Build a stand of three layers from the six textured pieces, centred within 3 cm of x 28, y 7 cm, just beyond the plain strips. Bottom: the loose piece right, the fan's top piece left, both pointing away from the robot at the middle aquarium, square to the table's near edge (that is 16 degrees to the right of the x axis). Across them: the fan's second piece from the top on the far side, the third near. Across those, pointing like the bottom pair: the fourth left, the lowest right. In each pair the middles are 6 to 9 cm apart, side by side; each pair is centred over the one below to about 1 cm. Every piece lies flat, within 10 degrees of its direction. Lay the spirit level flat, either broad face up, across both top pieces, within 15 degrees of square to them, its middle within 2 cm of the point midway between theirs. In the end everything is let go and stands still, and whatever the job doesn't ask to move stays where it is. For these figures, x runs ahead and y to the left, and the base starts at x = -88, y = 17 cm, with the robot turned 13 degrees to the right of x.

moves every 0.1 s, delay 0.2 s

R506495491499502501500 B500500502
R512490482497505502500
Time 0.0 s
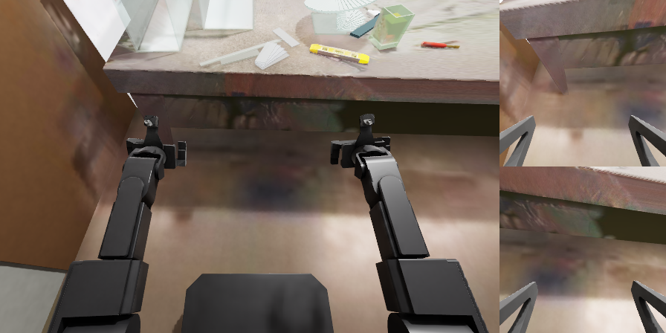C560 R575632349510557582599485498099e580605231 L438631350492557582599513500099e433604233

R521478467497509504500
R530473456496512505500
R535466449496513506500
R537462448495513506500
R540458448496514504500
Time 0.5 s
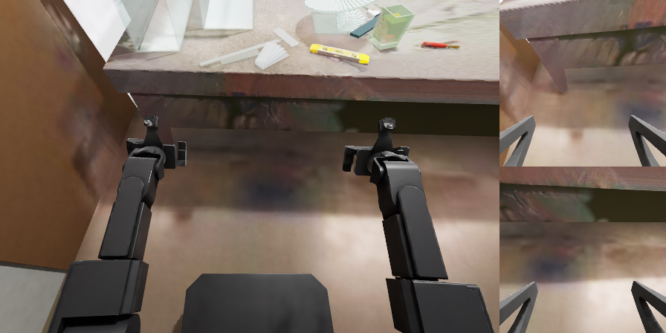C560 R581628338515565575599490489099e580605224 L438631350492557582599513500099e433604233

R541458448496514503500
R536462451497512503500
R534465456497511502500
R527473467498509501500
R520478477500506500500
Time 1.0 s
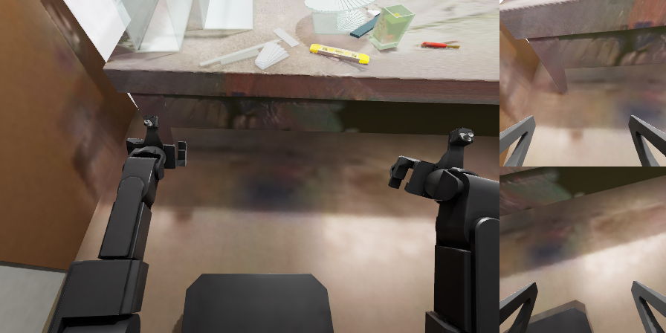C560 R598612310521578559594500466099e582603209 L438631350492557582599513500099e433604233

R511488487
R508494493e508496494
R504497497
R503498497
R501498498
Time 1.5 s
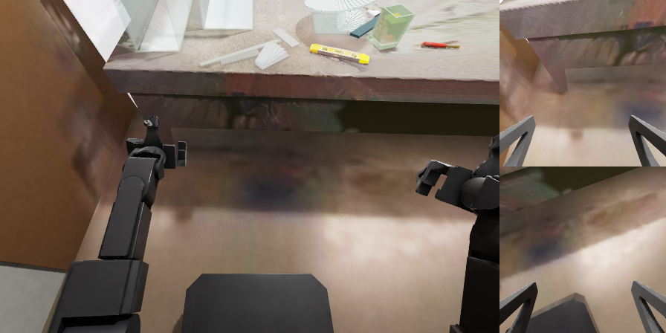C560 R604606302524579556591501459099e584601204 L438631350492557582599513500099e433604233

R501498498
R501498498
hold
hold
hold
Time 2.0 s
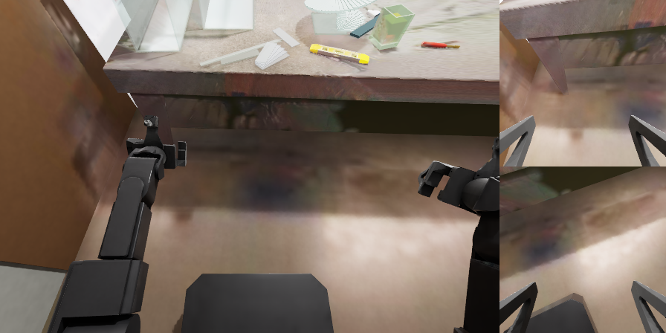C560 R605606302525579556591500459099e585601204 L438631350492557582599513500099e433604233

B505500503
B510499507
B515499510
B519499511
B520498512
B520498512
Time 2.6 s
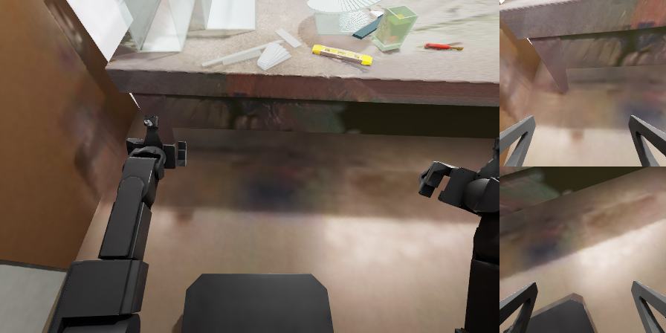C560 R604606303525579556591500459099e585600204 L437631350492557582599513501099e432604233

B520498512
B520498512
B520497512
B520497512
B520497512
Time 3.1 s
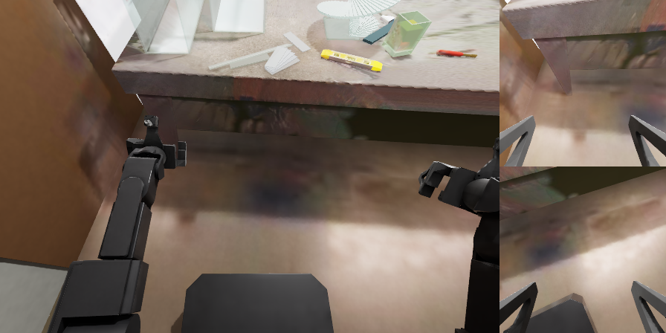C560 R605608301525579556591500460099e586603203 L438634348492557582599513501099e433607232

B520497512
B520498512
B520498511
B520498512
B520498511
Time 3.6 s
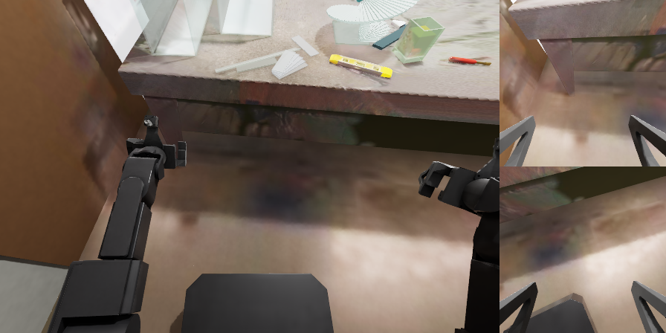C560 R606606301524579557592500460099e588601203 L438632347491557582599513502099e435605230

B520498512
B521498512
B521498512
B521498512
B520498512
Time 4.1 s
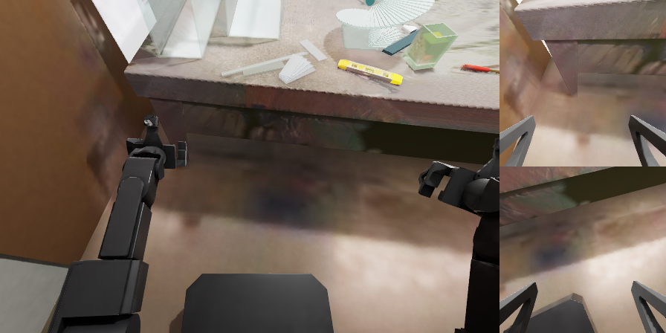C560 R600609302524579556592500460099e582604203 L433635348491557582599513502099e429608231

B520498512
B520498512
B520498512
B520498512
B520498511
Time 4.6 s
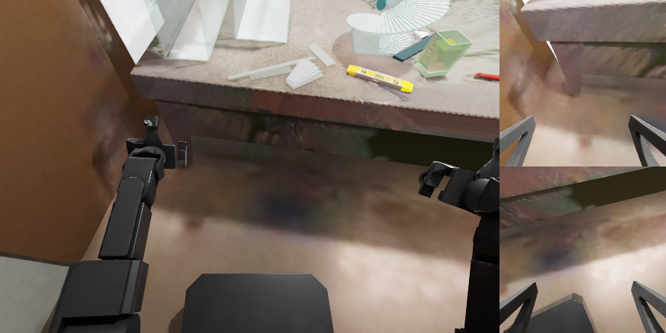C560 R604610302524579557592500461099e587605204 L437636348491557582599513502099e433609231

B520498511
B520499511
B520499512
B520499512
B521499512
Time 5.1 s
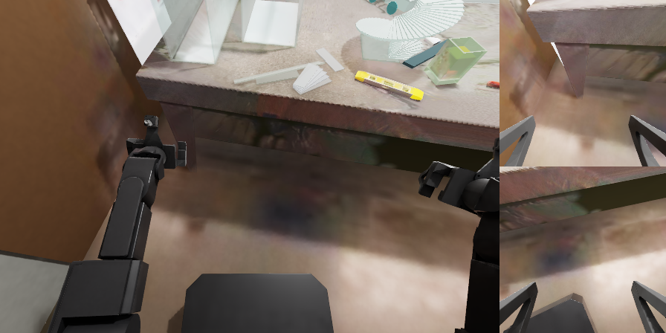C560 R603607301524579556592500460099e585602203 L436633348491557582599513501099e432606231

B521499512
B521499512
B521499512
B520499512
B520500512
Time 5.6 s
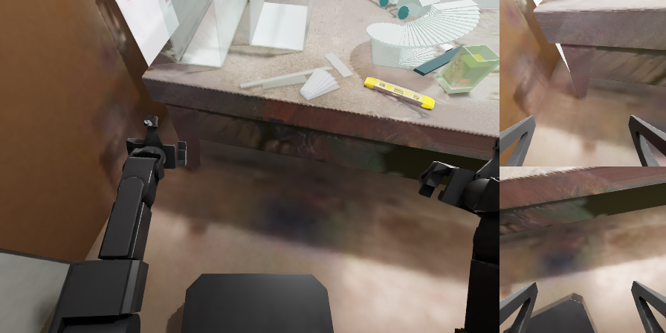C560 R602610298524579557592500461099e584604200 L435635344491557582599513502099e431608227

B520500512
B520500512
B520499511
B521499512
B521499511
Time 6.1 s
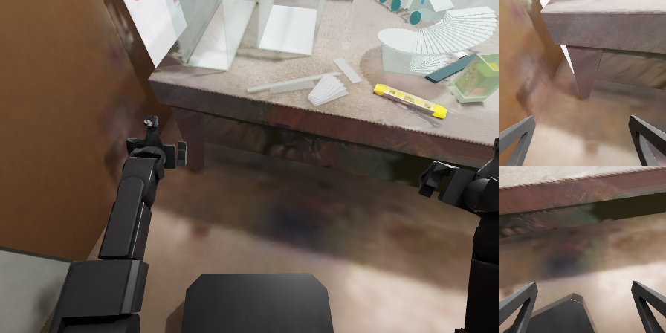C560 R603607302524579556592500460099e584602203 L435633348491557582599513501099e431606231

B521499512
B521499512
B520499512
B520499512
B520499512
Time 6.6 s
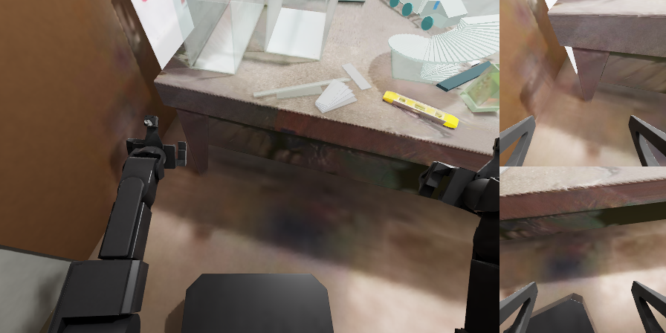C560 R603609301524579556592500460099e585604202 L436635347491557582599513501099e432608230

B520499512
B520499512
B521499512
B521499512
B521499511
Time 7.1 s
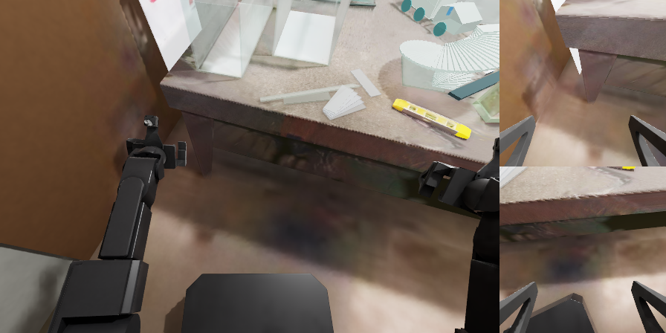C560 R603608303524579556592500460099e584603204 L436634349491557582599513501099e431607233

B521499511
B520499512
B520500512
B520500512
B520500512
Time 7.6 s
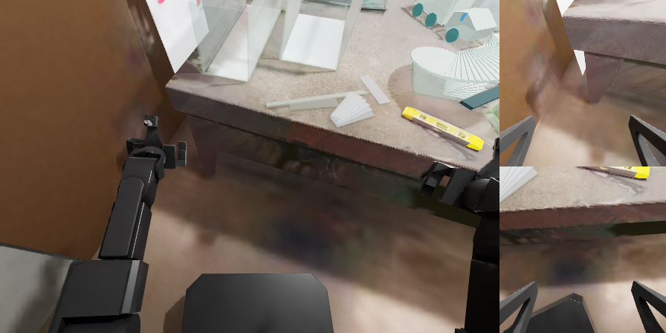C559 R605603304524579557592500461099e588598205 L438629349491557582599513502099e434602232

B521499512
B521499512
B521499512
B521499512
B520499512
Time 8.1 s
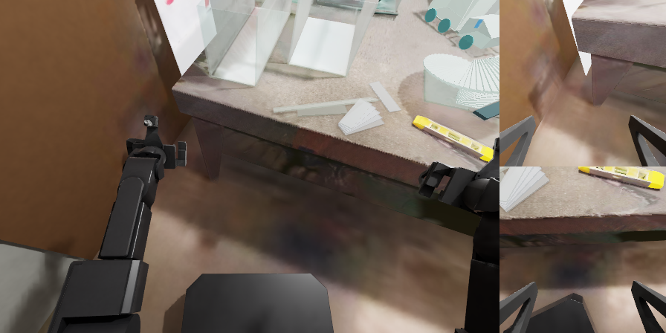C560 R604608302524579557592500461099e587603204 L437634348491557582599513502099e433607231

B520499511
B520499511
B520499511
B521499512
B521499512
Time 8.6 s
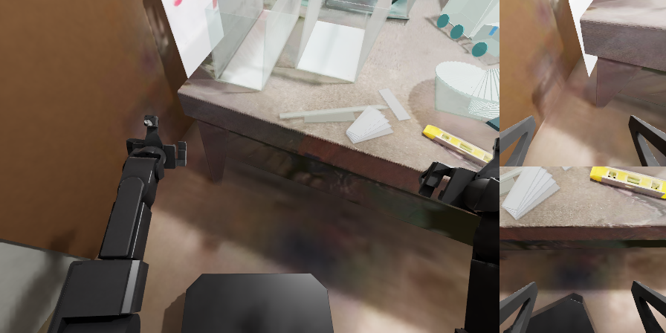C560 R603609301524579557592500461099e585603202 L435634346491557582599513502099e432607229

B521499512
B521499512
B520499512
B520499512
B520499512
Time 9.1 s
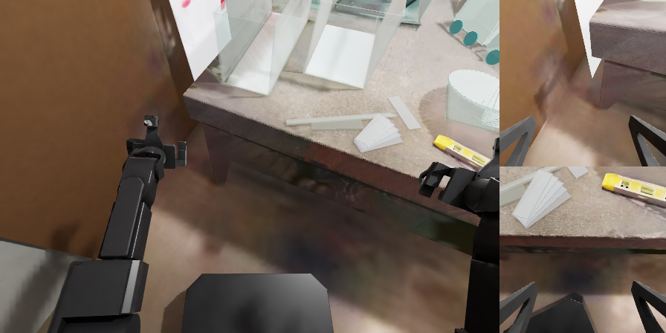C560 R603608304524579556592500460099e585603206 L436633351491557582599513501099e431606234

B520499512
B521499512
B521499512
B521499511
B521499511
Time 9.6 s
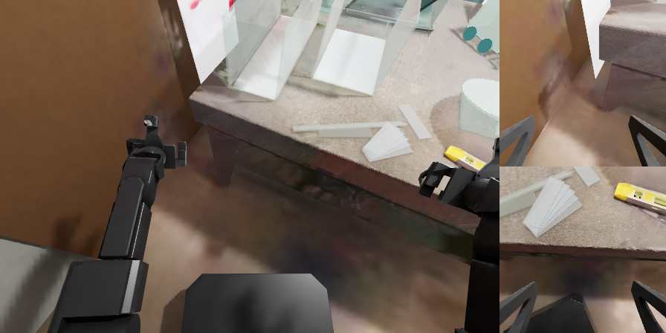C560 R604608303524579557592500461099e587603205 L437634349491557582599513502099e433607232

B521499511
B520499512
B520499512
B520499512
B520499512
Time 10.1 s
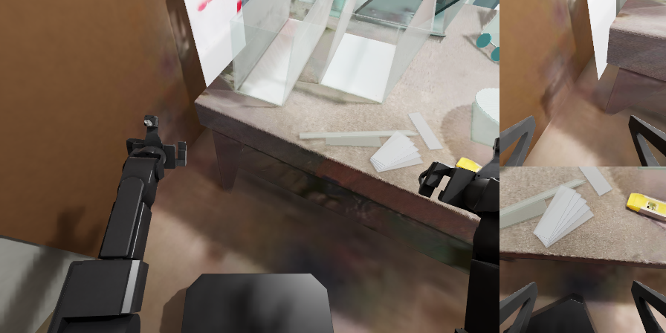C560 R605608303524579557592500461099e587603205 L437633349491557582599513502099e433606232

B521499512
B521499512
B521499512
B521499512
B521499512
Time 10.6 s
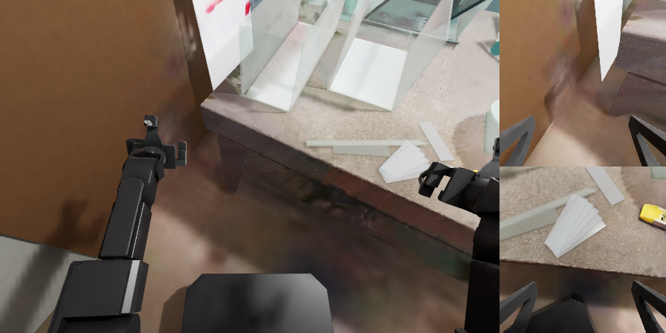C560 R603606302523579557592500462099e587601203 L435632346490557582599513503099e433605229

B520499511
B520499511
B520499511
B520499512
B521499512
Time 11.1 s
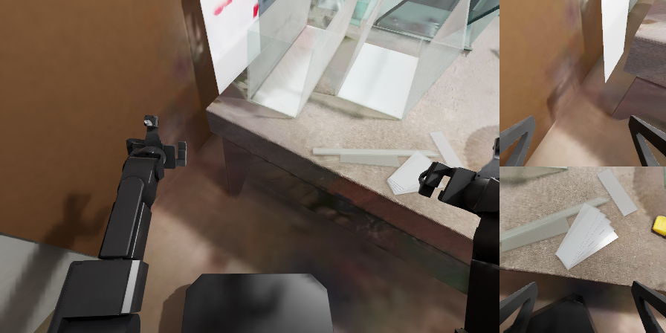C559 R601608304524579557592500460099e583603206 L434634350491557582599513502099e430607233

B521499512
B521498512
B521498512
B521498512
B516499508
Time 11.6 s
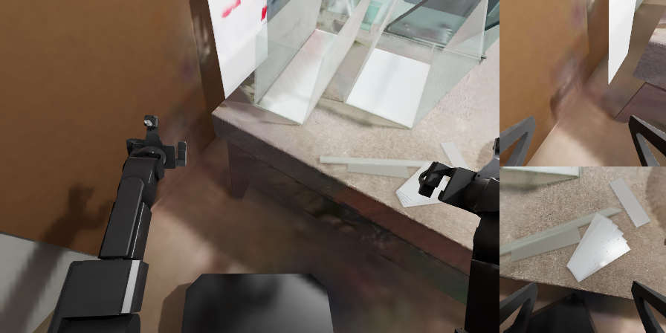C561 R606608298524579556592500460099e588603200 L439633345491557582599513501099e435606228

B511500505
B506500502
hold
hold
hold
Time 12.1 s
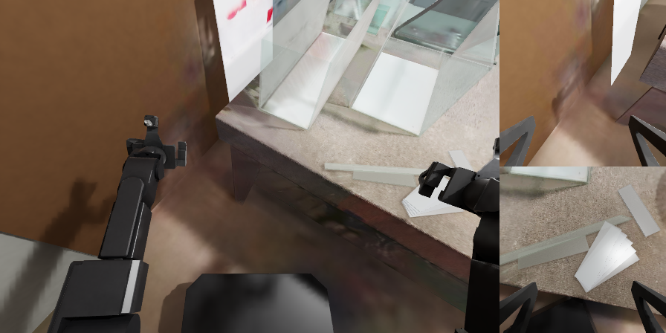C560 R601604304524579557592500460099e583599206 L434630350491557582599513502099e430603233

R509506506498497500500
R519512513497495501500
R539521523495492500500
R550528529494490501500
R562534531492489500474e559472526
R564537532491489501474e557468533
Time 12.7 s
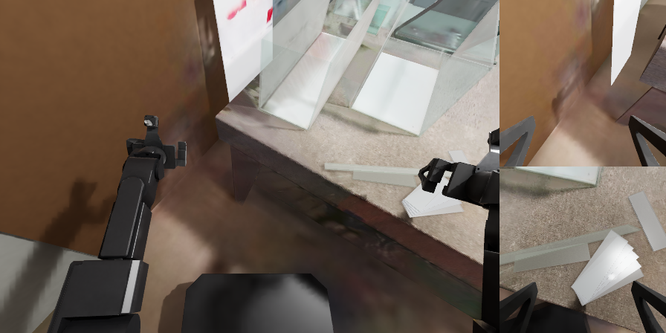C560 R607608311515580557596501473099e594595210 L434630350491557582599513502099e430603233

R564539531489489500486
R558539532490490502500
R553537527491493502500
R550534523492496502500
R541529518494499502500
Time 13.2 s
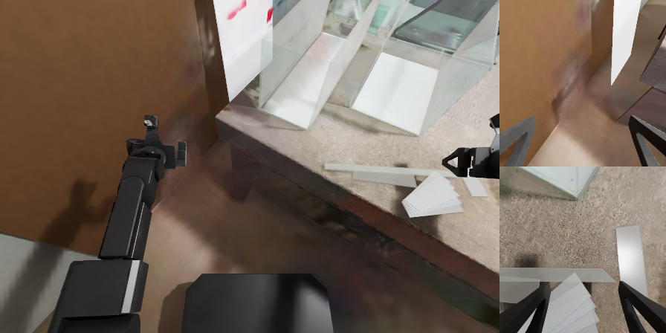C560 R633621329502586552600499497071e617581227 L434630350491557582599513502099e430603233

R535525514495502501500
R526520507496502501500
R518515504497502501500
R512509500
R506505498
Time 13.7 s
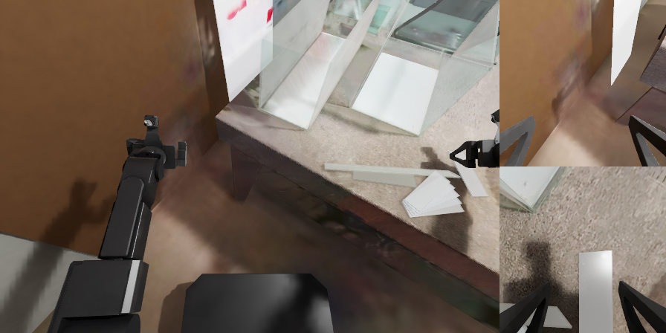C560 R649630339499588548600500501071e624572244 L434630350491557582599513502099e430603233

R502503499
R502502499
R502502499
R502502499
R502501499
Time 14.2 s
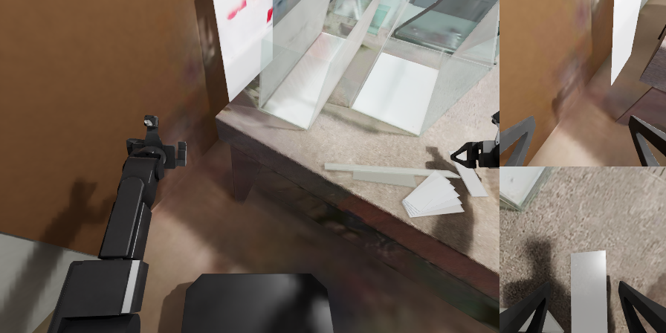C560 R650631339500588547600501500071e624571246 L434630350491557582599513502099e430603233

hold
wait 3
R501503499
R502505498501499500500
R502508497
R502509495500499500500
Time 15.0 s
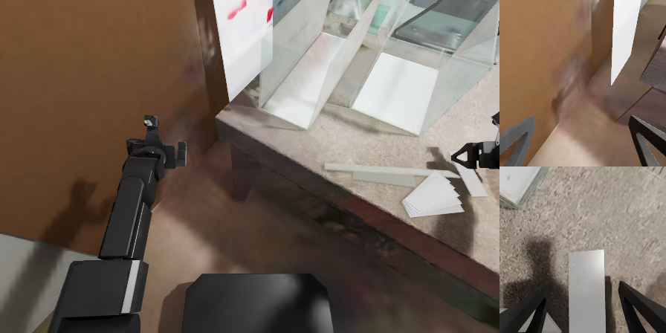C560 R651632339500588547600500500071e624570246 L434630350491557582599513502099e430603233

R500510496
R501509497
R501507498
R499505500
R499503500
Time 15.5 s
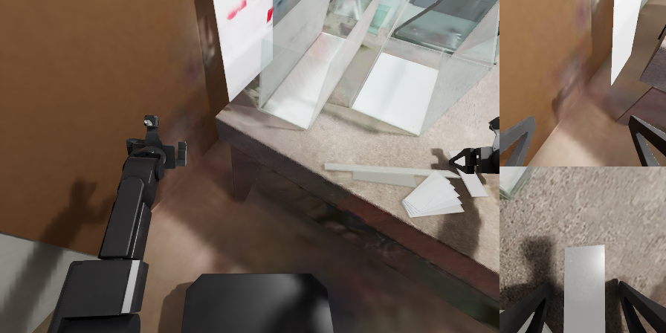C560 R652635338499588547600500502071e624570247 L434630350491557582599513502099e430603233

R498503500
R498502500
R498502500
R498502500
R498502500
R498502500
R498502500
R498502500
R498502501
R499502500
hold
R500502500500500500463
R500501500500500500463
R499501499500500501477
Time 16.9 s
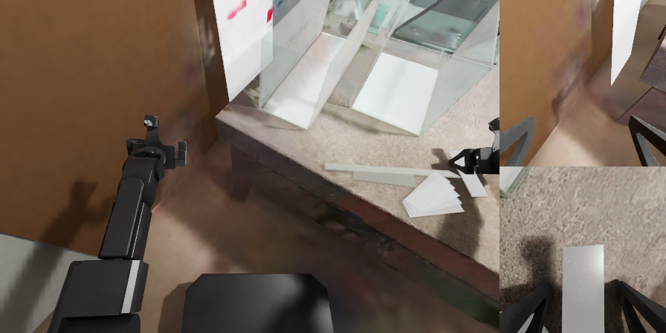C560 R652636338499588548600500501065e624570247 L434630350491557582599513502099e430603233

R499502499500500501493
R500502499500501500493
R500502499500501500493
R497494498
R496486498
R485479492
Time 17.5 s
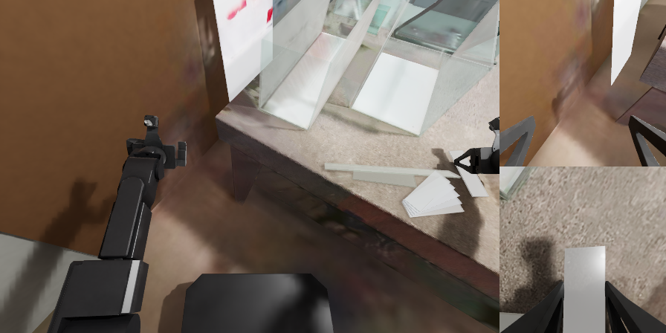C560 R652636338499588547600500501042e624570246 L434630350491557582599513502099e430603233

R478471489
R459473496504502499490
R444478507504506500490
R428485526506509501490
R430491535505513500504
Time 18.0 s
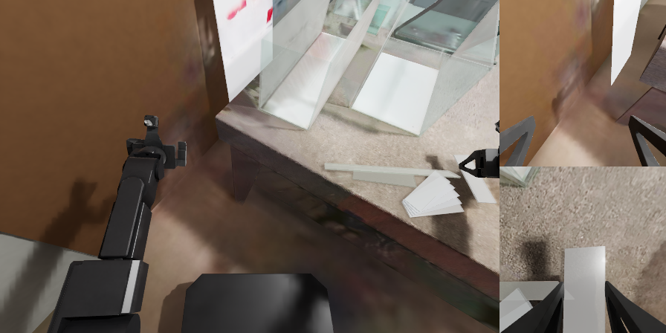C560 R647630331503590543600499495042e623574236 L434630350491557582599513502099e430603233

R429492541505514501500
R428489545506514501490
R429491543505514501490
R430494540504515501490
R438498540504513502504
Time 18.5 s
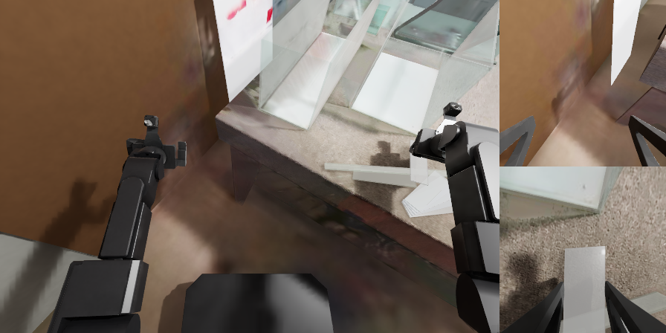C560 R618629343516589542594498467042e601591244 L434630350491557582599513502099e430603233

R446504538502512502490
R474512528500507501493
R489516523500502502493
R502512509499501500493
R503504503
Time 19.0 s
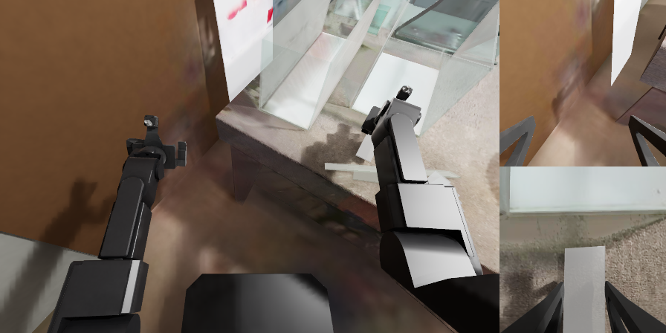C560 R592631361525588541585501447042e578595264 L434630350491557582599513502099e430603233

R502497502
R502496503
R502496503
R502496503
R502496503
R501497502
R500498501
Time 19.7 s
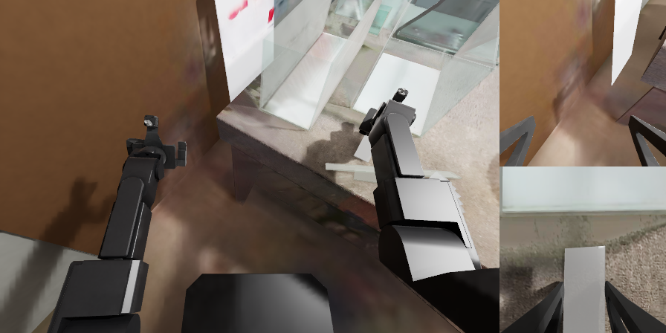C560 R593633362526588539584499446042e578594266 L434630350491557582599513502099e430603233

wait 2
R501502501
R501504501
R502507499500501500490
R502509498
R502509498
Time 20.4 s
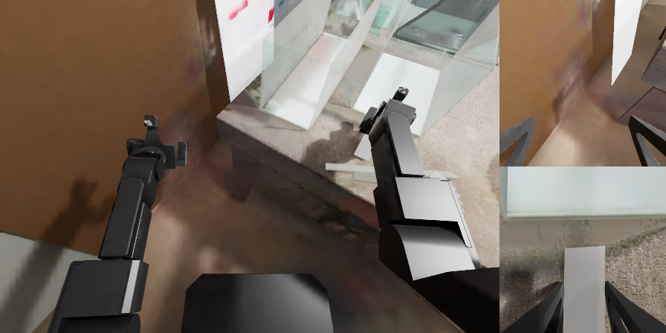C560 R593633362526587541584500446042e578594266 L434630350491557582599513502099e430603233

R501508498499501501504
R500506498
R500504498499501501490
R499504498
R499504499
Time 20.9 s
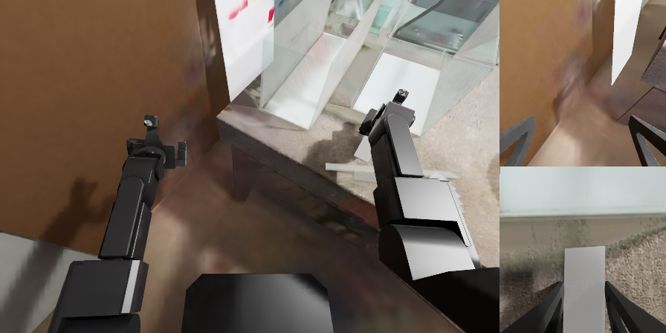C560 R594635362526587541584500445042e578594266 L434630350491557582599513502099e430603233

R499503499499500500504
R498503499
R498502500500500500490
R498502500
hold
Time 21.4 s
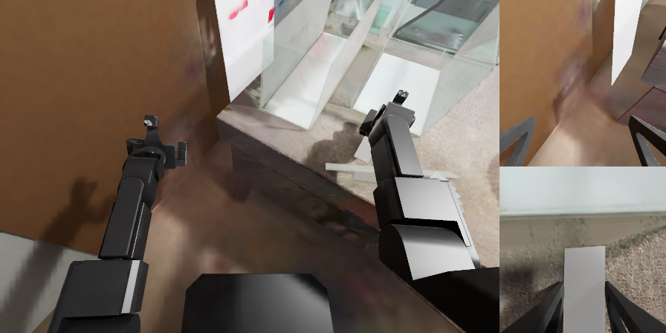C560 R594635362526588540584500445042e578594266 L434630350491557582599513502099e430603233

R499501500500500500504
hold
R500500500500500500490
R500500500500500500518
R500500500500500500518
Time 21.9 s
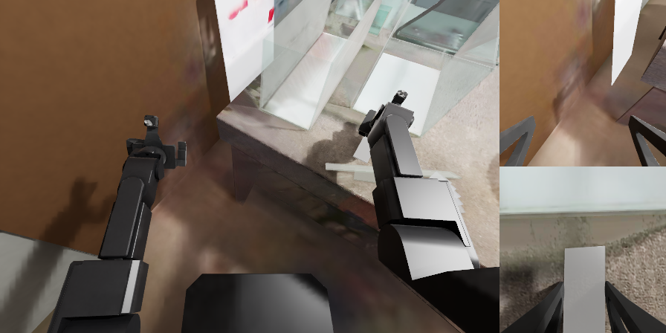C560 R593635362526588540584500445042e577594266 L434630350491557582599513502099e430603233

R500500500500500500514
hold
R497490495
R493480490
R496477472502502498500
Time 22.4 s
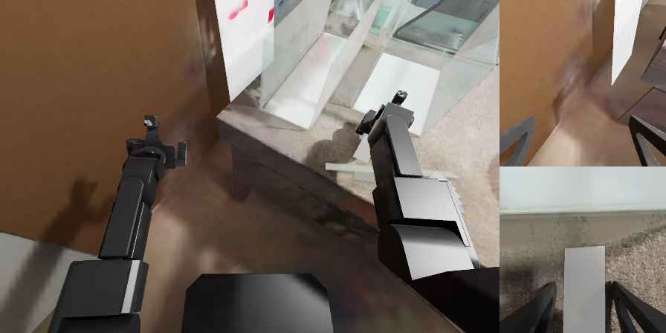C560 R593635362526588539584500445058e577595265 L434630350491557582599513502099e430603233

R500485451500505498500
R517493440499508498500
R535491445500511496500
R550486448500514495500
R558485446499514494500
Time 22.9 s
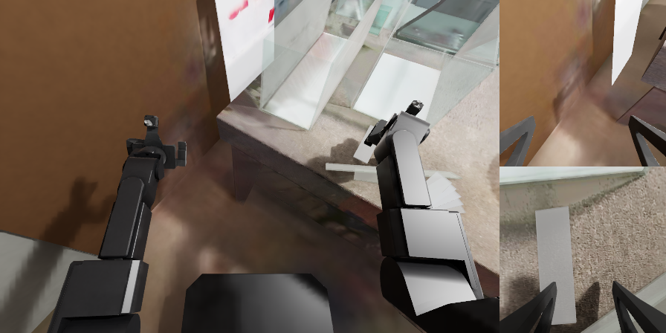C560 R594629344529589534578499437058e578599252 L434630350491557582599513502099e430603233

R553489448498513494500
R547494452498511495500
R531504470499507496500
R520512482499504497500
R508511492
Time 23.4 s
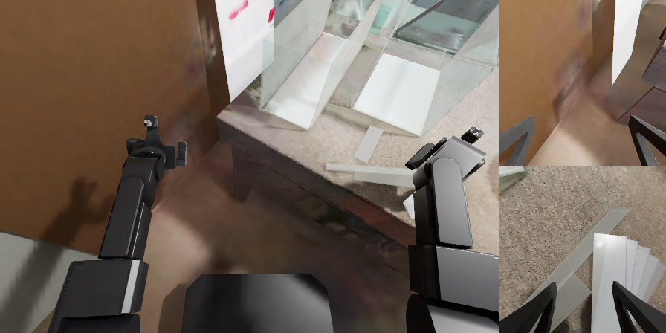C560 R615627321541588524562493422058e584601237 L434630350491557582599513502099e430603233

R505509492
R504505494
R504504494
R504504494
R503503496
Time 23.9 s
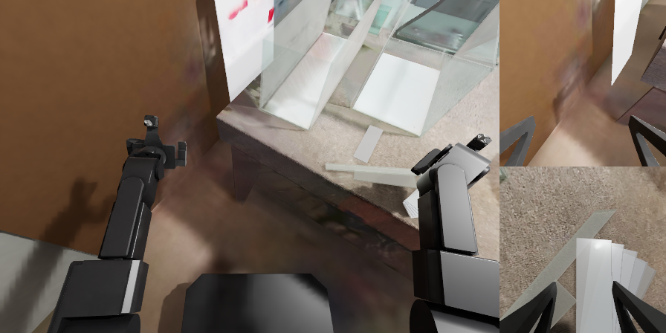C560 R618628320543587524560492420058e585601235 L434630350491557582599513502099e430603233

R503501498
R503499499
R503499499
R502499500
hold
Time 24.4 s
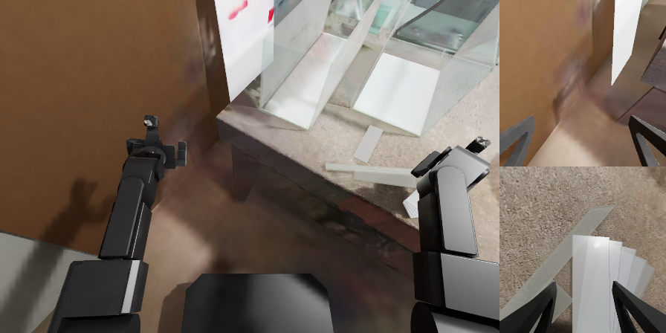C560 R619630318543588522560491420058e585601234 L434630350491557582599513502099e430603233

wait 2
R501501498
R501503495
R501505494
R500505494
R499505498
R498506499
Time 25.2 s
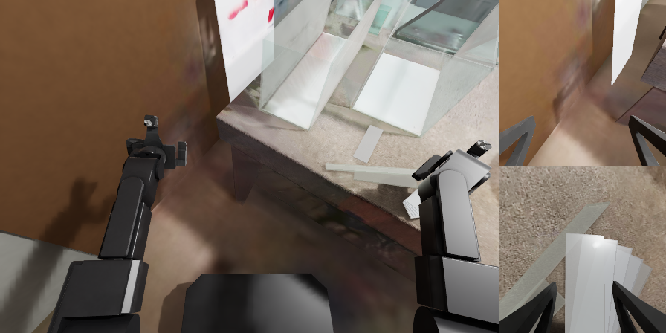C560 R619631317543588522560491420058e586601233 L434630350491557582599513502099e430603233

R497506499
R497507499
R496507498
R496505499
R496504499
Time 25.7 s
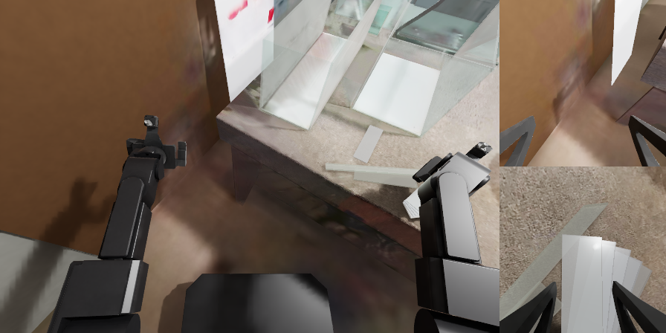C560 R620632316544587523559491420058e586601232 L434630350491557582599513502099e430603233

R496504499
R496504499
R496504499
R496504500
R496503500
R497502500
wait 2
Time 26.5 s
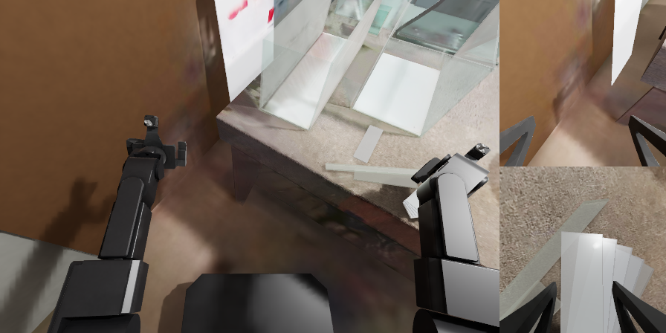C560 R620633316543587522559491420058e585601232 L434630350491557582599513502099e430603233

hold
R499501502
R498501503
R498501503
R498500503
R498500503500500499476
R498500503500500499476
R498500503500499500487
R498501503500500500492
R499501502500500500492
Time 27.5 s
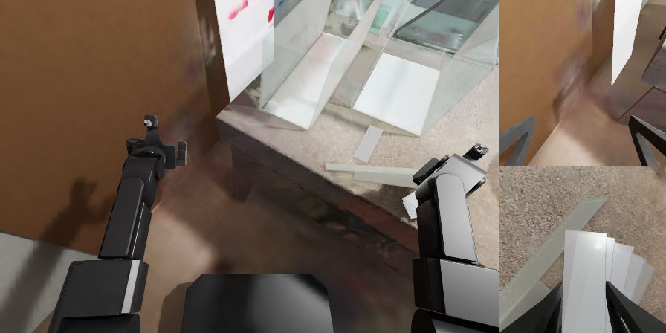C560 R620633316544587522559491420043e585601232 L434630350491557582599513502099e430603233

R499501502500500500492
R497489504
R495478506500499500490
R481475527503494500490
R472474546505491499490
R460480561505489500490
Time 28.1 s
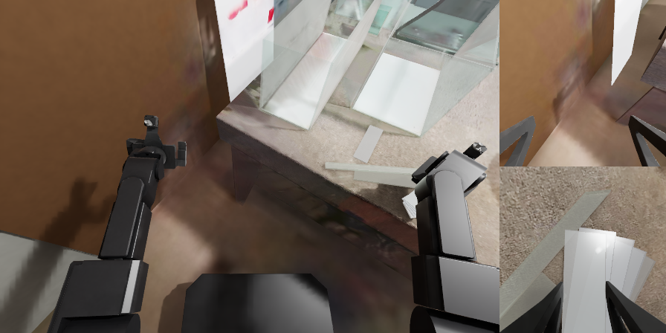C560 R618632316541589519559490420043e585601233 L434630350491557582599513502099e430603233

R455491561504489501490
R454499558502489502490
R455499557502489502490
R456497559502489502490
R454498558502489502490
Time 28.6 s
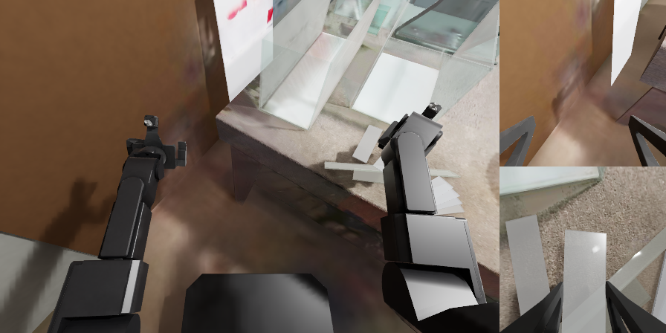C560 R597626343536588532573495432043e577599253 L434630350491557582599513502099e430603233

R460505551501491501490e477486540
R464513544501492502490
R480521524499496502490
R495524508
R505516500
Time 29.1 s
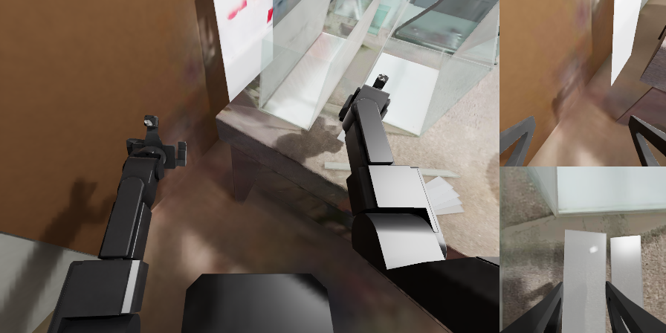C560 R576628368528587541583500444043e567593272 L434630350491557582599513502099e430603233

R505505499
R504496502
R504495503
R503495503
R504495503
R503495503
R503495503
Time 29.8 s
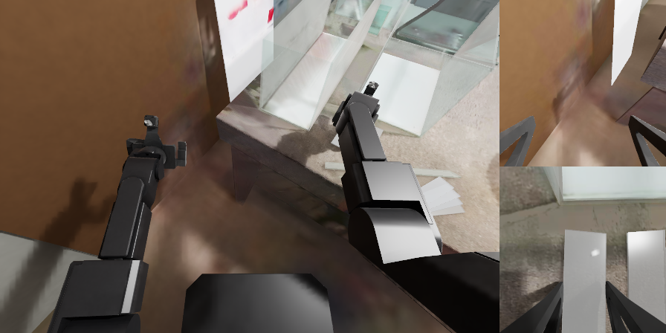C560 R576634368527588538583498445043e565592274 L434630350491557582599513502099e430603233

R503496502
R502497501
R502499500
R502500500
R502500500
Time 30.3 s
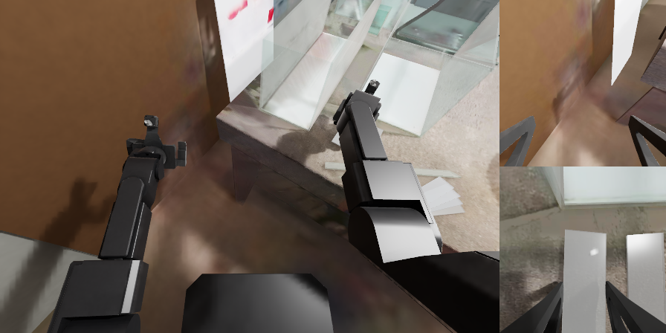C560 R576633369527588539583499445043e565592274 L434630350491557582599513502099e430603233

hold
R501503500501499500490
R500506499
R501508497
R501510496
R500511495
R500512494
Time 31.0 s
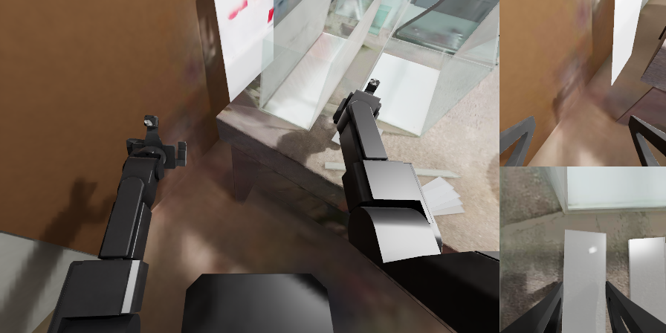C560 R576632370527587542584501445043e565592274 L434630350491557582599513502099e430603233

R500511494
R500511494
R500510494
R500510494
R500509495
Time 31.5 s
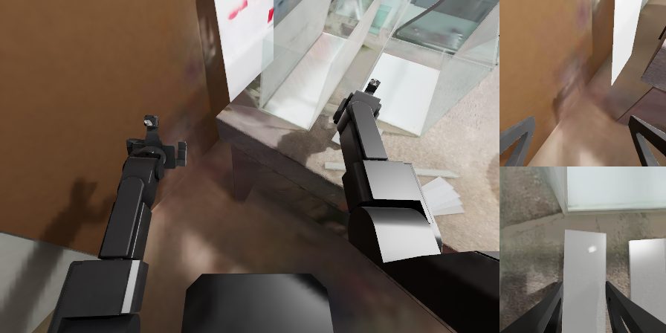C560 R576633371527587542584501445043e565592274 L434630350491557582599513502099e430603233

R500507496
R500504498
hold
hold
hold
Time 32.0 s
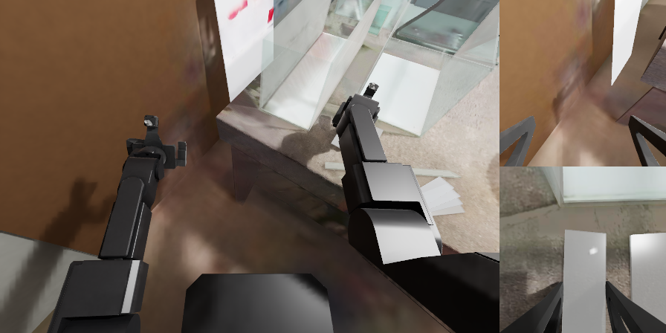C560 R576635369527587541584500445043e565593274 L434630350491557582599513502099e430603233

R500500500500499500517
R500500500500499500517
R500500499500500500514
hold
R501487499500499500500
R501474499500498500500
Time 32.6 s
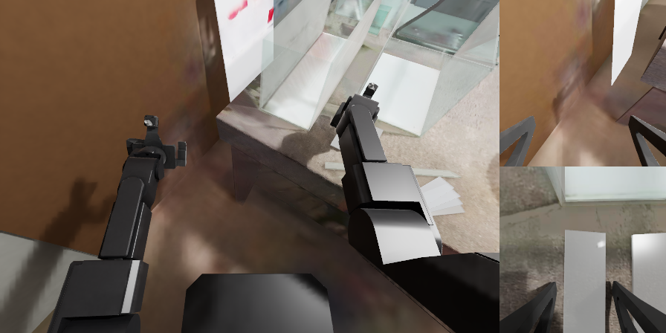C560 R576635369526588541584500446058e566593273 L434630350491557582599513502099e430603233

R512468495501486499500
R520470488501474498500
R534483476500469497500
R533490474499466498500
R531492474499465498500
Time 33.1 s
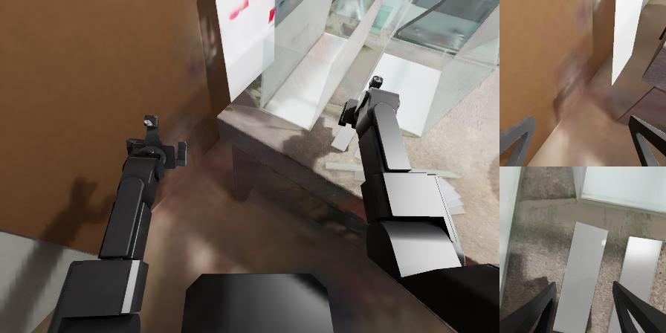C560 R576628366514590541593502464059e573594269 L434630350491557582599513502099e430603233

R530493475499465498500
R531497473497465497500e561470484
R531500472496465497500e558463491
R533505470495464496500
R533505472494465498500
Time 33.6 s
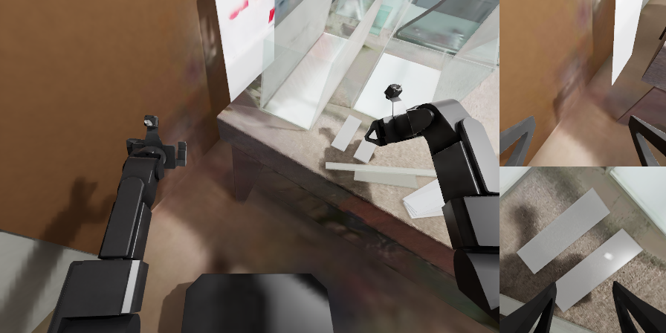C560 R588624351481590538593504536059e604585256 L434630350491557582599513502099e430603233

R532502476494466498500
R534500478495467498500
R534502475495467498500
R534503474494467498500
R530499476494468500500e520437534
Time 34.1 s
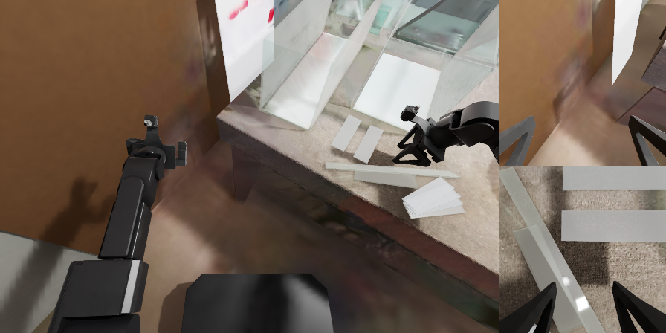C560 R599625336463592513548507587059e622566260 L434630350491557582599513502099e430603233

R530493477495467499500
R537495469496458495500e514419537
R536497459494451497500e506430532
R537500455492448498500e502445526
R538501451490449498500e501459517
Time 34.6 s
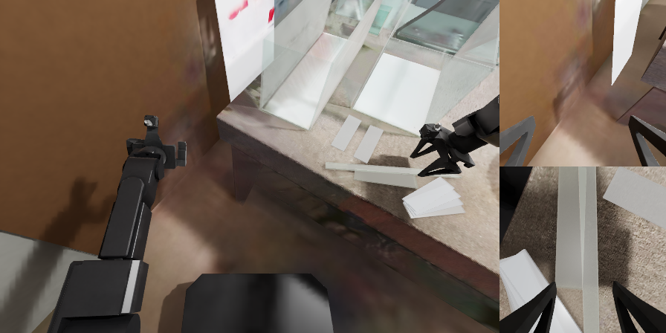C560 R609627328461592492504510599059e627545272 L434630350491557582599513502099e430603233

R531509457490463497500e498479511
R518516473493482497500
R504512492498494499500
R503506499
R500504500
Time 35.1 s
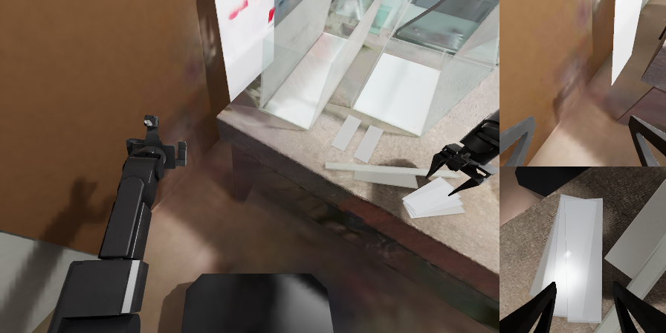C560 R620630315473591468454517587059e627533279 L434630350491557582599513502099e430603233

R499503500
R498503500
R498503500
R498502500
R500501500
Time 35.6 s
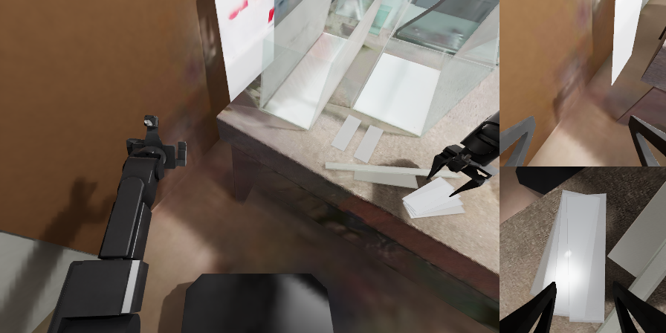C560 R621630315474591468454518587059e627533279 L434630350491557582599513502099e430603233

hold
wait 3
R498502499498501500500
R495504498497501501500
R495508499
R497510498
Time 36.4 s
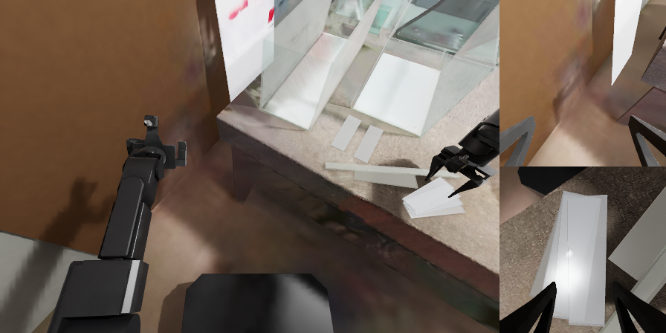C560 R620631315474590466453519586059e626534280 L434630350491557582599513502099e430603233

R499510496
R500507498
R499504500
R498502501
R498501500
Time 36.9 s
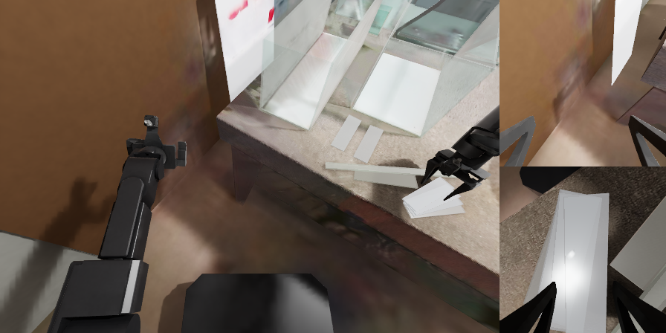C560 R620634314475590465453520586059e625536281 L434630350491557582599513502099e430603233

R498501500
R498501500
R498501500
R498501499
R499502499
R498502499
R499501499
R499500499
R499500499499500500476
R499500499499500500476
R499500501500499500487
R499499502501499500493
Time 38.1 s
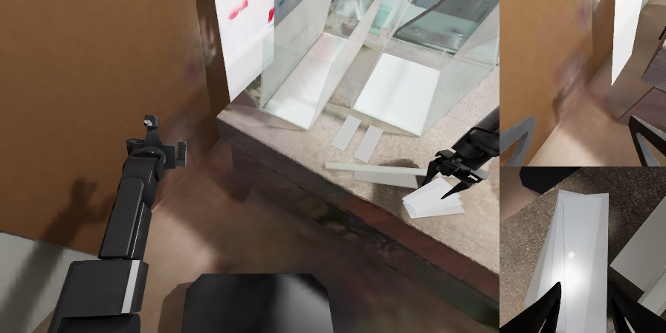C560 R620634314474590465453520586048e625536281 L434630350491557582599513502099e430603233

R500499501500499500493
R500499501500500500493
R498486503501501500490
R498474505501502500490
R487472523504513501490
R485477537507524500490
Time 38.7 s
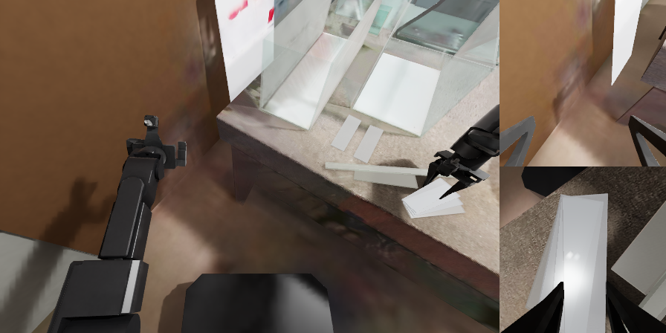C560 R618633313474589463454522586042e624536281 L434630350491557582599513502099e430603233

R478488547508529500490
R472498550507532501490
R467504549507533503490
R470502549508534503490
R473500548508535503490
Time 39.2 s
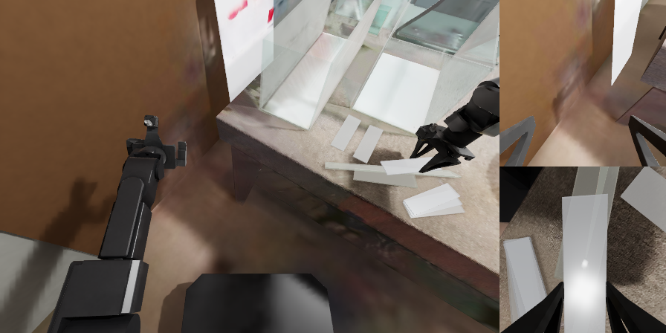C560 R609626329467593483490515598042e623538282 L434630350491557582599513502099e430603233

R470500550508538505490e481547490
R468505552506535506490e477534501
R477512542503525502490
R487511533501514502490
R491506528502505503490
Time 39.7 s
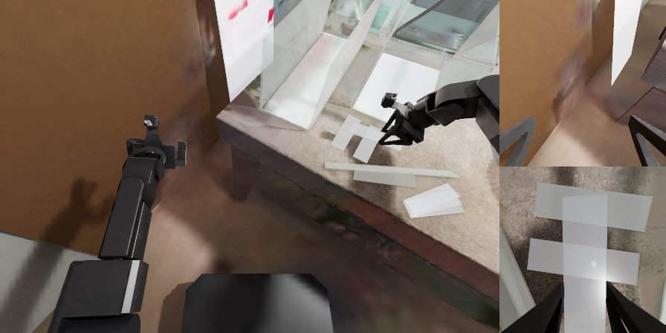C560 R592629355465592516547502588042e614559280 L434630350491557582599513502099e430603233

R504504516499503499490
R506500506
R506500500
R504500500
R504499501
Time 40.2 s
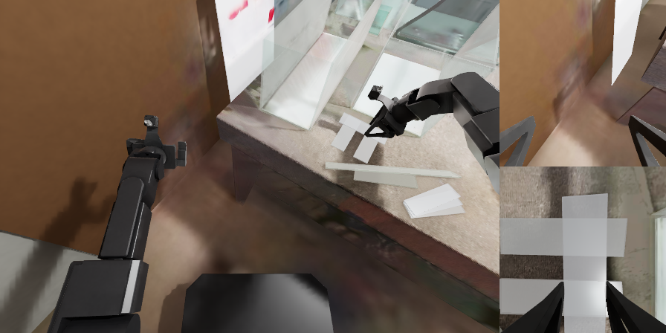C560 R588632364464591520554502584042e607558288 L434630350491557582599513502099e430603233

R504499501
R504499501
R503497502
R503497502
R502498502
R501499501
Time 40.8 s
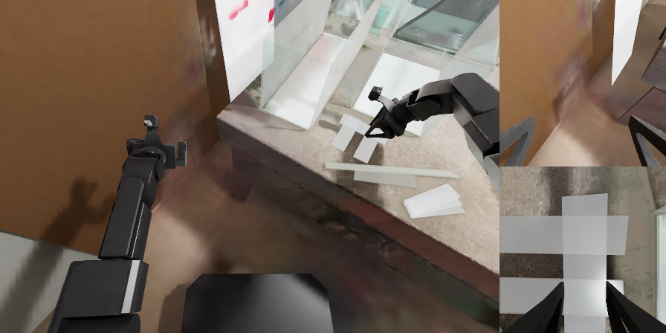C560 R589632364465591520554503584042e607558288 L434630350491557582599513502099e430603233

hold
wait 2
R502503501500500499490
R503505502500501498490
R504507502500501497490
R501508501
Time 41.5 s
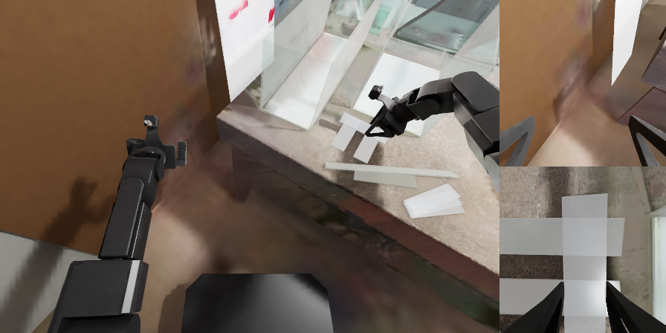C560 R589632364465591521555502584042e607558288 L434630350491557582599513502099e430603233

R499507500499500498490
R497506500
R493504501
R493503500
R495503500
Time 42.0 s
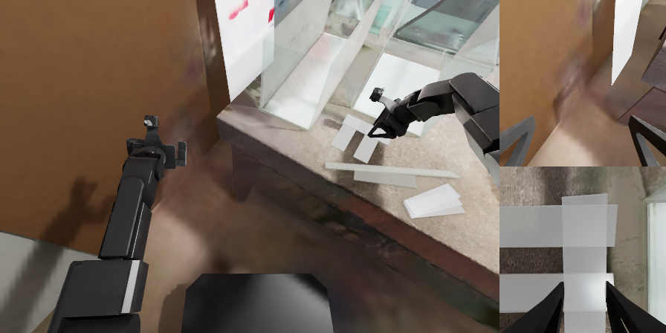C560 R592634365469592522556499583042e606557289 L434630350491557582599513502099e430603233

R494502501
R495502500
R495502500
R497501500
R498501500
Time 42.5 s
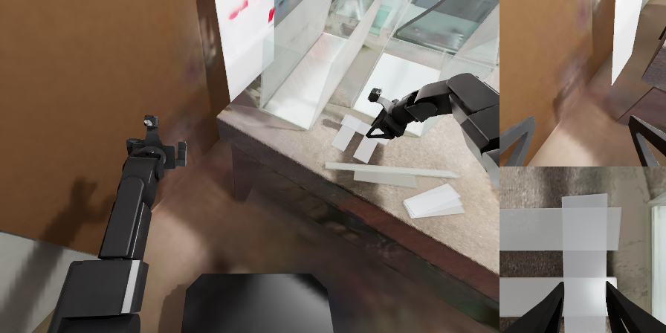C560 R591635365469593521556500583042e606557289 L434630350491557582599513502099e430603233

hold
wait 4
R500500500500500500518
R500500500500500500518
R500500500500500501514
hold
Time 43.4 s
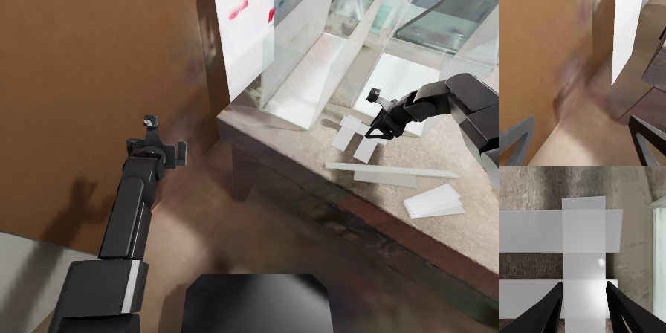C560 R591635365469593521556500583045e606557290 L434630350491557582599513502099e430603233

R502491492
R502482484
R507481464503494503500
R524487443502490501500
R538491440500482500500
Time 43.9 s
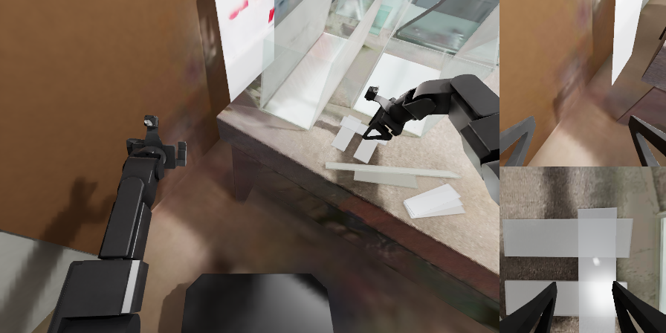C560 R587631361467592519554503584058e608561284 L434630350491557582599513502099e430603233

R539491447499474502500
R541488456498472501500
R541487455497471501500e533437505
R542490449496469499500e528435505
R543494443495467499500
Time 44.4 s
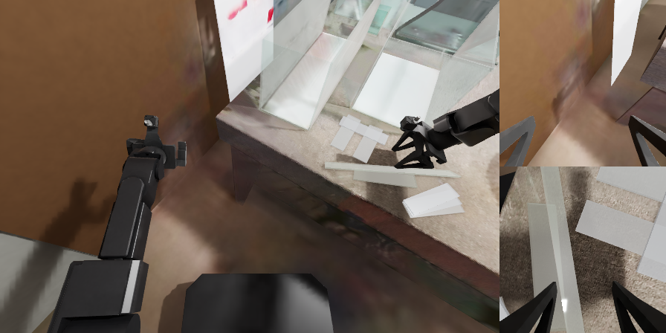C560 R600629335455589502517506598058e623555271 L434630350491557582599513502099e430603233

R540500441494469500500
R536504446494474500500
R521512467496485500500
R512518482497495500500
R506513492
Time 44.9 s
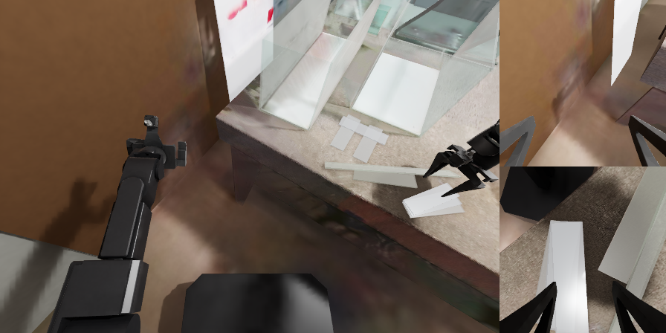C560 R616628313458588476468511594058e631536272 L434630350491557582599513502099e430603233

R506510491497501499500
R502504494
R502503496
R502503496
R502503496
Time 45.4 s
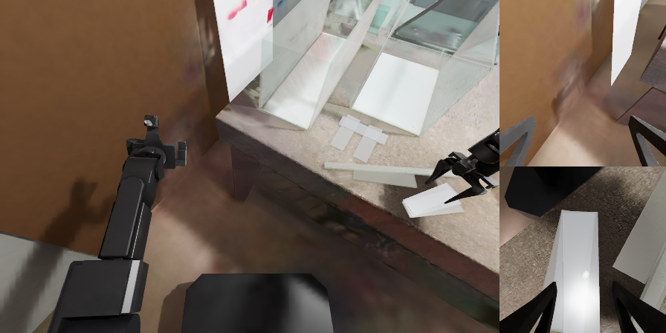C560 R618631311459587474466511593058e631536272 L434630350491557582599513502099e430603233

R501503496
R501503497
R500502498
hold
hold
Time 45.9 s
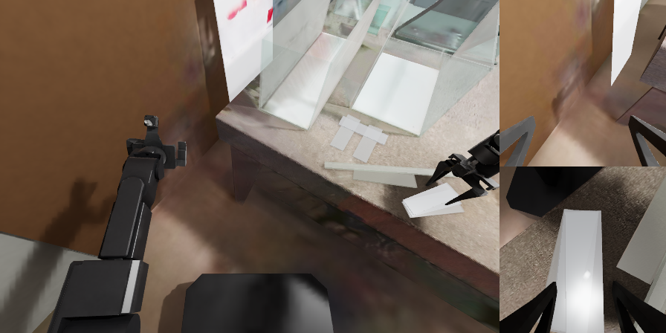C560 R619632310459587473466512593058e631536272 L434630350491557582599513502099e430603233

hold
R499503499500499500500
R499505499499498500500
R499507498
R500507499
R501506499
R501505500
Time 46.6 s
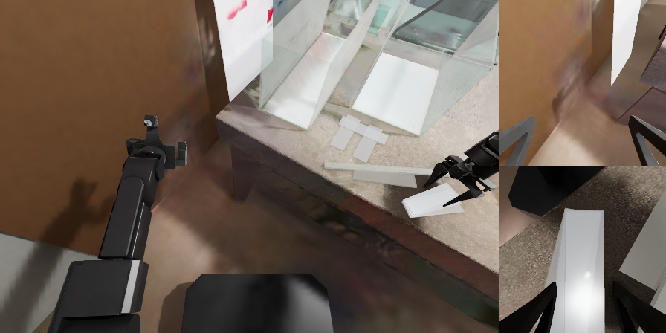C560 R618634310459587472464513592058e630538273 L434630350491557582599513502099e430603233

R500503501
R500502501
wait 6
R500501500
R500500500
R500500501500500499477
R500500501500500499477
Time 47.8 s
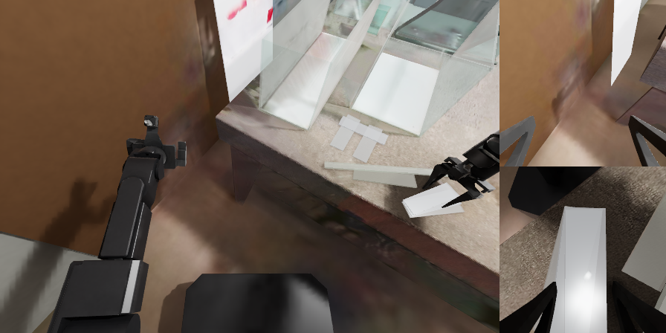C560 R618635310459587472464513592058e629538273 L434630350491557582599513502099e430603233

R499500500500500500487
R499500501501500501493
R499500501501500501493
R499500501500500500493
R498487502
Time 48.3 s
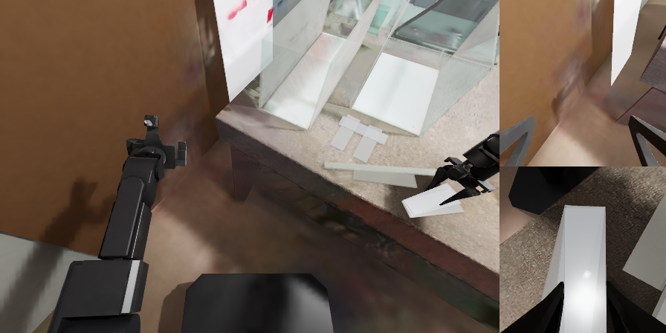C560 R619635310460587471465514592042e629538273 L434630350491557582599513502099e430603233

R497474504501502500490
R483470521504510501490
R476471535506520500490
R464481547507524501504
R454491549506525503500
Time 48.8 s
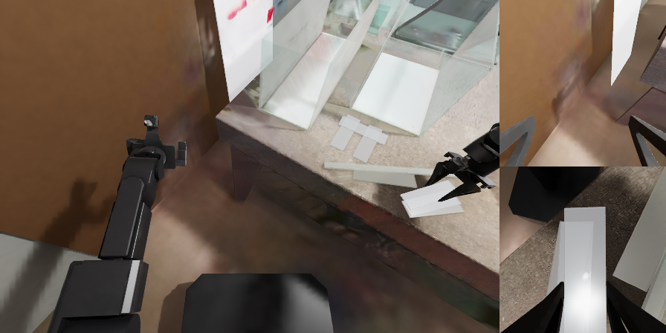C560 R615629313459588475475515596042e630538272 L434630350491557582599513502099e430603233

R449499548505526504490
R454497549506528504490
R460495549506531504490e483539493
R459497548506531504490e485527498
R469506535502524499504
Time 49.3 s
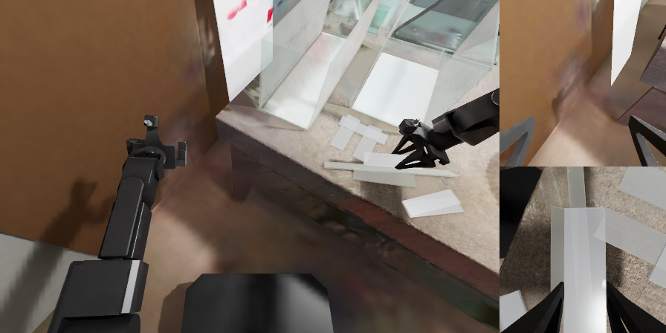C560 R593626336455589504520506598042e624555270 L434630350491557582599513502099e430603233

R463507530503520502500
R471510521503510502490
R481511511503503503490
R500509505
R505504502500502500504
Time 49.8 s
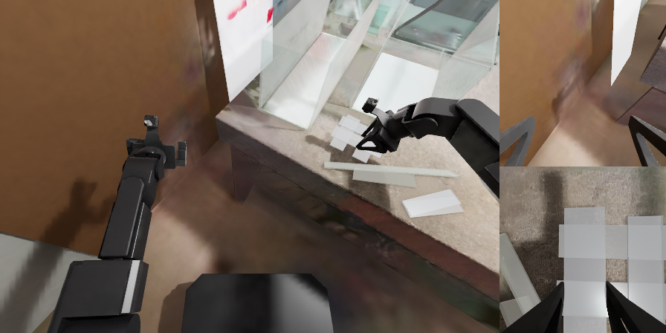C560 R577630351459588524553502585042e616566271 L434630350491557582599513502099e430603233

R503500501
R502499501500500500490
R502499501
R502499502
R501498502501500500504
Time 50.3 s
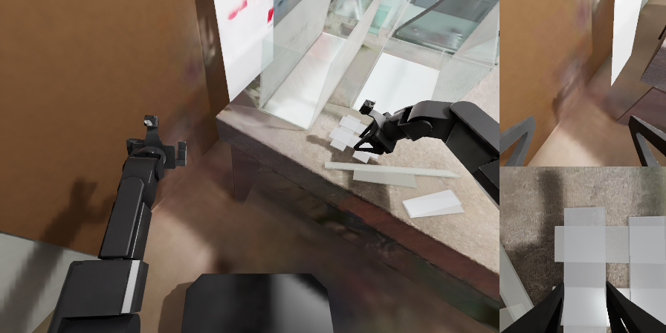C560 R577632352459588525554502584042e615567271 L434630350491557582599513502099e430603233

R501498502
R501498501501500500490
R501498501
R501498501
R501498501500500500504
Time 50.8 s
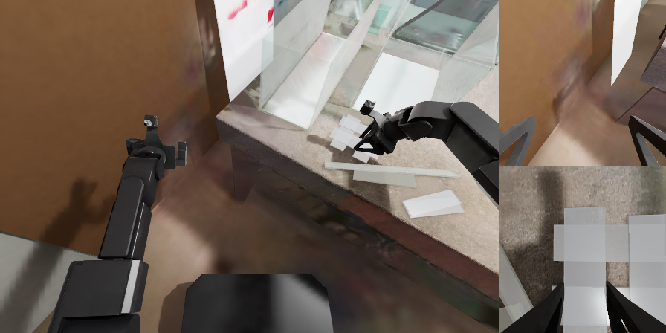C560 R578633352459588525555501584042e615567271 L434630350491557582599513502099e430603233

hold
R500499501500500500490
hold
R500503501501501500504
R500506501
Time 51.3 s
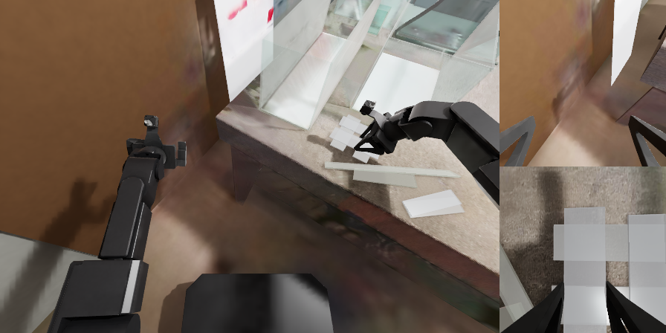C560 R578633352459588525554501584042e615567271 L434630350491557582599513502099e430603233

R501508499501500500490
R500509498
R501509496499501500504
R501509496
R499508495498500500490
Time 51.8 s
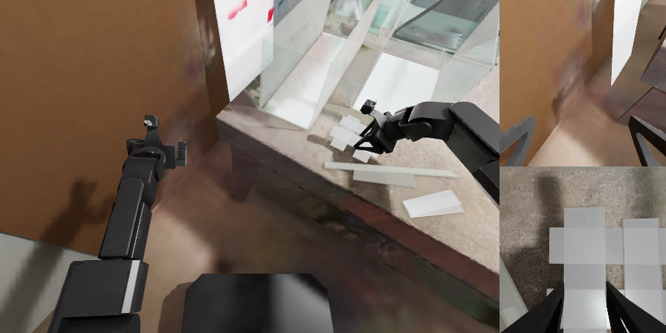C560 R578633353459587528555499584042e615567271 L434630350491557582599513502099e430603233

R499506496
R499506497498500500504
R499506497
R498505497499500500490
R497503498
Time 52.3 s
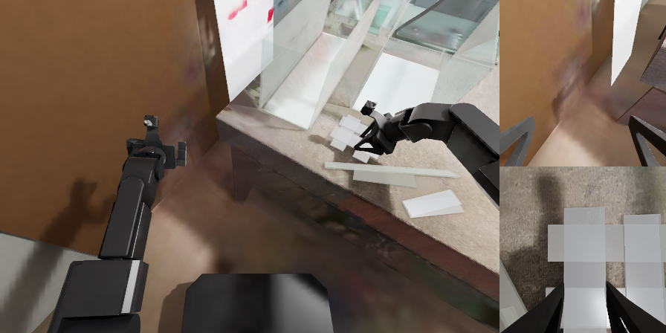C560 R579633353459587528555499583042e615567271 L434630350491557582599513502099e430603233

R497503498499499500504
R498502499
R499500501500500500490
hold
R501500500500500499504
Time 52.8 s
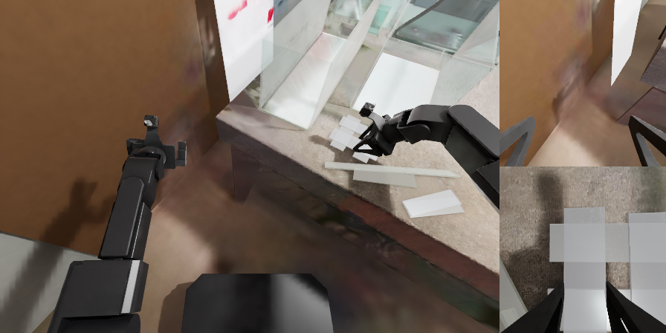C560 R578634352459587527555500583042e615567271 L434630350491557582599513502099e430603233

R501500500500500500519
R500499500501500500518
R501500500500500500513
hold
R502488499500501499500
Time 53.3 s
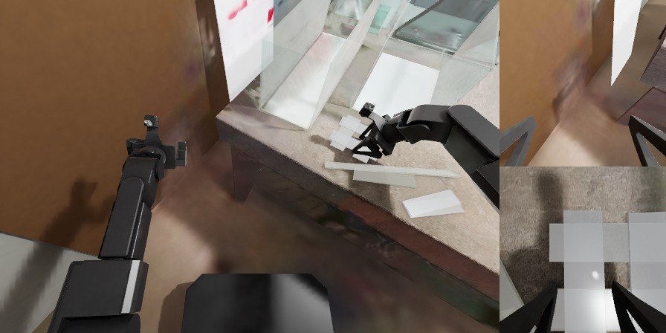C560 R578634352459587527555500583057e615567271 L434630350491557582599513502099e430603233

R503477498500502499500
R509472492503513500500
R524476486504526499500
R527488471503530498500
R522491471504532499500
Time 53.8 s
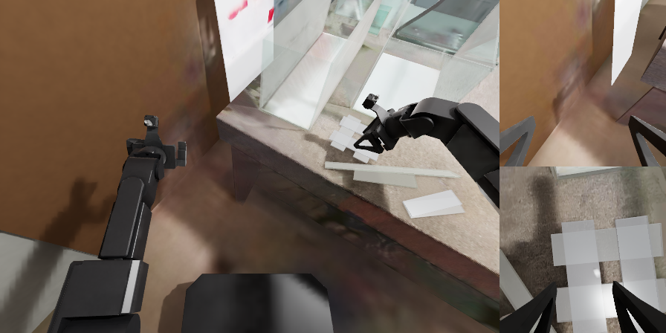C560 R579628351464588532567500574058e617569265 L434630350491557582599513502099e430603233

R520489474505533499500
R521489475505533498500
R518490476505533499500
R511494475505533501500
R513496475504534501500
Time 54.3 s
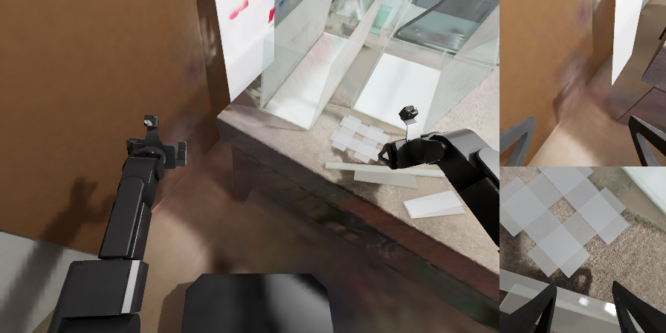C560 R594627339493588547597494525058e620577241 L434630350491557582599513502099e430603233

R516495475504535500500
R518495476504535500500
R518497476504535501500
R520498475503535500500
R520500474503535500500
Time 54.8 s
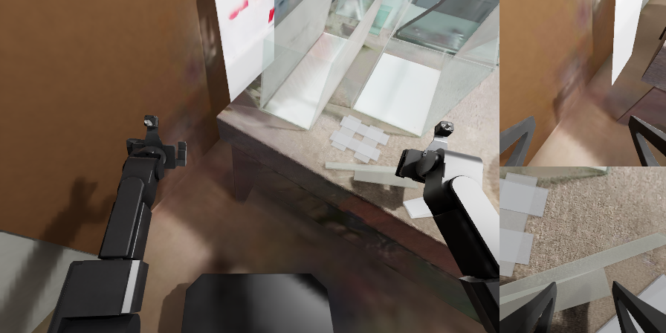C560 R606626325530585544589491455058e606590230 L434630350491557582599513502099e430603233

R521500475503536500500
R523502475502537500500
R521507482502532500500
R519513484502528500500e469513514
R512521488500518500500e471512507
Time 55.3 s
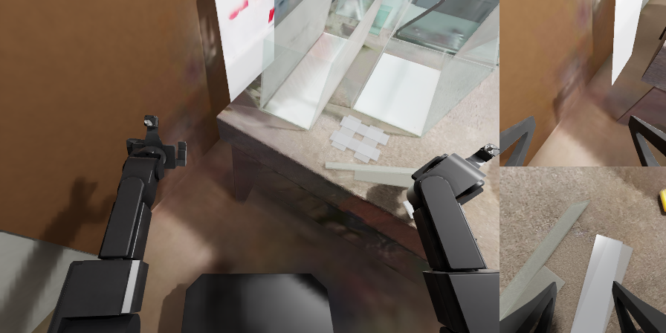C560 R616625311554582521545493411058e593598231 L434630350491557582599513502099e430603233

R503527494500509503500
R501518497499503502500
R503507497
R502502499
R502501499
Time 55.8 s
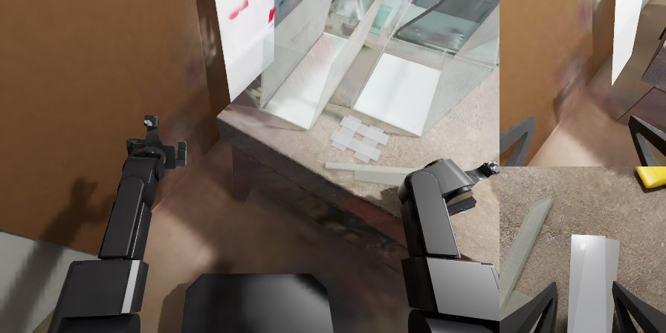C560 R620632308557582510526494404058e584601234 L434630350491557582599513502099e430603233

R502501499
R502501499
hold
hold
hold
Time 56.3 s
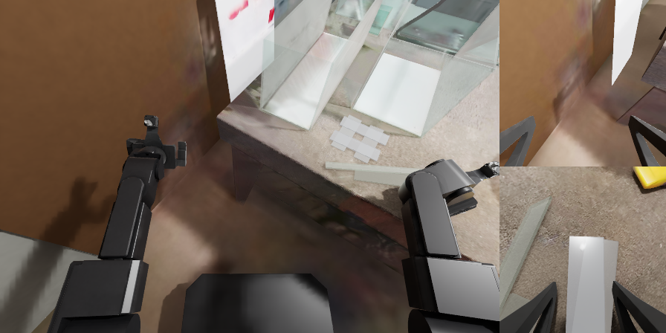C560 R621632308557581510526494404058e584601234 L434630350491557582599513502099e430603233

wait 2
R501503500500501501500
R501505499
R500507499
R499508499500500501500
R499508499
R500506499
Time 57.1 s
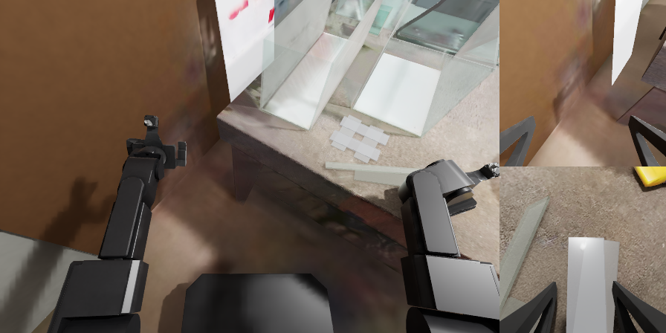C560 R621633308557582510524495403058e584601234 L434630350491557582599513502099e430603233

R500504499
R499502500
hold
hold
R500502500
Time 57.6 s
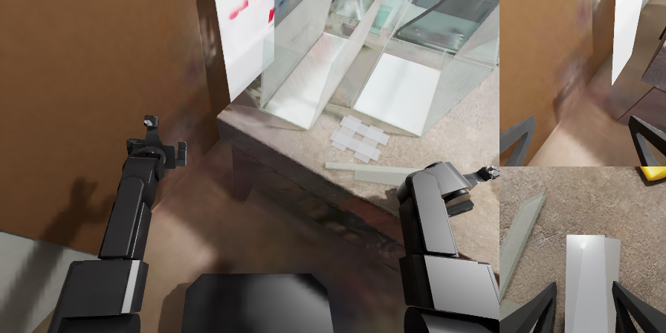C560 R621635307556582509524495403058e583601234 L434630350491557582599513502099e430603233

hold
hold
hold
R500501500500500500476
R500501500500500500476
R499501500500500501487
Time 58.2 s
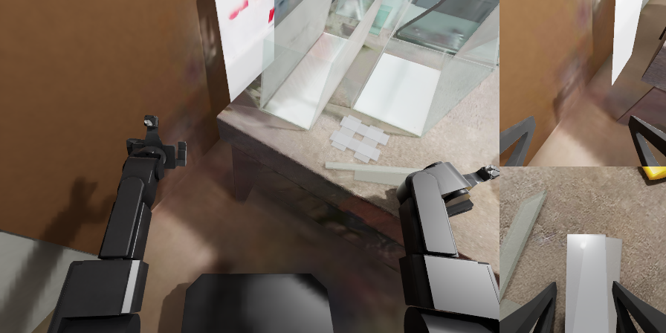C560 R621635308556582509524495403053e583601234 L434630350491557582599513502099e430603233

R499501500500500501493
R500501500500500500493
R499501500500500500493
R499489501
R498477502
R490470520502493498490
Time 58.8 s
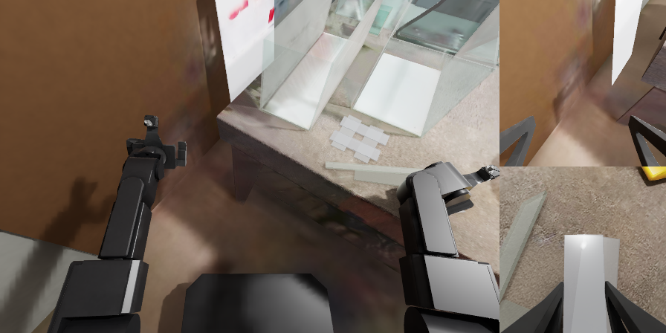C560 R621635307555583509524494403042e583601235 L434630350491557582599513502099e430603233

R483466540504487497490
R475473555505483497490e489500530
R471482560505481497504e483500533
R459496557503482501500
R458501555501482501490
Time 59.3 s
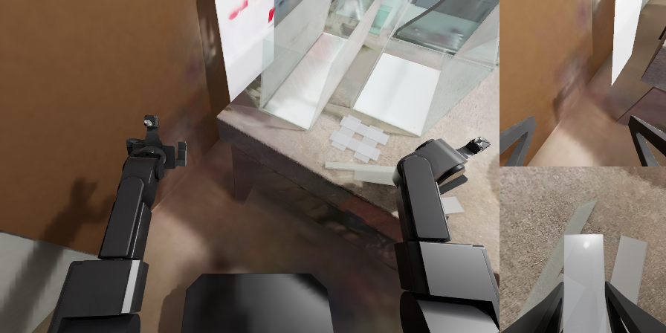C560 R612626322553583519540496409042e582600242 L434630350491557582599513502099e430603233

R461499555501482500490
R461498557501481500490
R460499556501481500504
R461499555501482499500
R464503549500484499490
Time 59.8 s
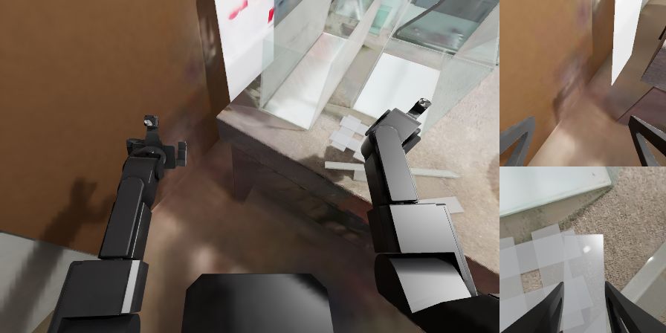C560 R592625349541583537567500426042e575598258 L434630350491557582599513502099e430603233

R468507544500485499490
R481515526500491499490
R492521510499496499504
R498516501
R500507499499500499490
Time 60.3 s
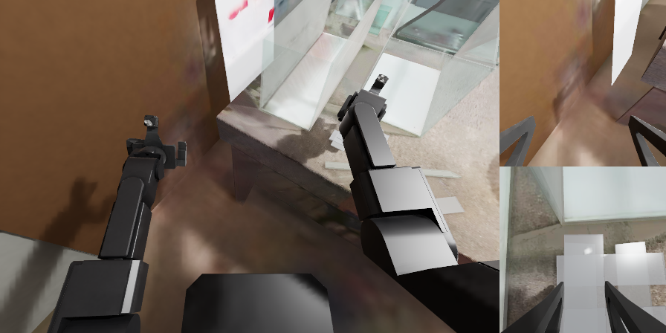C560 R577628369531582548583502444042e571593272 L434630350491557582599513502099e430603233

hold
R501498501
R501498501500499499504
R501499501
R502498501501500499490
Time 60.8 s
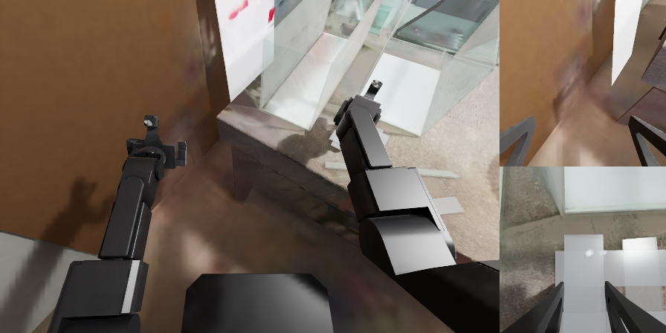C560 R577631369530583547583501444042e570593272 L434630350491557582599513502099e430603233

R502498501
R501499501
R501499500500500500504
hold
R502499501500500500490
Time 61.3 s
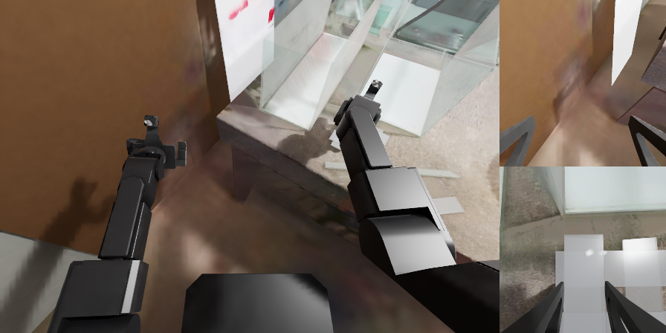C560 R577631369530583547583501444042e570593272 L434630350491557582599513502099e430603233

R502499501
hold
R501499501500500500504
R501503501
R501507501501500500490
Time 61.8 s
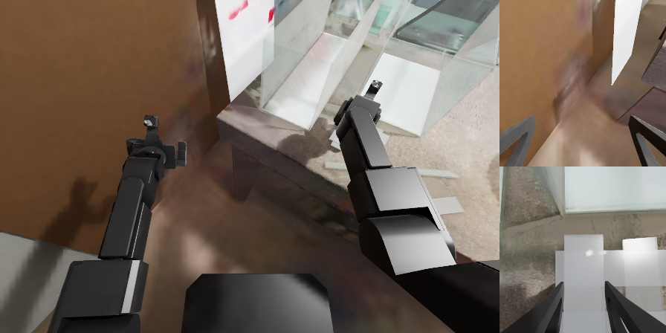C560 R577631369530583547583501444042e570593272 L434630350491557582599513502099e430603233

R500510499
R500512496
R500510496499501501504
R500509496
R499508496498501501490
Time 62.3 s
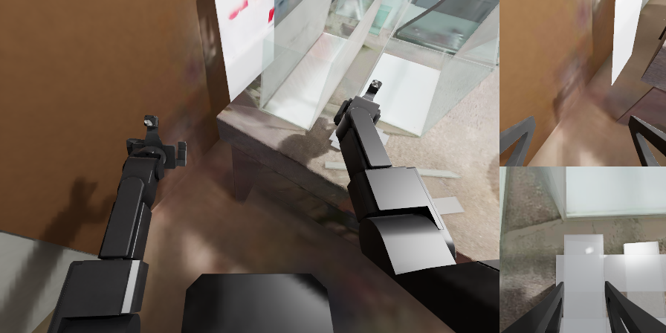C560 R577632370531581549583501445042e570593272 L434630350491557582599513502099e430603233

R498508496
R498507497
R498505497499500501504
R497504498
R498503499500500501490
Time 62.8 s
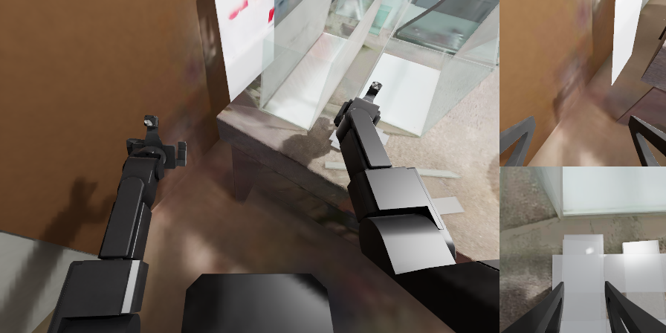C560 R578633370531582548583501444042e570593272 L434630350491557582599513502099e430603233

R498502499
R500502499
R500501499499500500504
hold
R500501500500500499490
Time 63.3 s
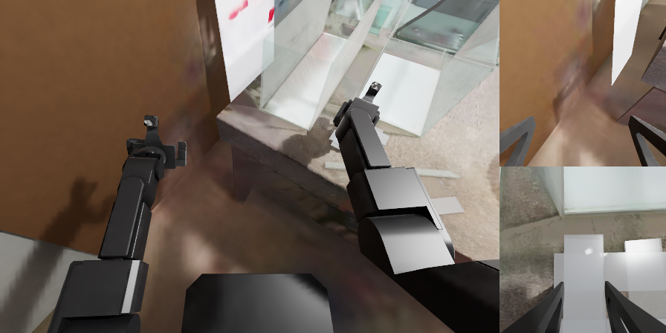C560 R577633370530582548583502444042e569593272 L434630350491557582599513502099e430603233

hold
hold
R500501500500499500504
R500500500500499500519
R501500499500500500518
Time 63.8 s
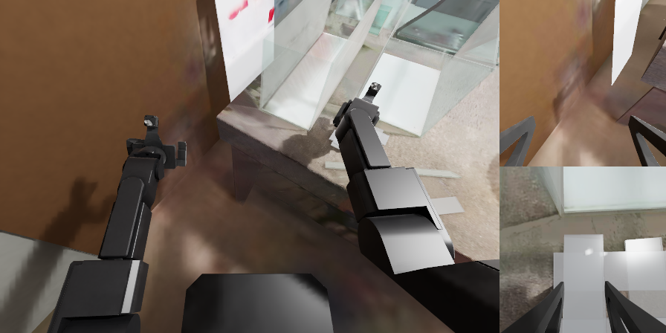C560 R577633370530582548583502444042e569593272 L434630350491557582599513502099e430603233

R501500499500500500513
R500500500
R502488497500501500500
R504476495
R517472480503508498500
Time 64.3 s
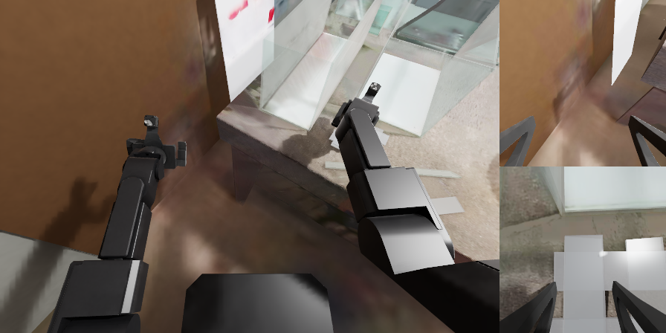C560 R577633369530583547583502444058e570593271 L434630350491557582599513502099e430603233

R530476464503515498500
R539489449501519499500
R544493446502521498500
R545492446503522498500
R544492445502521499500
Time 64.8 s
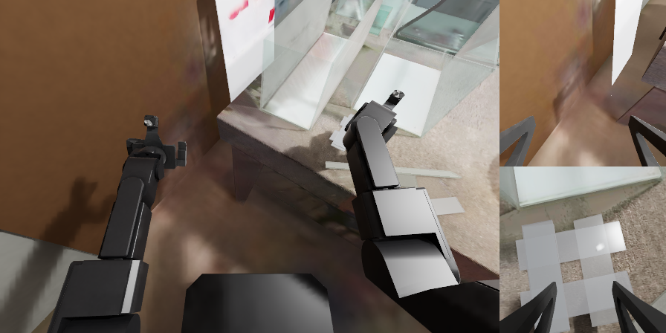C560 R585627352539584538569501428058e571598262 L434630350491557582599513502099e430603233

R544492445502521499500
R546491445502522497500
R544493444501522498500e499507469
R543494444501521499500e494507470
R536501449502520500500
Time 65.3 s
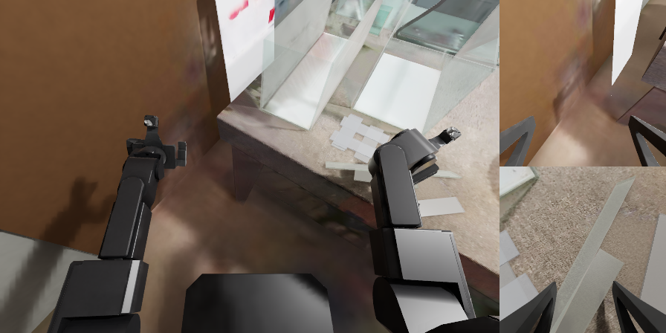C560 R603626325551583521537501407058e574602245 L434630350491557582599513502099e430603233

R526509455502518500500
R514517473501510501500
R505522488501504501500e488503494
R500514497e488503500
R496511498499502503500
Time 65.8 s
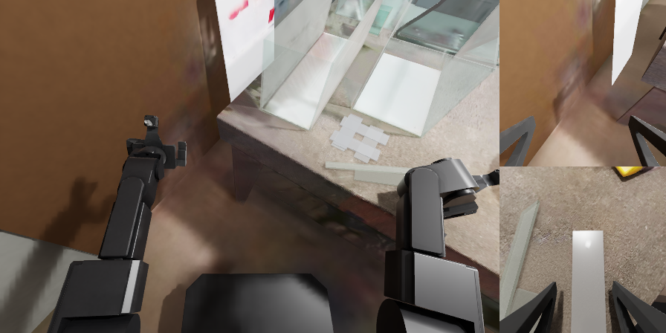C560 R619629305557582509512502401058e573604235 L434630350491557582599513502099e430603233

R499503500
R501501500
hold
hold
hold
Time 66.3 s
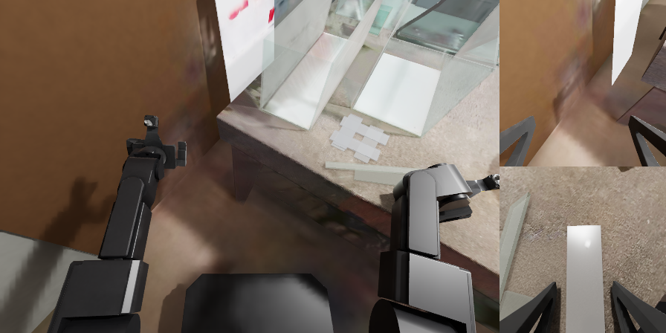C560 R618632304556583508510502401058e570605234 L434630350491557582599513502099e430603233

hold
R500499502
R501502502500499499500
R501505501
R499509501499498500500
R499509501
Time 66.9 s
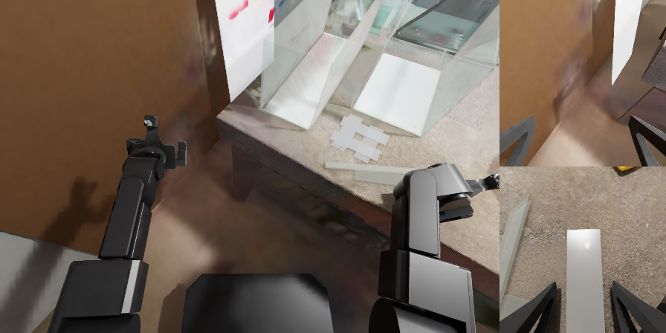C560 R619632304557582507510502401058e570605234 L434630350491557582599513502099e430603233

R497509500
R497508500
R497506500
R497504499
R498503500
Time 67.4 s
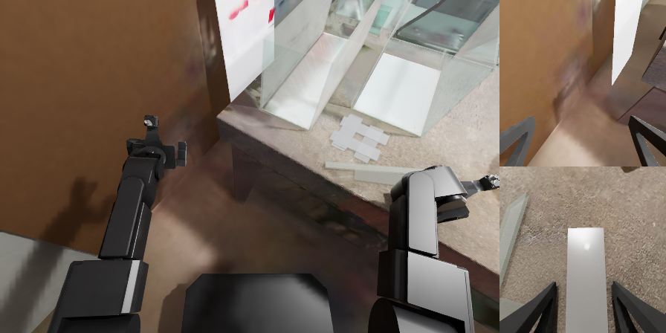C560 R619635304558581508511501401058e570605234 L434630350491557582599513502099e430603233

R498503500
R498502499
R499502499
hold
hold
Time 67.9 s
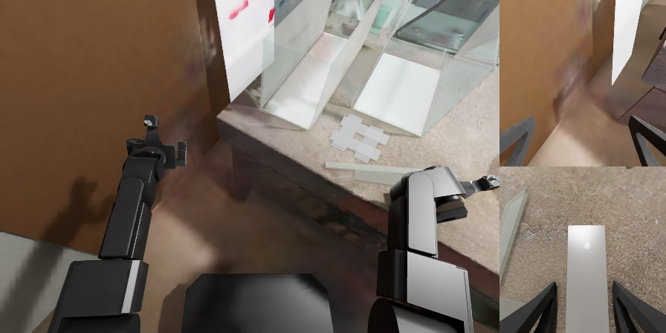C560 R619635305557582508512501401058e569605234 L434630350491557582599513502099e430603233

hold
R499502500
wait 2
R500501499500500500476
R500501499500500500476
R500501499500500500487
R500501499500500500493
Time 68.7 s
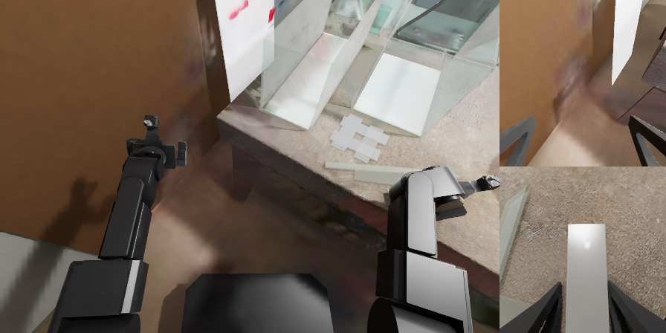C560 R618636305557582508512501401045e569605234 L434630350491557582599513502099e430603233

R500501499500500500493
R500501499500500500493
R500488500
R499475502
R494468521501491498490
R487466541503482497490
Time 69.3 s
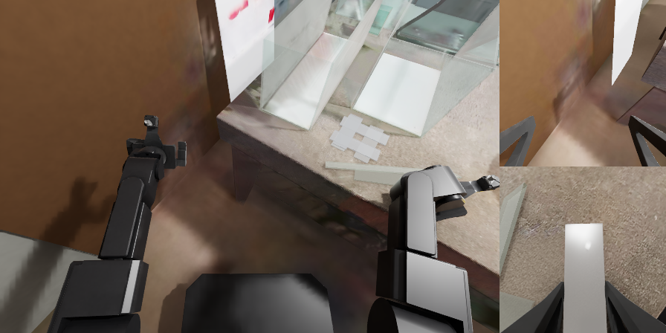C560 R617635304555583506511500401042e569605235 L434630350491557582599513502099e430603233

R483473555503477497504
R482478563504476496500e505496528
R479486565503475497490e504495530
R475493561502475499490
R473496560501474499504
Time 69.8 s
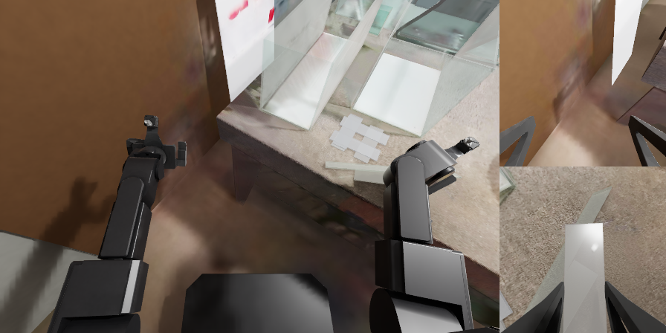C560 R607626324550583525544501410042e571603241 L434630350491557582599513502099e430603233

R477493559501475498500
R485494555501478496490
R488497550501480496490
R495508531499488497504
R503514515499495497500
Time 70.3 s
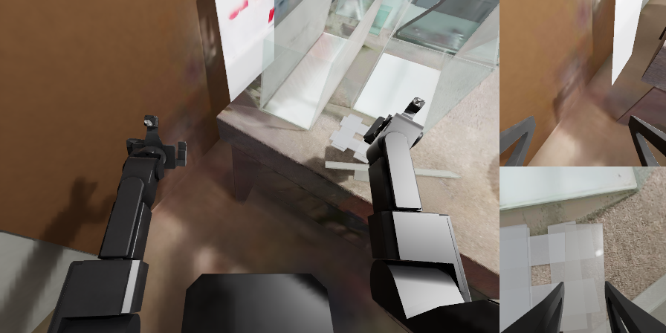C560 R591627351533583546578503438042e573600253 L434630350491557582599513502099e430603233

R507510505499499498490
R508501503
R508494504501500498504
R507492505
R508492505501500498490
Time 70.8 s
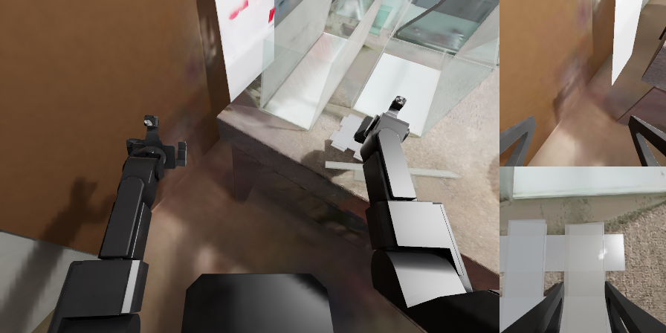C560 R588633356529583547583502444042e574599257 L434630350491557582599513502099e430603233

R508493505
R507493505502500498504
R505495503
R501499501500500500490
hold
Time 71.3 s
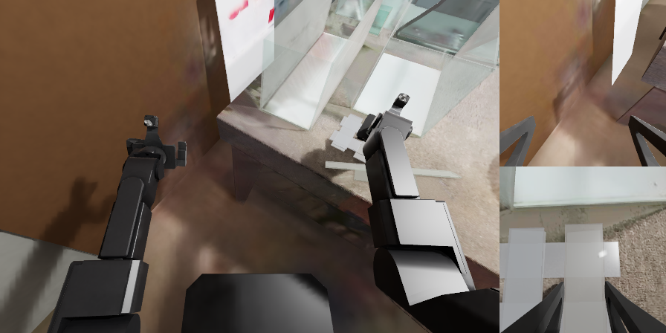C560 R590631357531582548583501444042e575598258 L434630350491557582599513502099e430603233

R500499501500500500504
hold
R500500500500500500490
hold
R501503500501500500504
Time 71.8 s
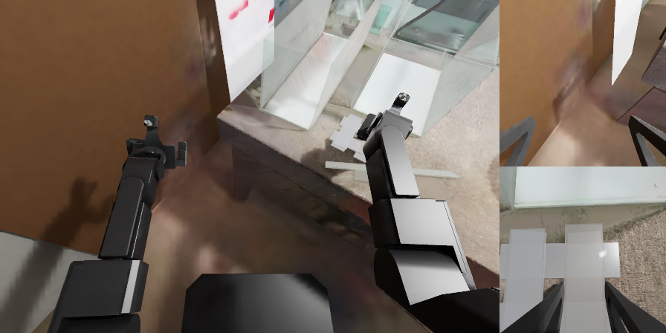C560 R590631357531582548583501444042e575598258 L434630350491557582599513502099e430603233

R501505499
R500509497500500501490
R500511496
R500511496499501500504
R500510496
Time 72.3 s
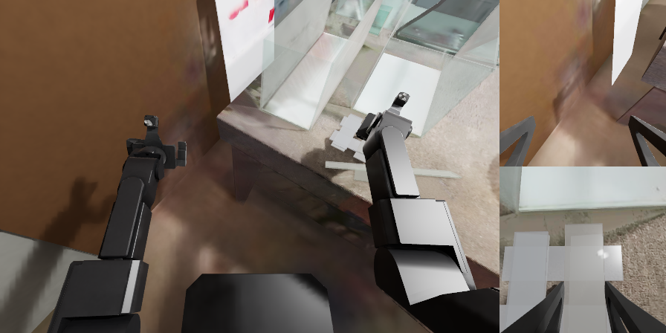C560 R590631358530581550583502445042e576598258 L434630350491557582599513502099e430603233

R499509495498501501490
R498507495
R498506496499500501504
R498506496
R499506496499501501490
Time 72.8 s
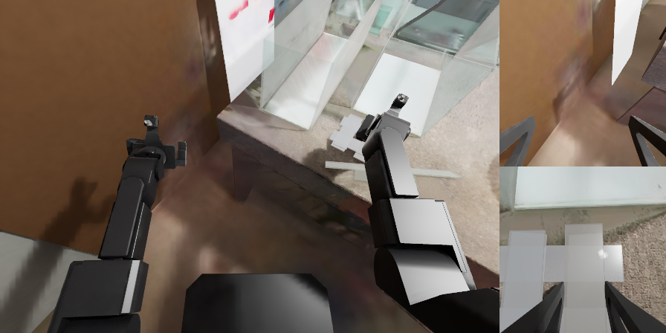C560 R590632358531581549583502445042e576598258 L434630350491557582599513502099e430603233

R499505496
R499505497499500501504
R498504497
R499503498500500500490
R498502499
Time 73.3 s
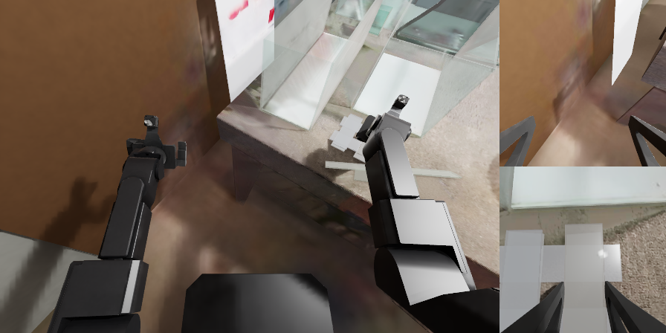C560 R591633357531582549583502444042e576598258 L434630350491557582599513502099e430603233

R498501500500500501504
R498500501
R498500501500500500490
R498500501
R498500501500500500504
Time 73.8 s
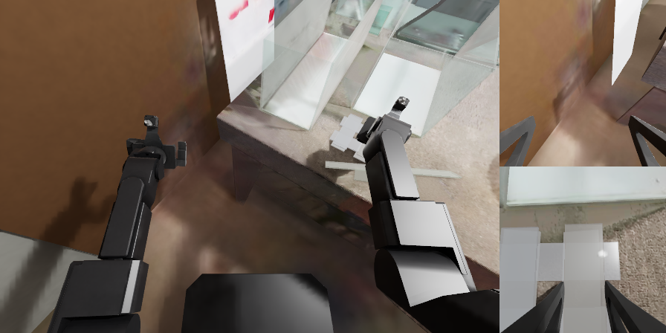C560 R591634357531582548583502444042e575598257 L434630350491557582599513502099e430603233

hold
R499499501500500500490
hold
R499500501500500500519
R500500501500500500519
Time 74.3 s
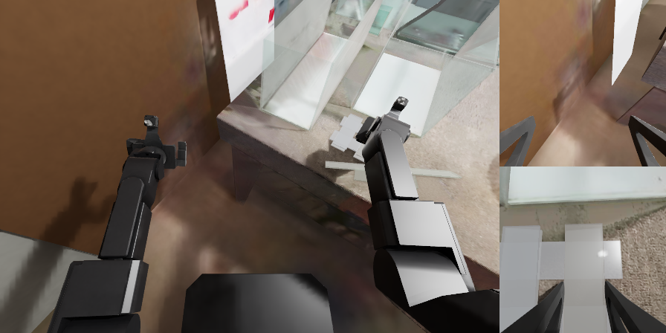C560 R590634357530582548583502444042e575598257 L434630350491557582599513502099e430603233

R500500501500500500514
hold
R497490497
R494480492
R506478478501493499500
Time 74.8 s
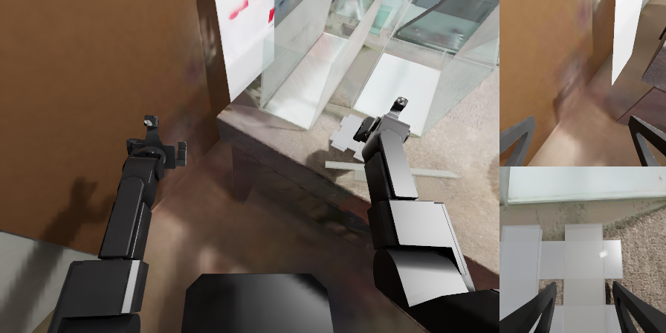C560 R590634356530583547583502444058e576599256 L434630350491557582599513502099e430603233

R518487462500487499500
R544496448498485497538
R559492449498484496538
R563486452499485495524
R559487453498485496505
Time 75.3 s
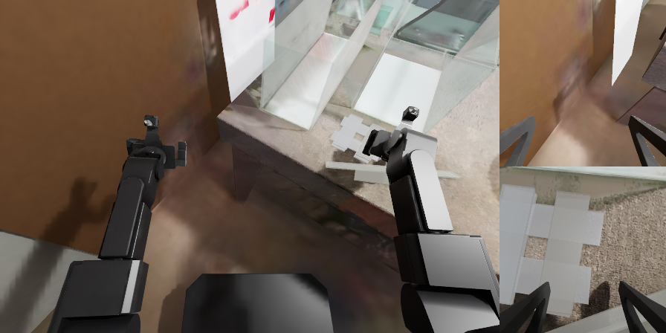C560 R594631342517586549592503462082e586598241 L434630350491557582599513502099e430603233

R556491451497484496500
R558491452497484495500
R557491451497483496500
R557493451496484496500
R560497448494485496500
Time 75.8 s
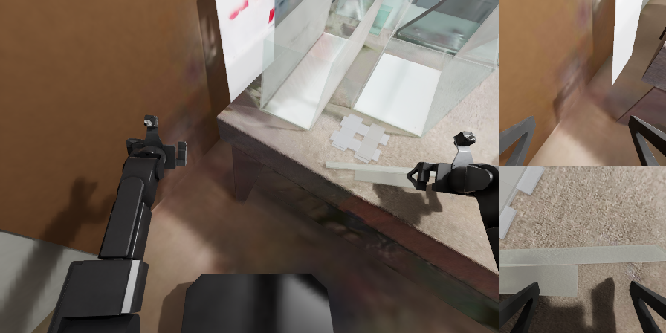C560 R617628320502587549600502493095e612585218 L434630350491557582599513502099e430603233

R559498449494484497500
R560498450494485496500
R560497450494486496500
R557497449494485497500
R559497449493485497500
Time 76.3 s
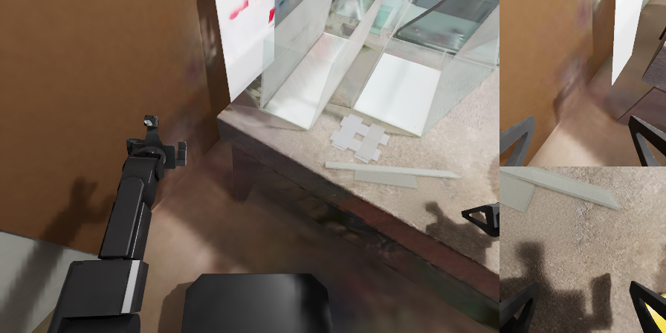C560 R639627297488589544597500525095e629561205 L434630350491557582599513502099e430603233

R559497452493486497500
R557495455494487497500
R552497465494490497500
R547500472494491497500
R540502492496494498500
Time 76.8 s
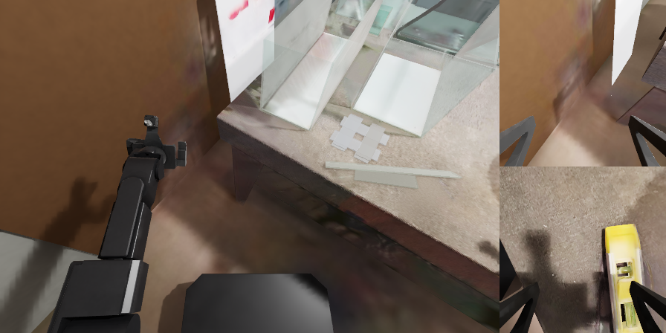C560 R662627274478591534585501553095e639543209 L434630350491557582599513502099e430603233

R537501504497498498500
R529500510
R523499505498502498500
R515497500498501498500
R508496501
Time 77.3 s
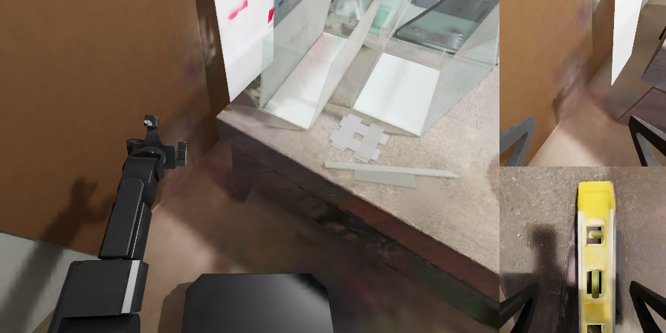C560 R676630273476593529580503560095e642539226 L434630350491557582599513502099e430603233

R504497497
R504497497
R504497498
R504497498
R504496498
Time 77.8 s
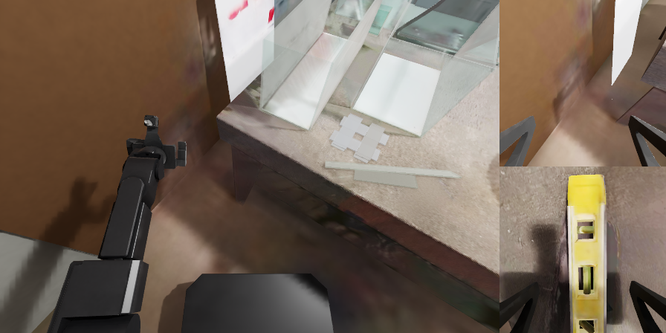C560 R678630273476593528581502559095e642539229 L434630350491557582599513502099e430603233

R504496499
R504496500
R502499499
hold
hold
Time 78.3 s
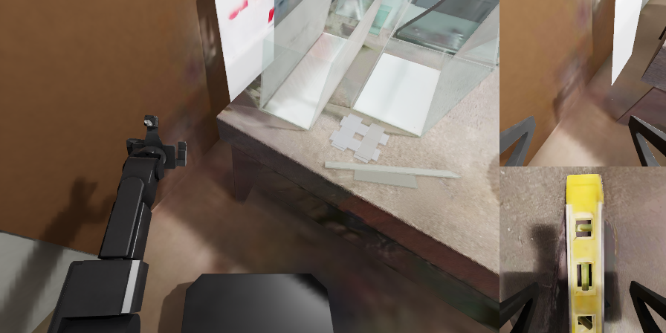C560 R679629273477593528581502559095e642538229 L434630350491557582599513502099e430603233

hold
R498501496500500499500
R496501491
R493500493501499499500
R494498498
R495496504
R497497505
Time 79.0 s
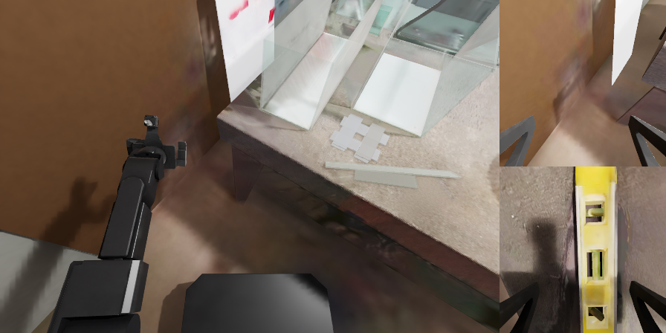C560 R678631268479594526582502558095e643538225 L434630350491557582599513502099e430603233

R498497507
R498497507
R498497506
R498498506
R499499503
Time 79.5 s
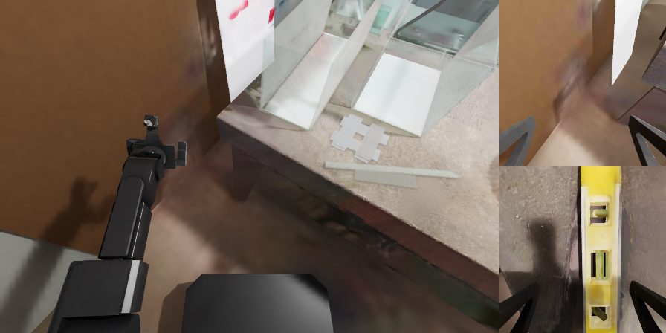C560 R677631268479594526581502559095e643538223 L434630350491557582599513502099e430603233

R500499502
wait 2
R500503501
R500506500
R500510499
R499510497
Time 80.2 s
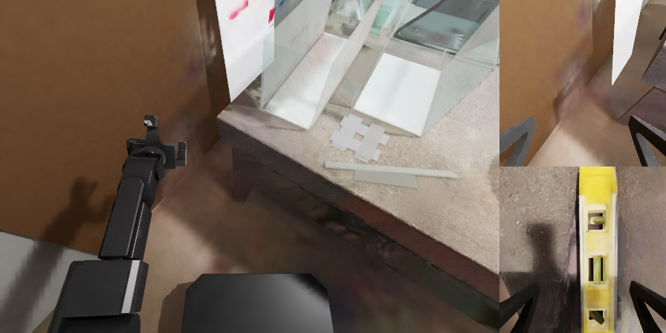C560 R677630269479593528580500559095e643537223 L434630350491557582599513502099e430603233

R498511495
R497514495
R497517494
R495516496
R494516494
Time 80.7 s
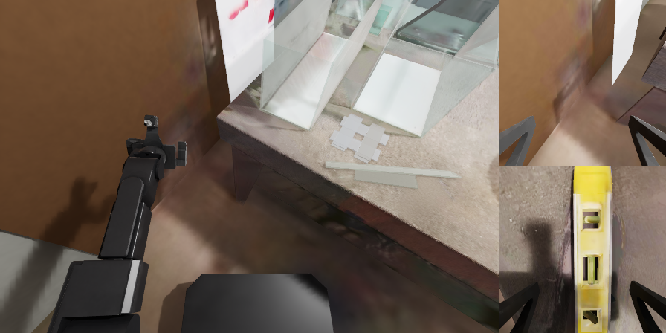C560 R679630270480594529580499560095e643538224 L434630350491557582599513502099e430603233

R494515495
R495514495
R494513496
R495511496
R494511496
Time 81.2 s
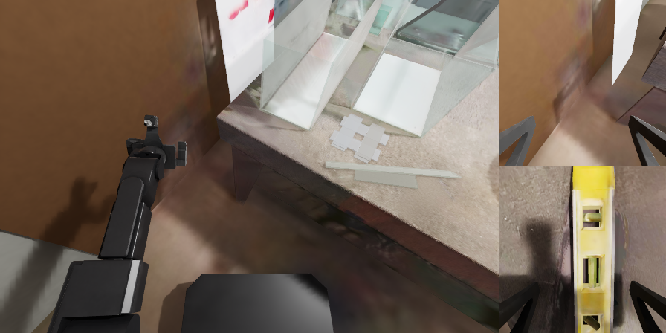C560 R678632270480594529580499560095e642539226 L434630350491557582599513502099e430603233

R495511496
R494511496
R495508497
R498504499
hold
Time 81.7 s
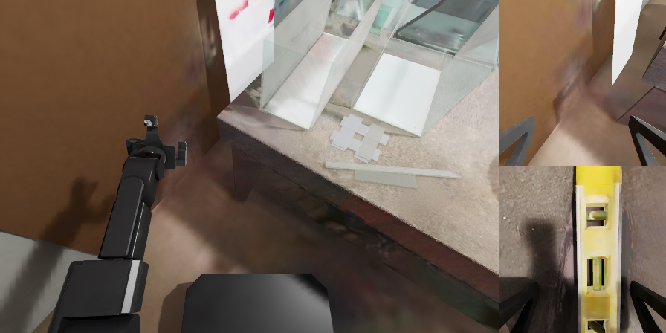C560 R677634269479594528581500559095e642540226 L434630350491557582599513502099e430603233

hold
hold
hold
R499501499499500500460
R499501500500500500460
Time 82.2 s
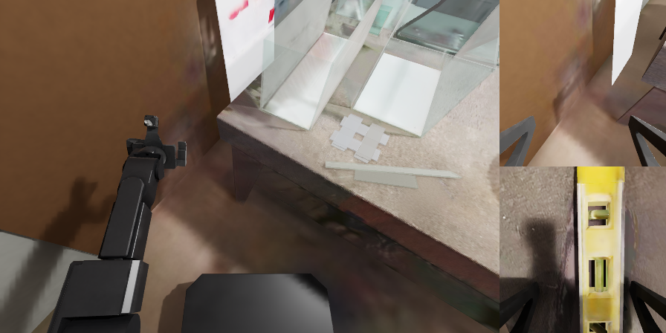C560 R677635269479594528581501559095e642541226 L434630350491557582599513502099e430603233

R499500502501500500460
R499500500500500500474
R499500500500500500490
R499500501500500500492
R499500501500500500492
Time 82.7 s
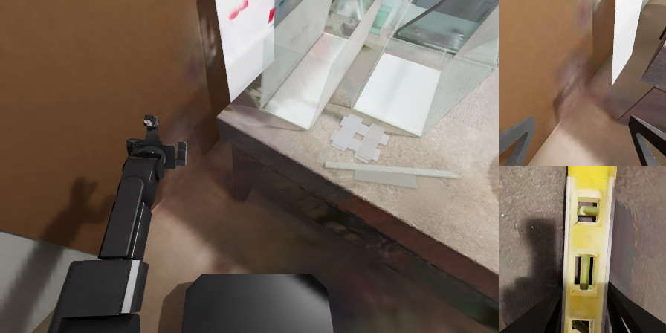C560 R678635269480594527581500559043e642541226 L434630350491557582599513502099e430603233

R499500501500500500492
R498492500
R497485499
R487481501500498499490
R479478508501497498490
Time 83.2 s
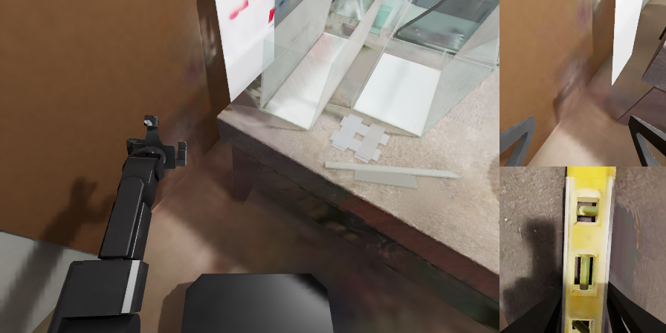C560 R676635268479594527582502558043e642541224 L434630350491557582599513502099e430603233

R467480529502493499490
R457487548502492500490
R447491564505492501490
R443492567505492501490
R443492566504492501490
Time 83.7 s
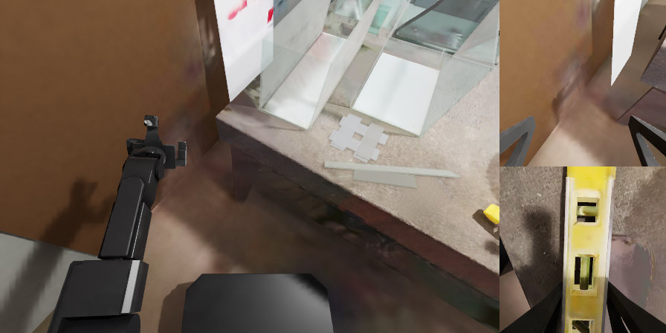C560 R664630274480595523579502561043e641540215 L434630350491557582599513502099e430603233

R443493566503491501490
R443494563502492500490
R443494563502492500490
R443494562502492501490
R444494563502493501490
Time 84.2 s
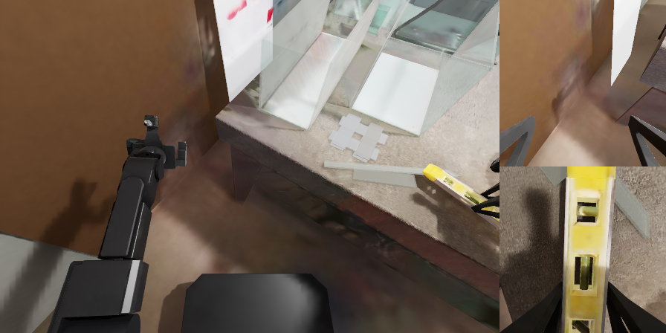C560 R635627306476594523571501570043e635556228 L434630350491557582599513502099e430603233

R444493562502493501490
R445494561501493501490
R449496559500494500490
R451497558500495500490
R458498550500496500490
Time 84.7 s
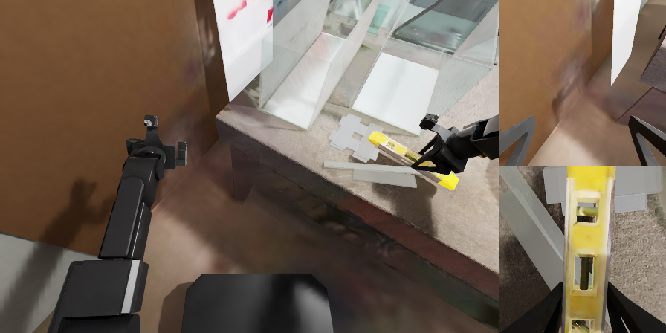C560 R606625334472594521562501579043e625567251 L434630350491557582599513502099e430603233

R463499545499497500490
R474505534499497499490
R480509528
R492514514
R500515506
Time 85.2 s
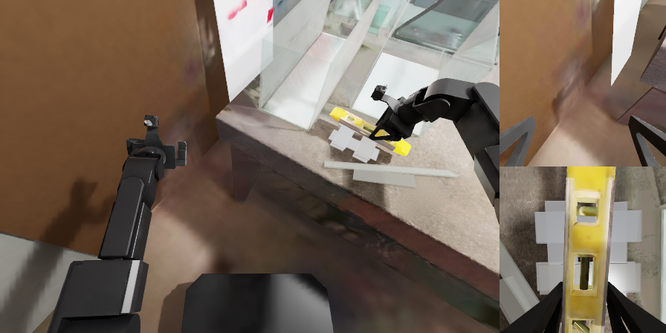C560 R585625356470593521556500583043e612568274 L434630350491557582599513502099e430603233

R505510501
R506503501
R503498503
R503498503
R503498503
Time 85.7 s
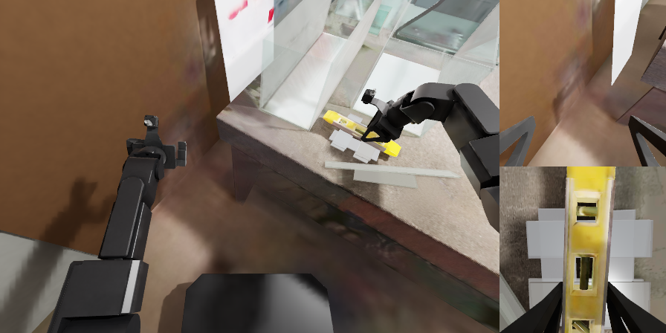C560 R583630358469593519556501583043e609568278 L434630350491557582599513502099e430603233

R503498503
R503500501
R502501500
R502501499
hold
hold
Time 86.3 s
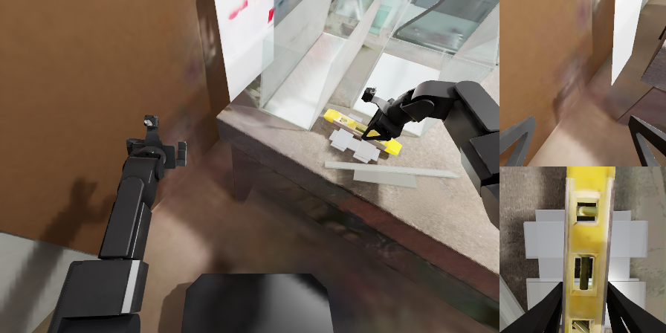C560 R584629359470593519556501583043e608567278 L434630350491557582599513502099e430603233

R502502500500498500490
R502504500499496499490
R503505500499497499490
R502506501499497500490
R500507499
R500505499
R497503500
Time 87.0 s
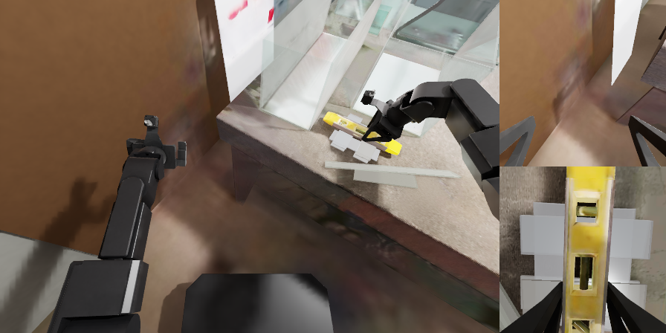C560 R585631359470594518551500586043e608565281 L434630350491557582599513502099e430603233

R496502500
R496501500
R495500500
R495500501
R496500501
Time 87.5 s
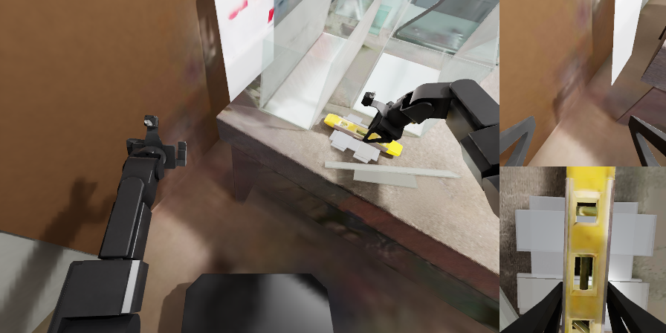C560 R586632359471594517552501586043e608564282 L434630350491557582599513502099e430603233

R497500500
hold
hold
hold
R500500500500500500528
R500500500500500500528
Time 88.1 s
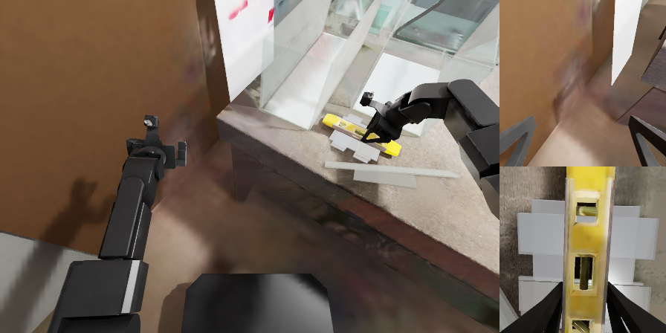C560 R585632359471594516551501586043e608565282 L434630350491557582599513502099e430603233

R500500500501500500521
hold
R501493499
R503487498
R503474499
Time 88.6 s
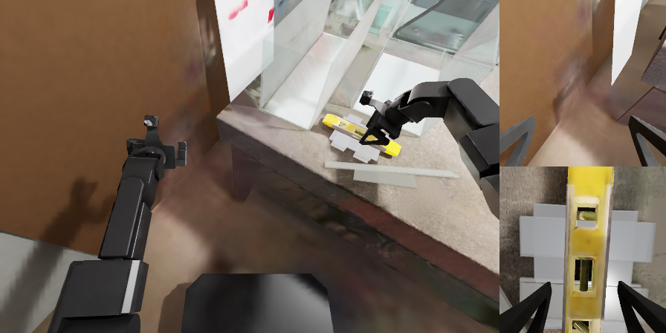C560 R584631359470594517551501586069e608565281 L434630350491557582599513502099e430603233

R504467498
R507461485
R508458471
R508466454
R504470448502499498500e540491449
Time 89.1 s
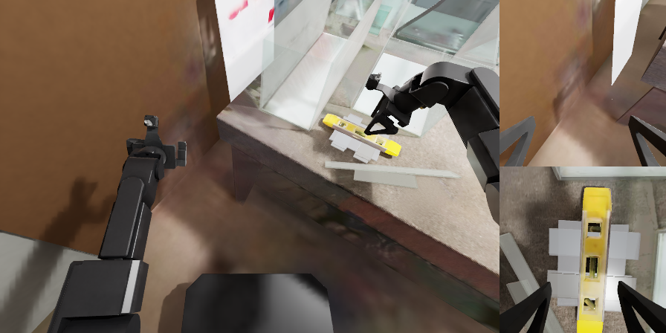C560 R581616356468594515551503586069e611566276 L434630350491557582599513502099e430603233

R503478456502499497500e538481460
R507484466501497494500
R500493482501497498500
R499501491e506495494
R504503497e505494498
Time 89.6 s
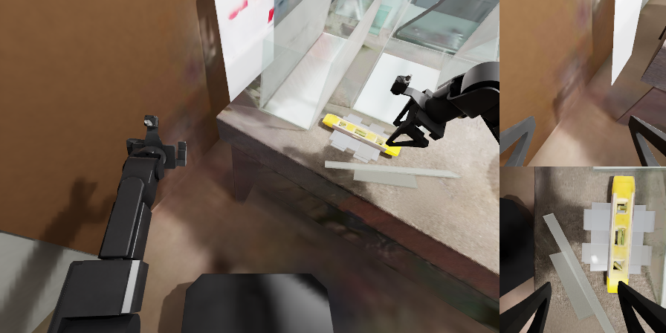C560 R583604338469594517551501586069e624564259 L434630350491557582599513502099e430603233

R507502497
R508501498
R507501499
R505501499
R502501499
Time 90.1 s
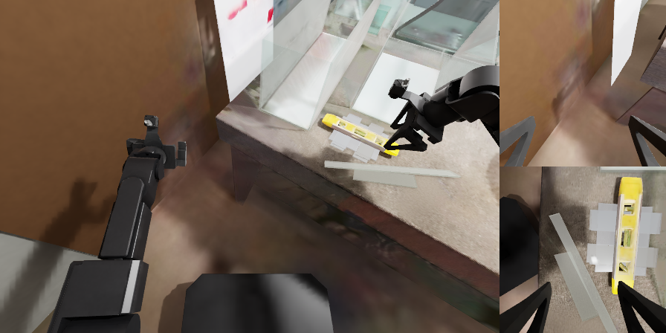C560 R582605336469593517550501586069e625564258 L434630350491557582599513502099e430603233

hold
hold
hold
hold
hold
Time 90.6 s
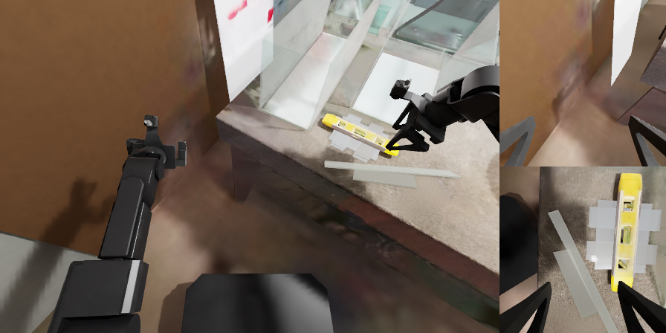C560 R582605336469594516550501586069e625563258 L434630350491557582599513502099e430603233

hold
hold
hold
hold
hold
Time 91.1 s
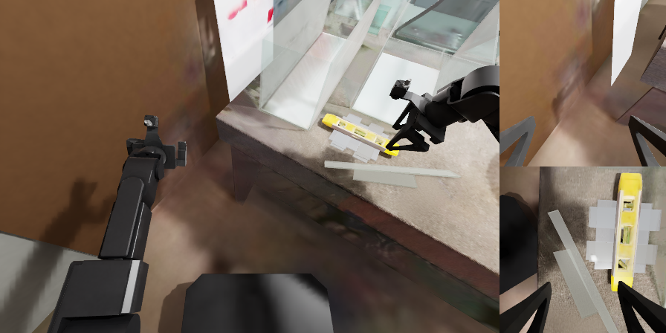C560 R583605336470594516550501586069e626563258 L434630350491557582599513502099e430603233

hold
hold
hold
hold
hold
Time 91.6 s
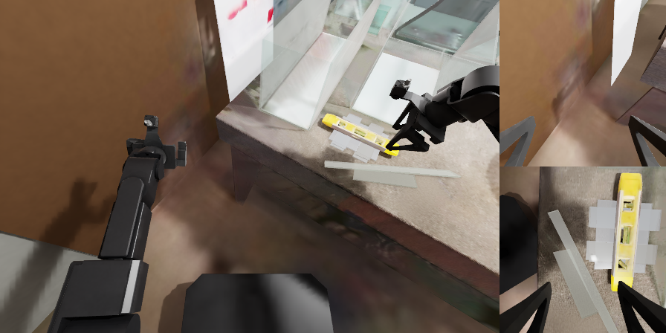C560 R583605336470594517550501586069e626563258 L434630350491557582599513502099e430603233

done
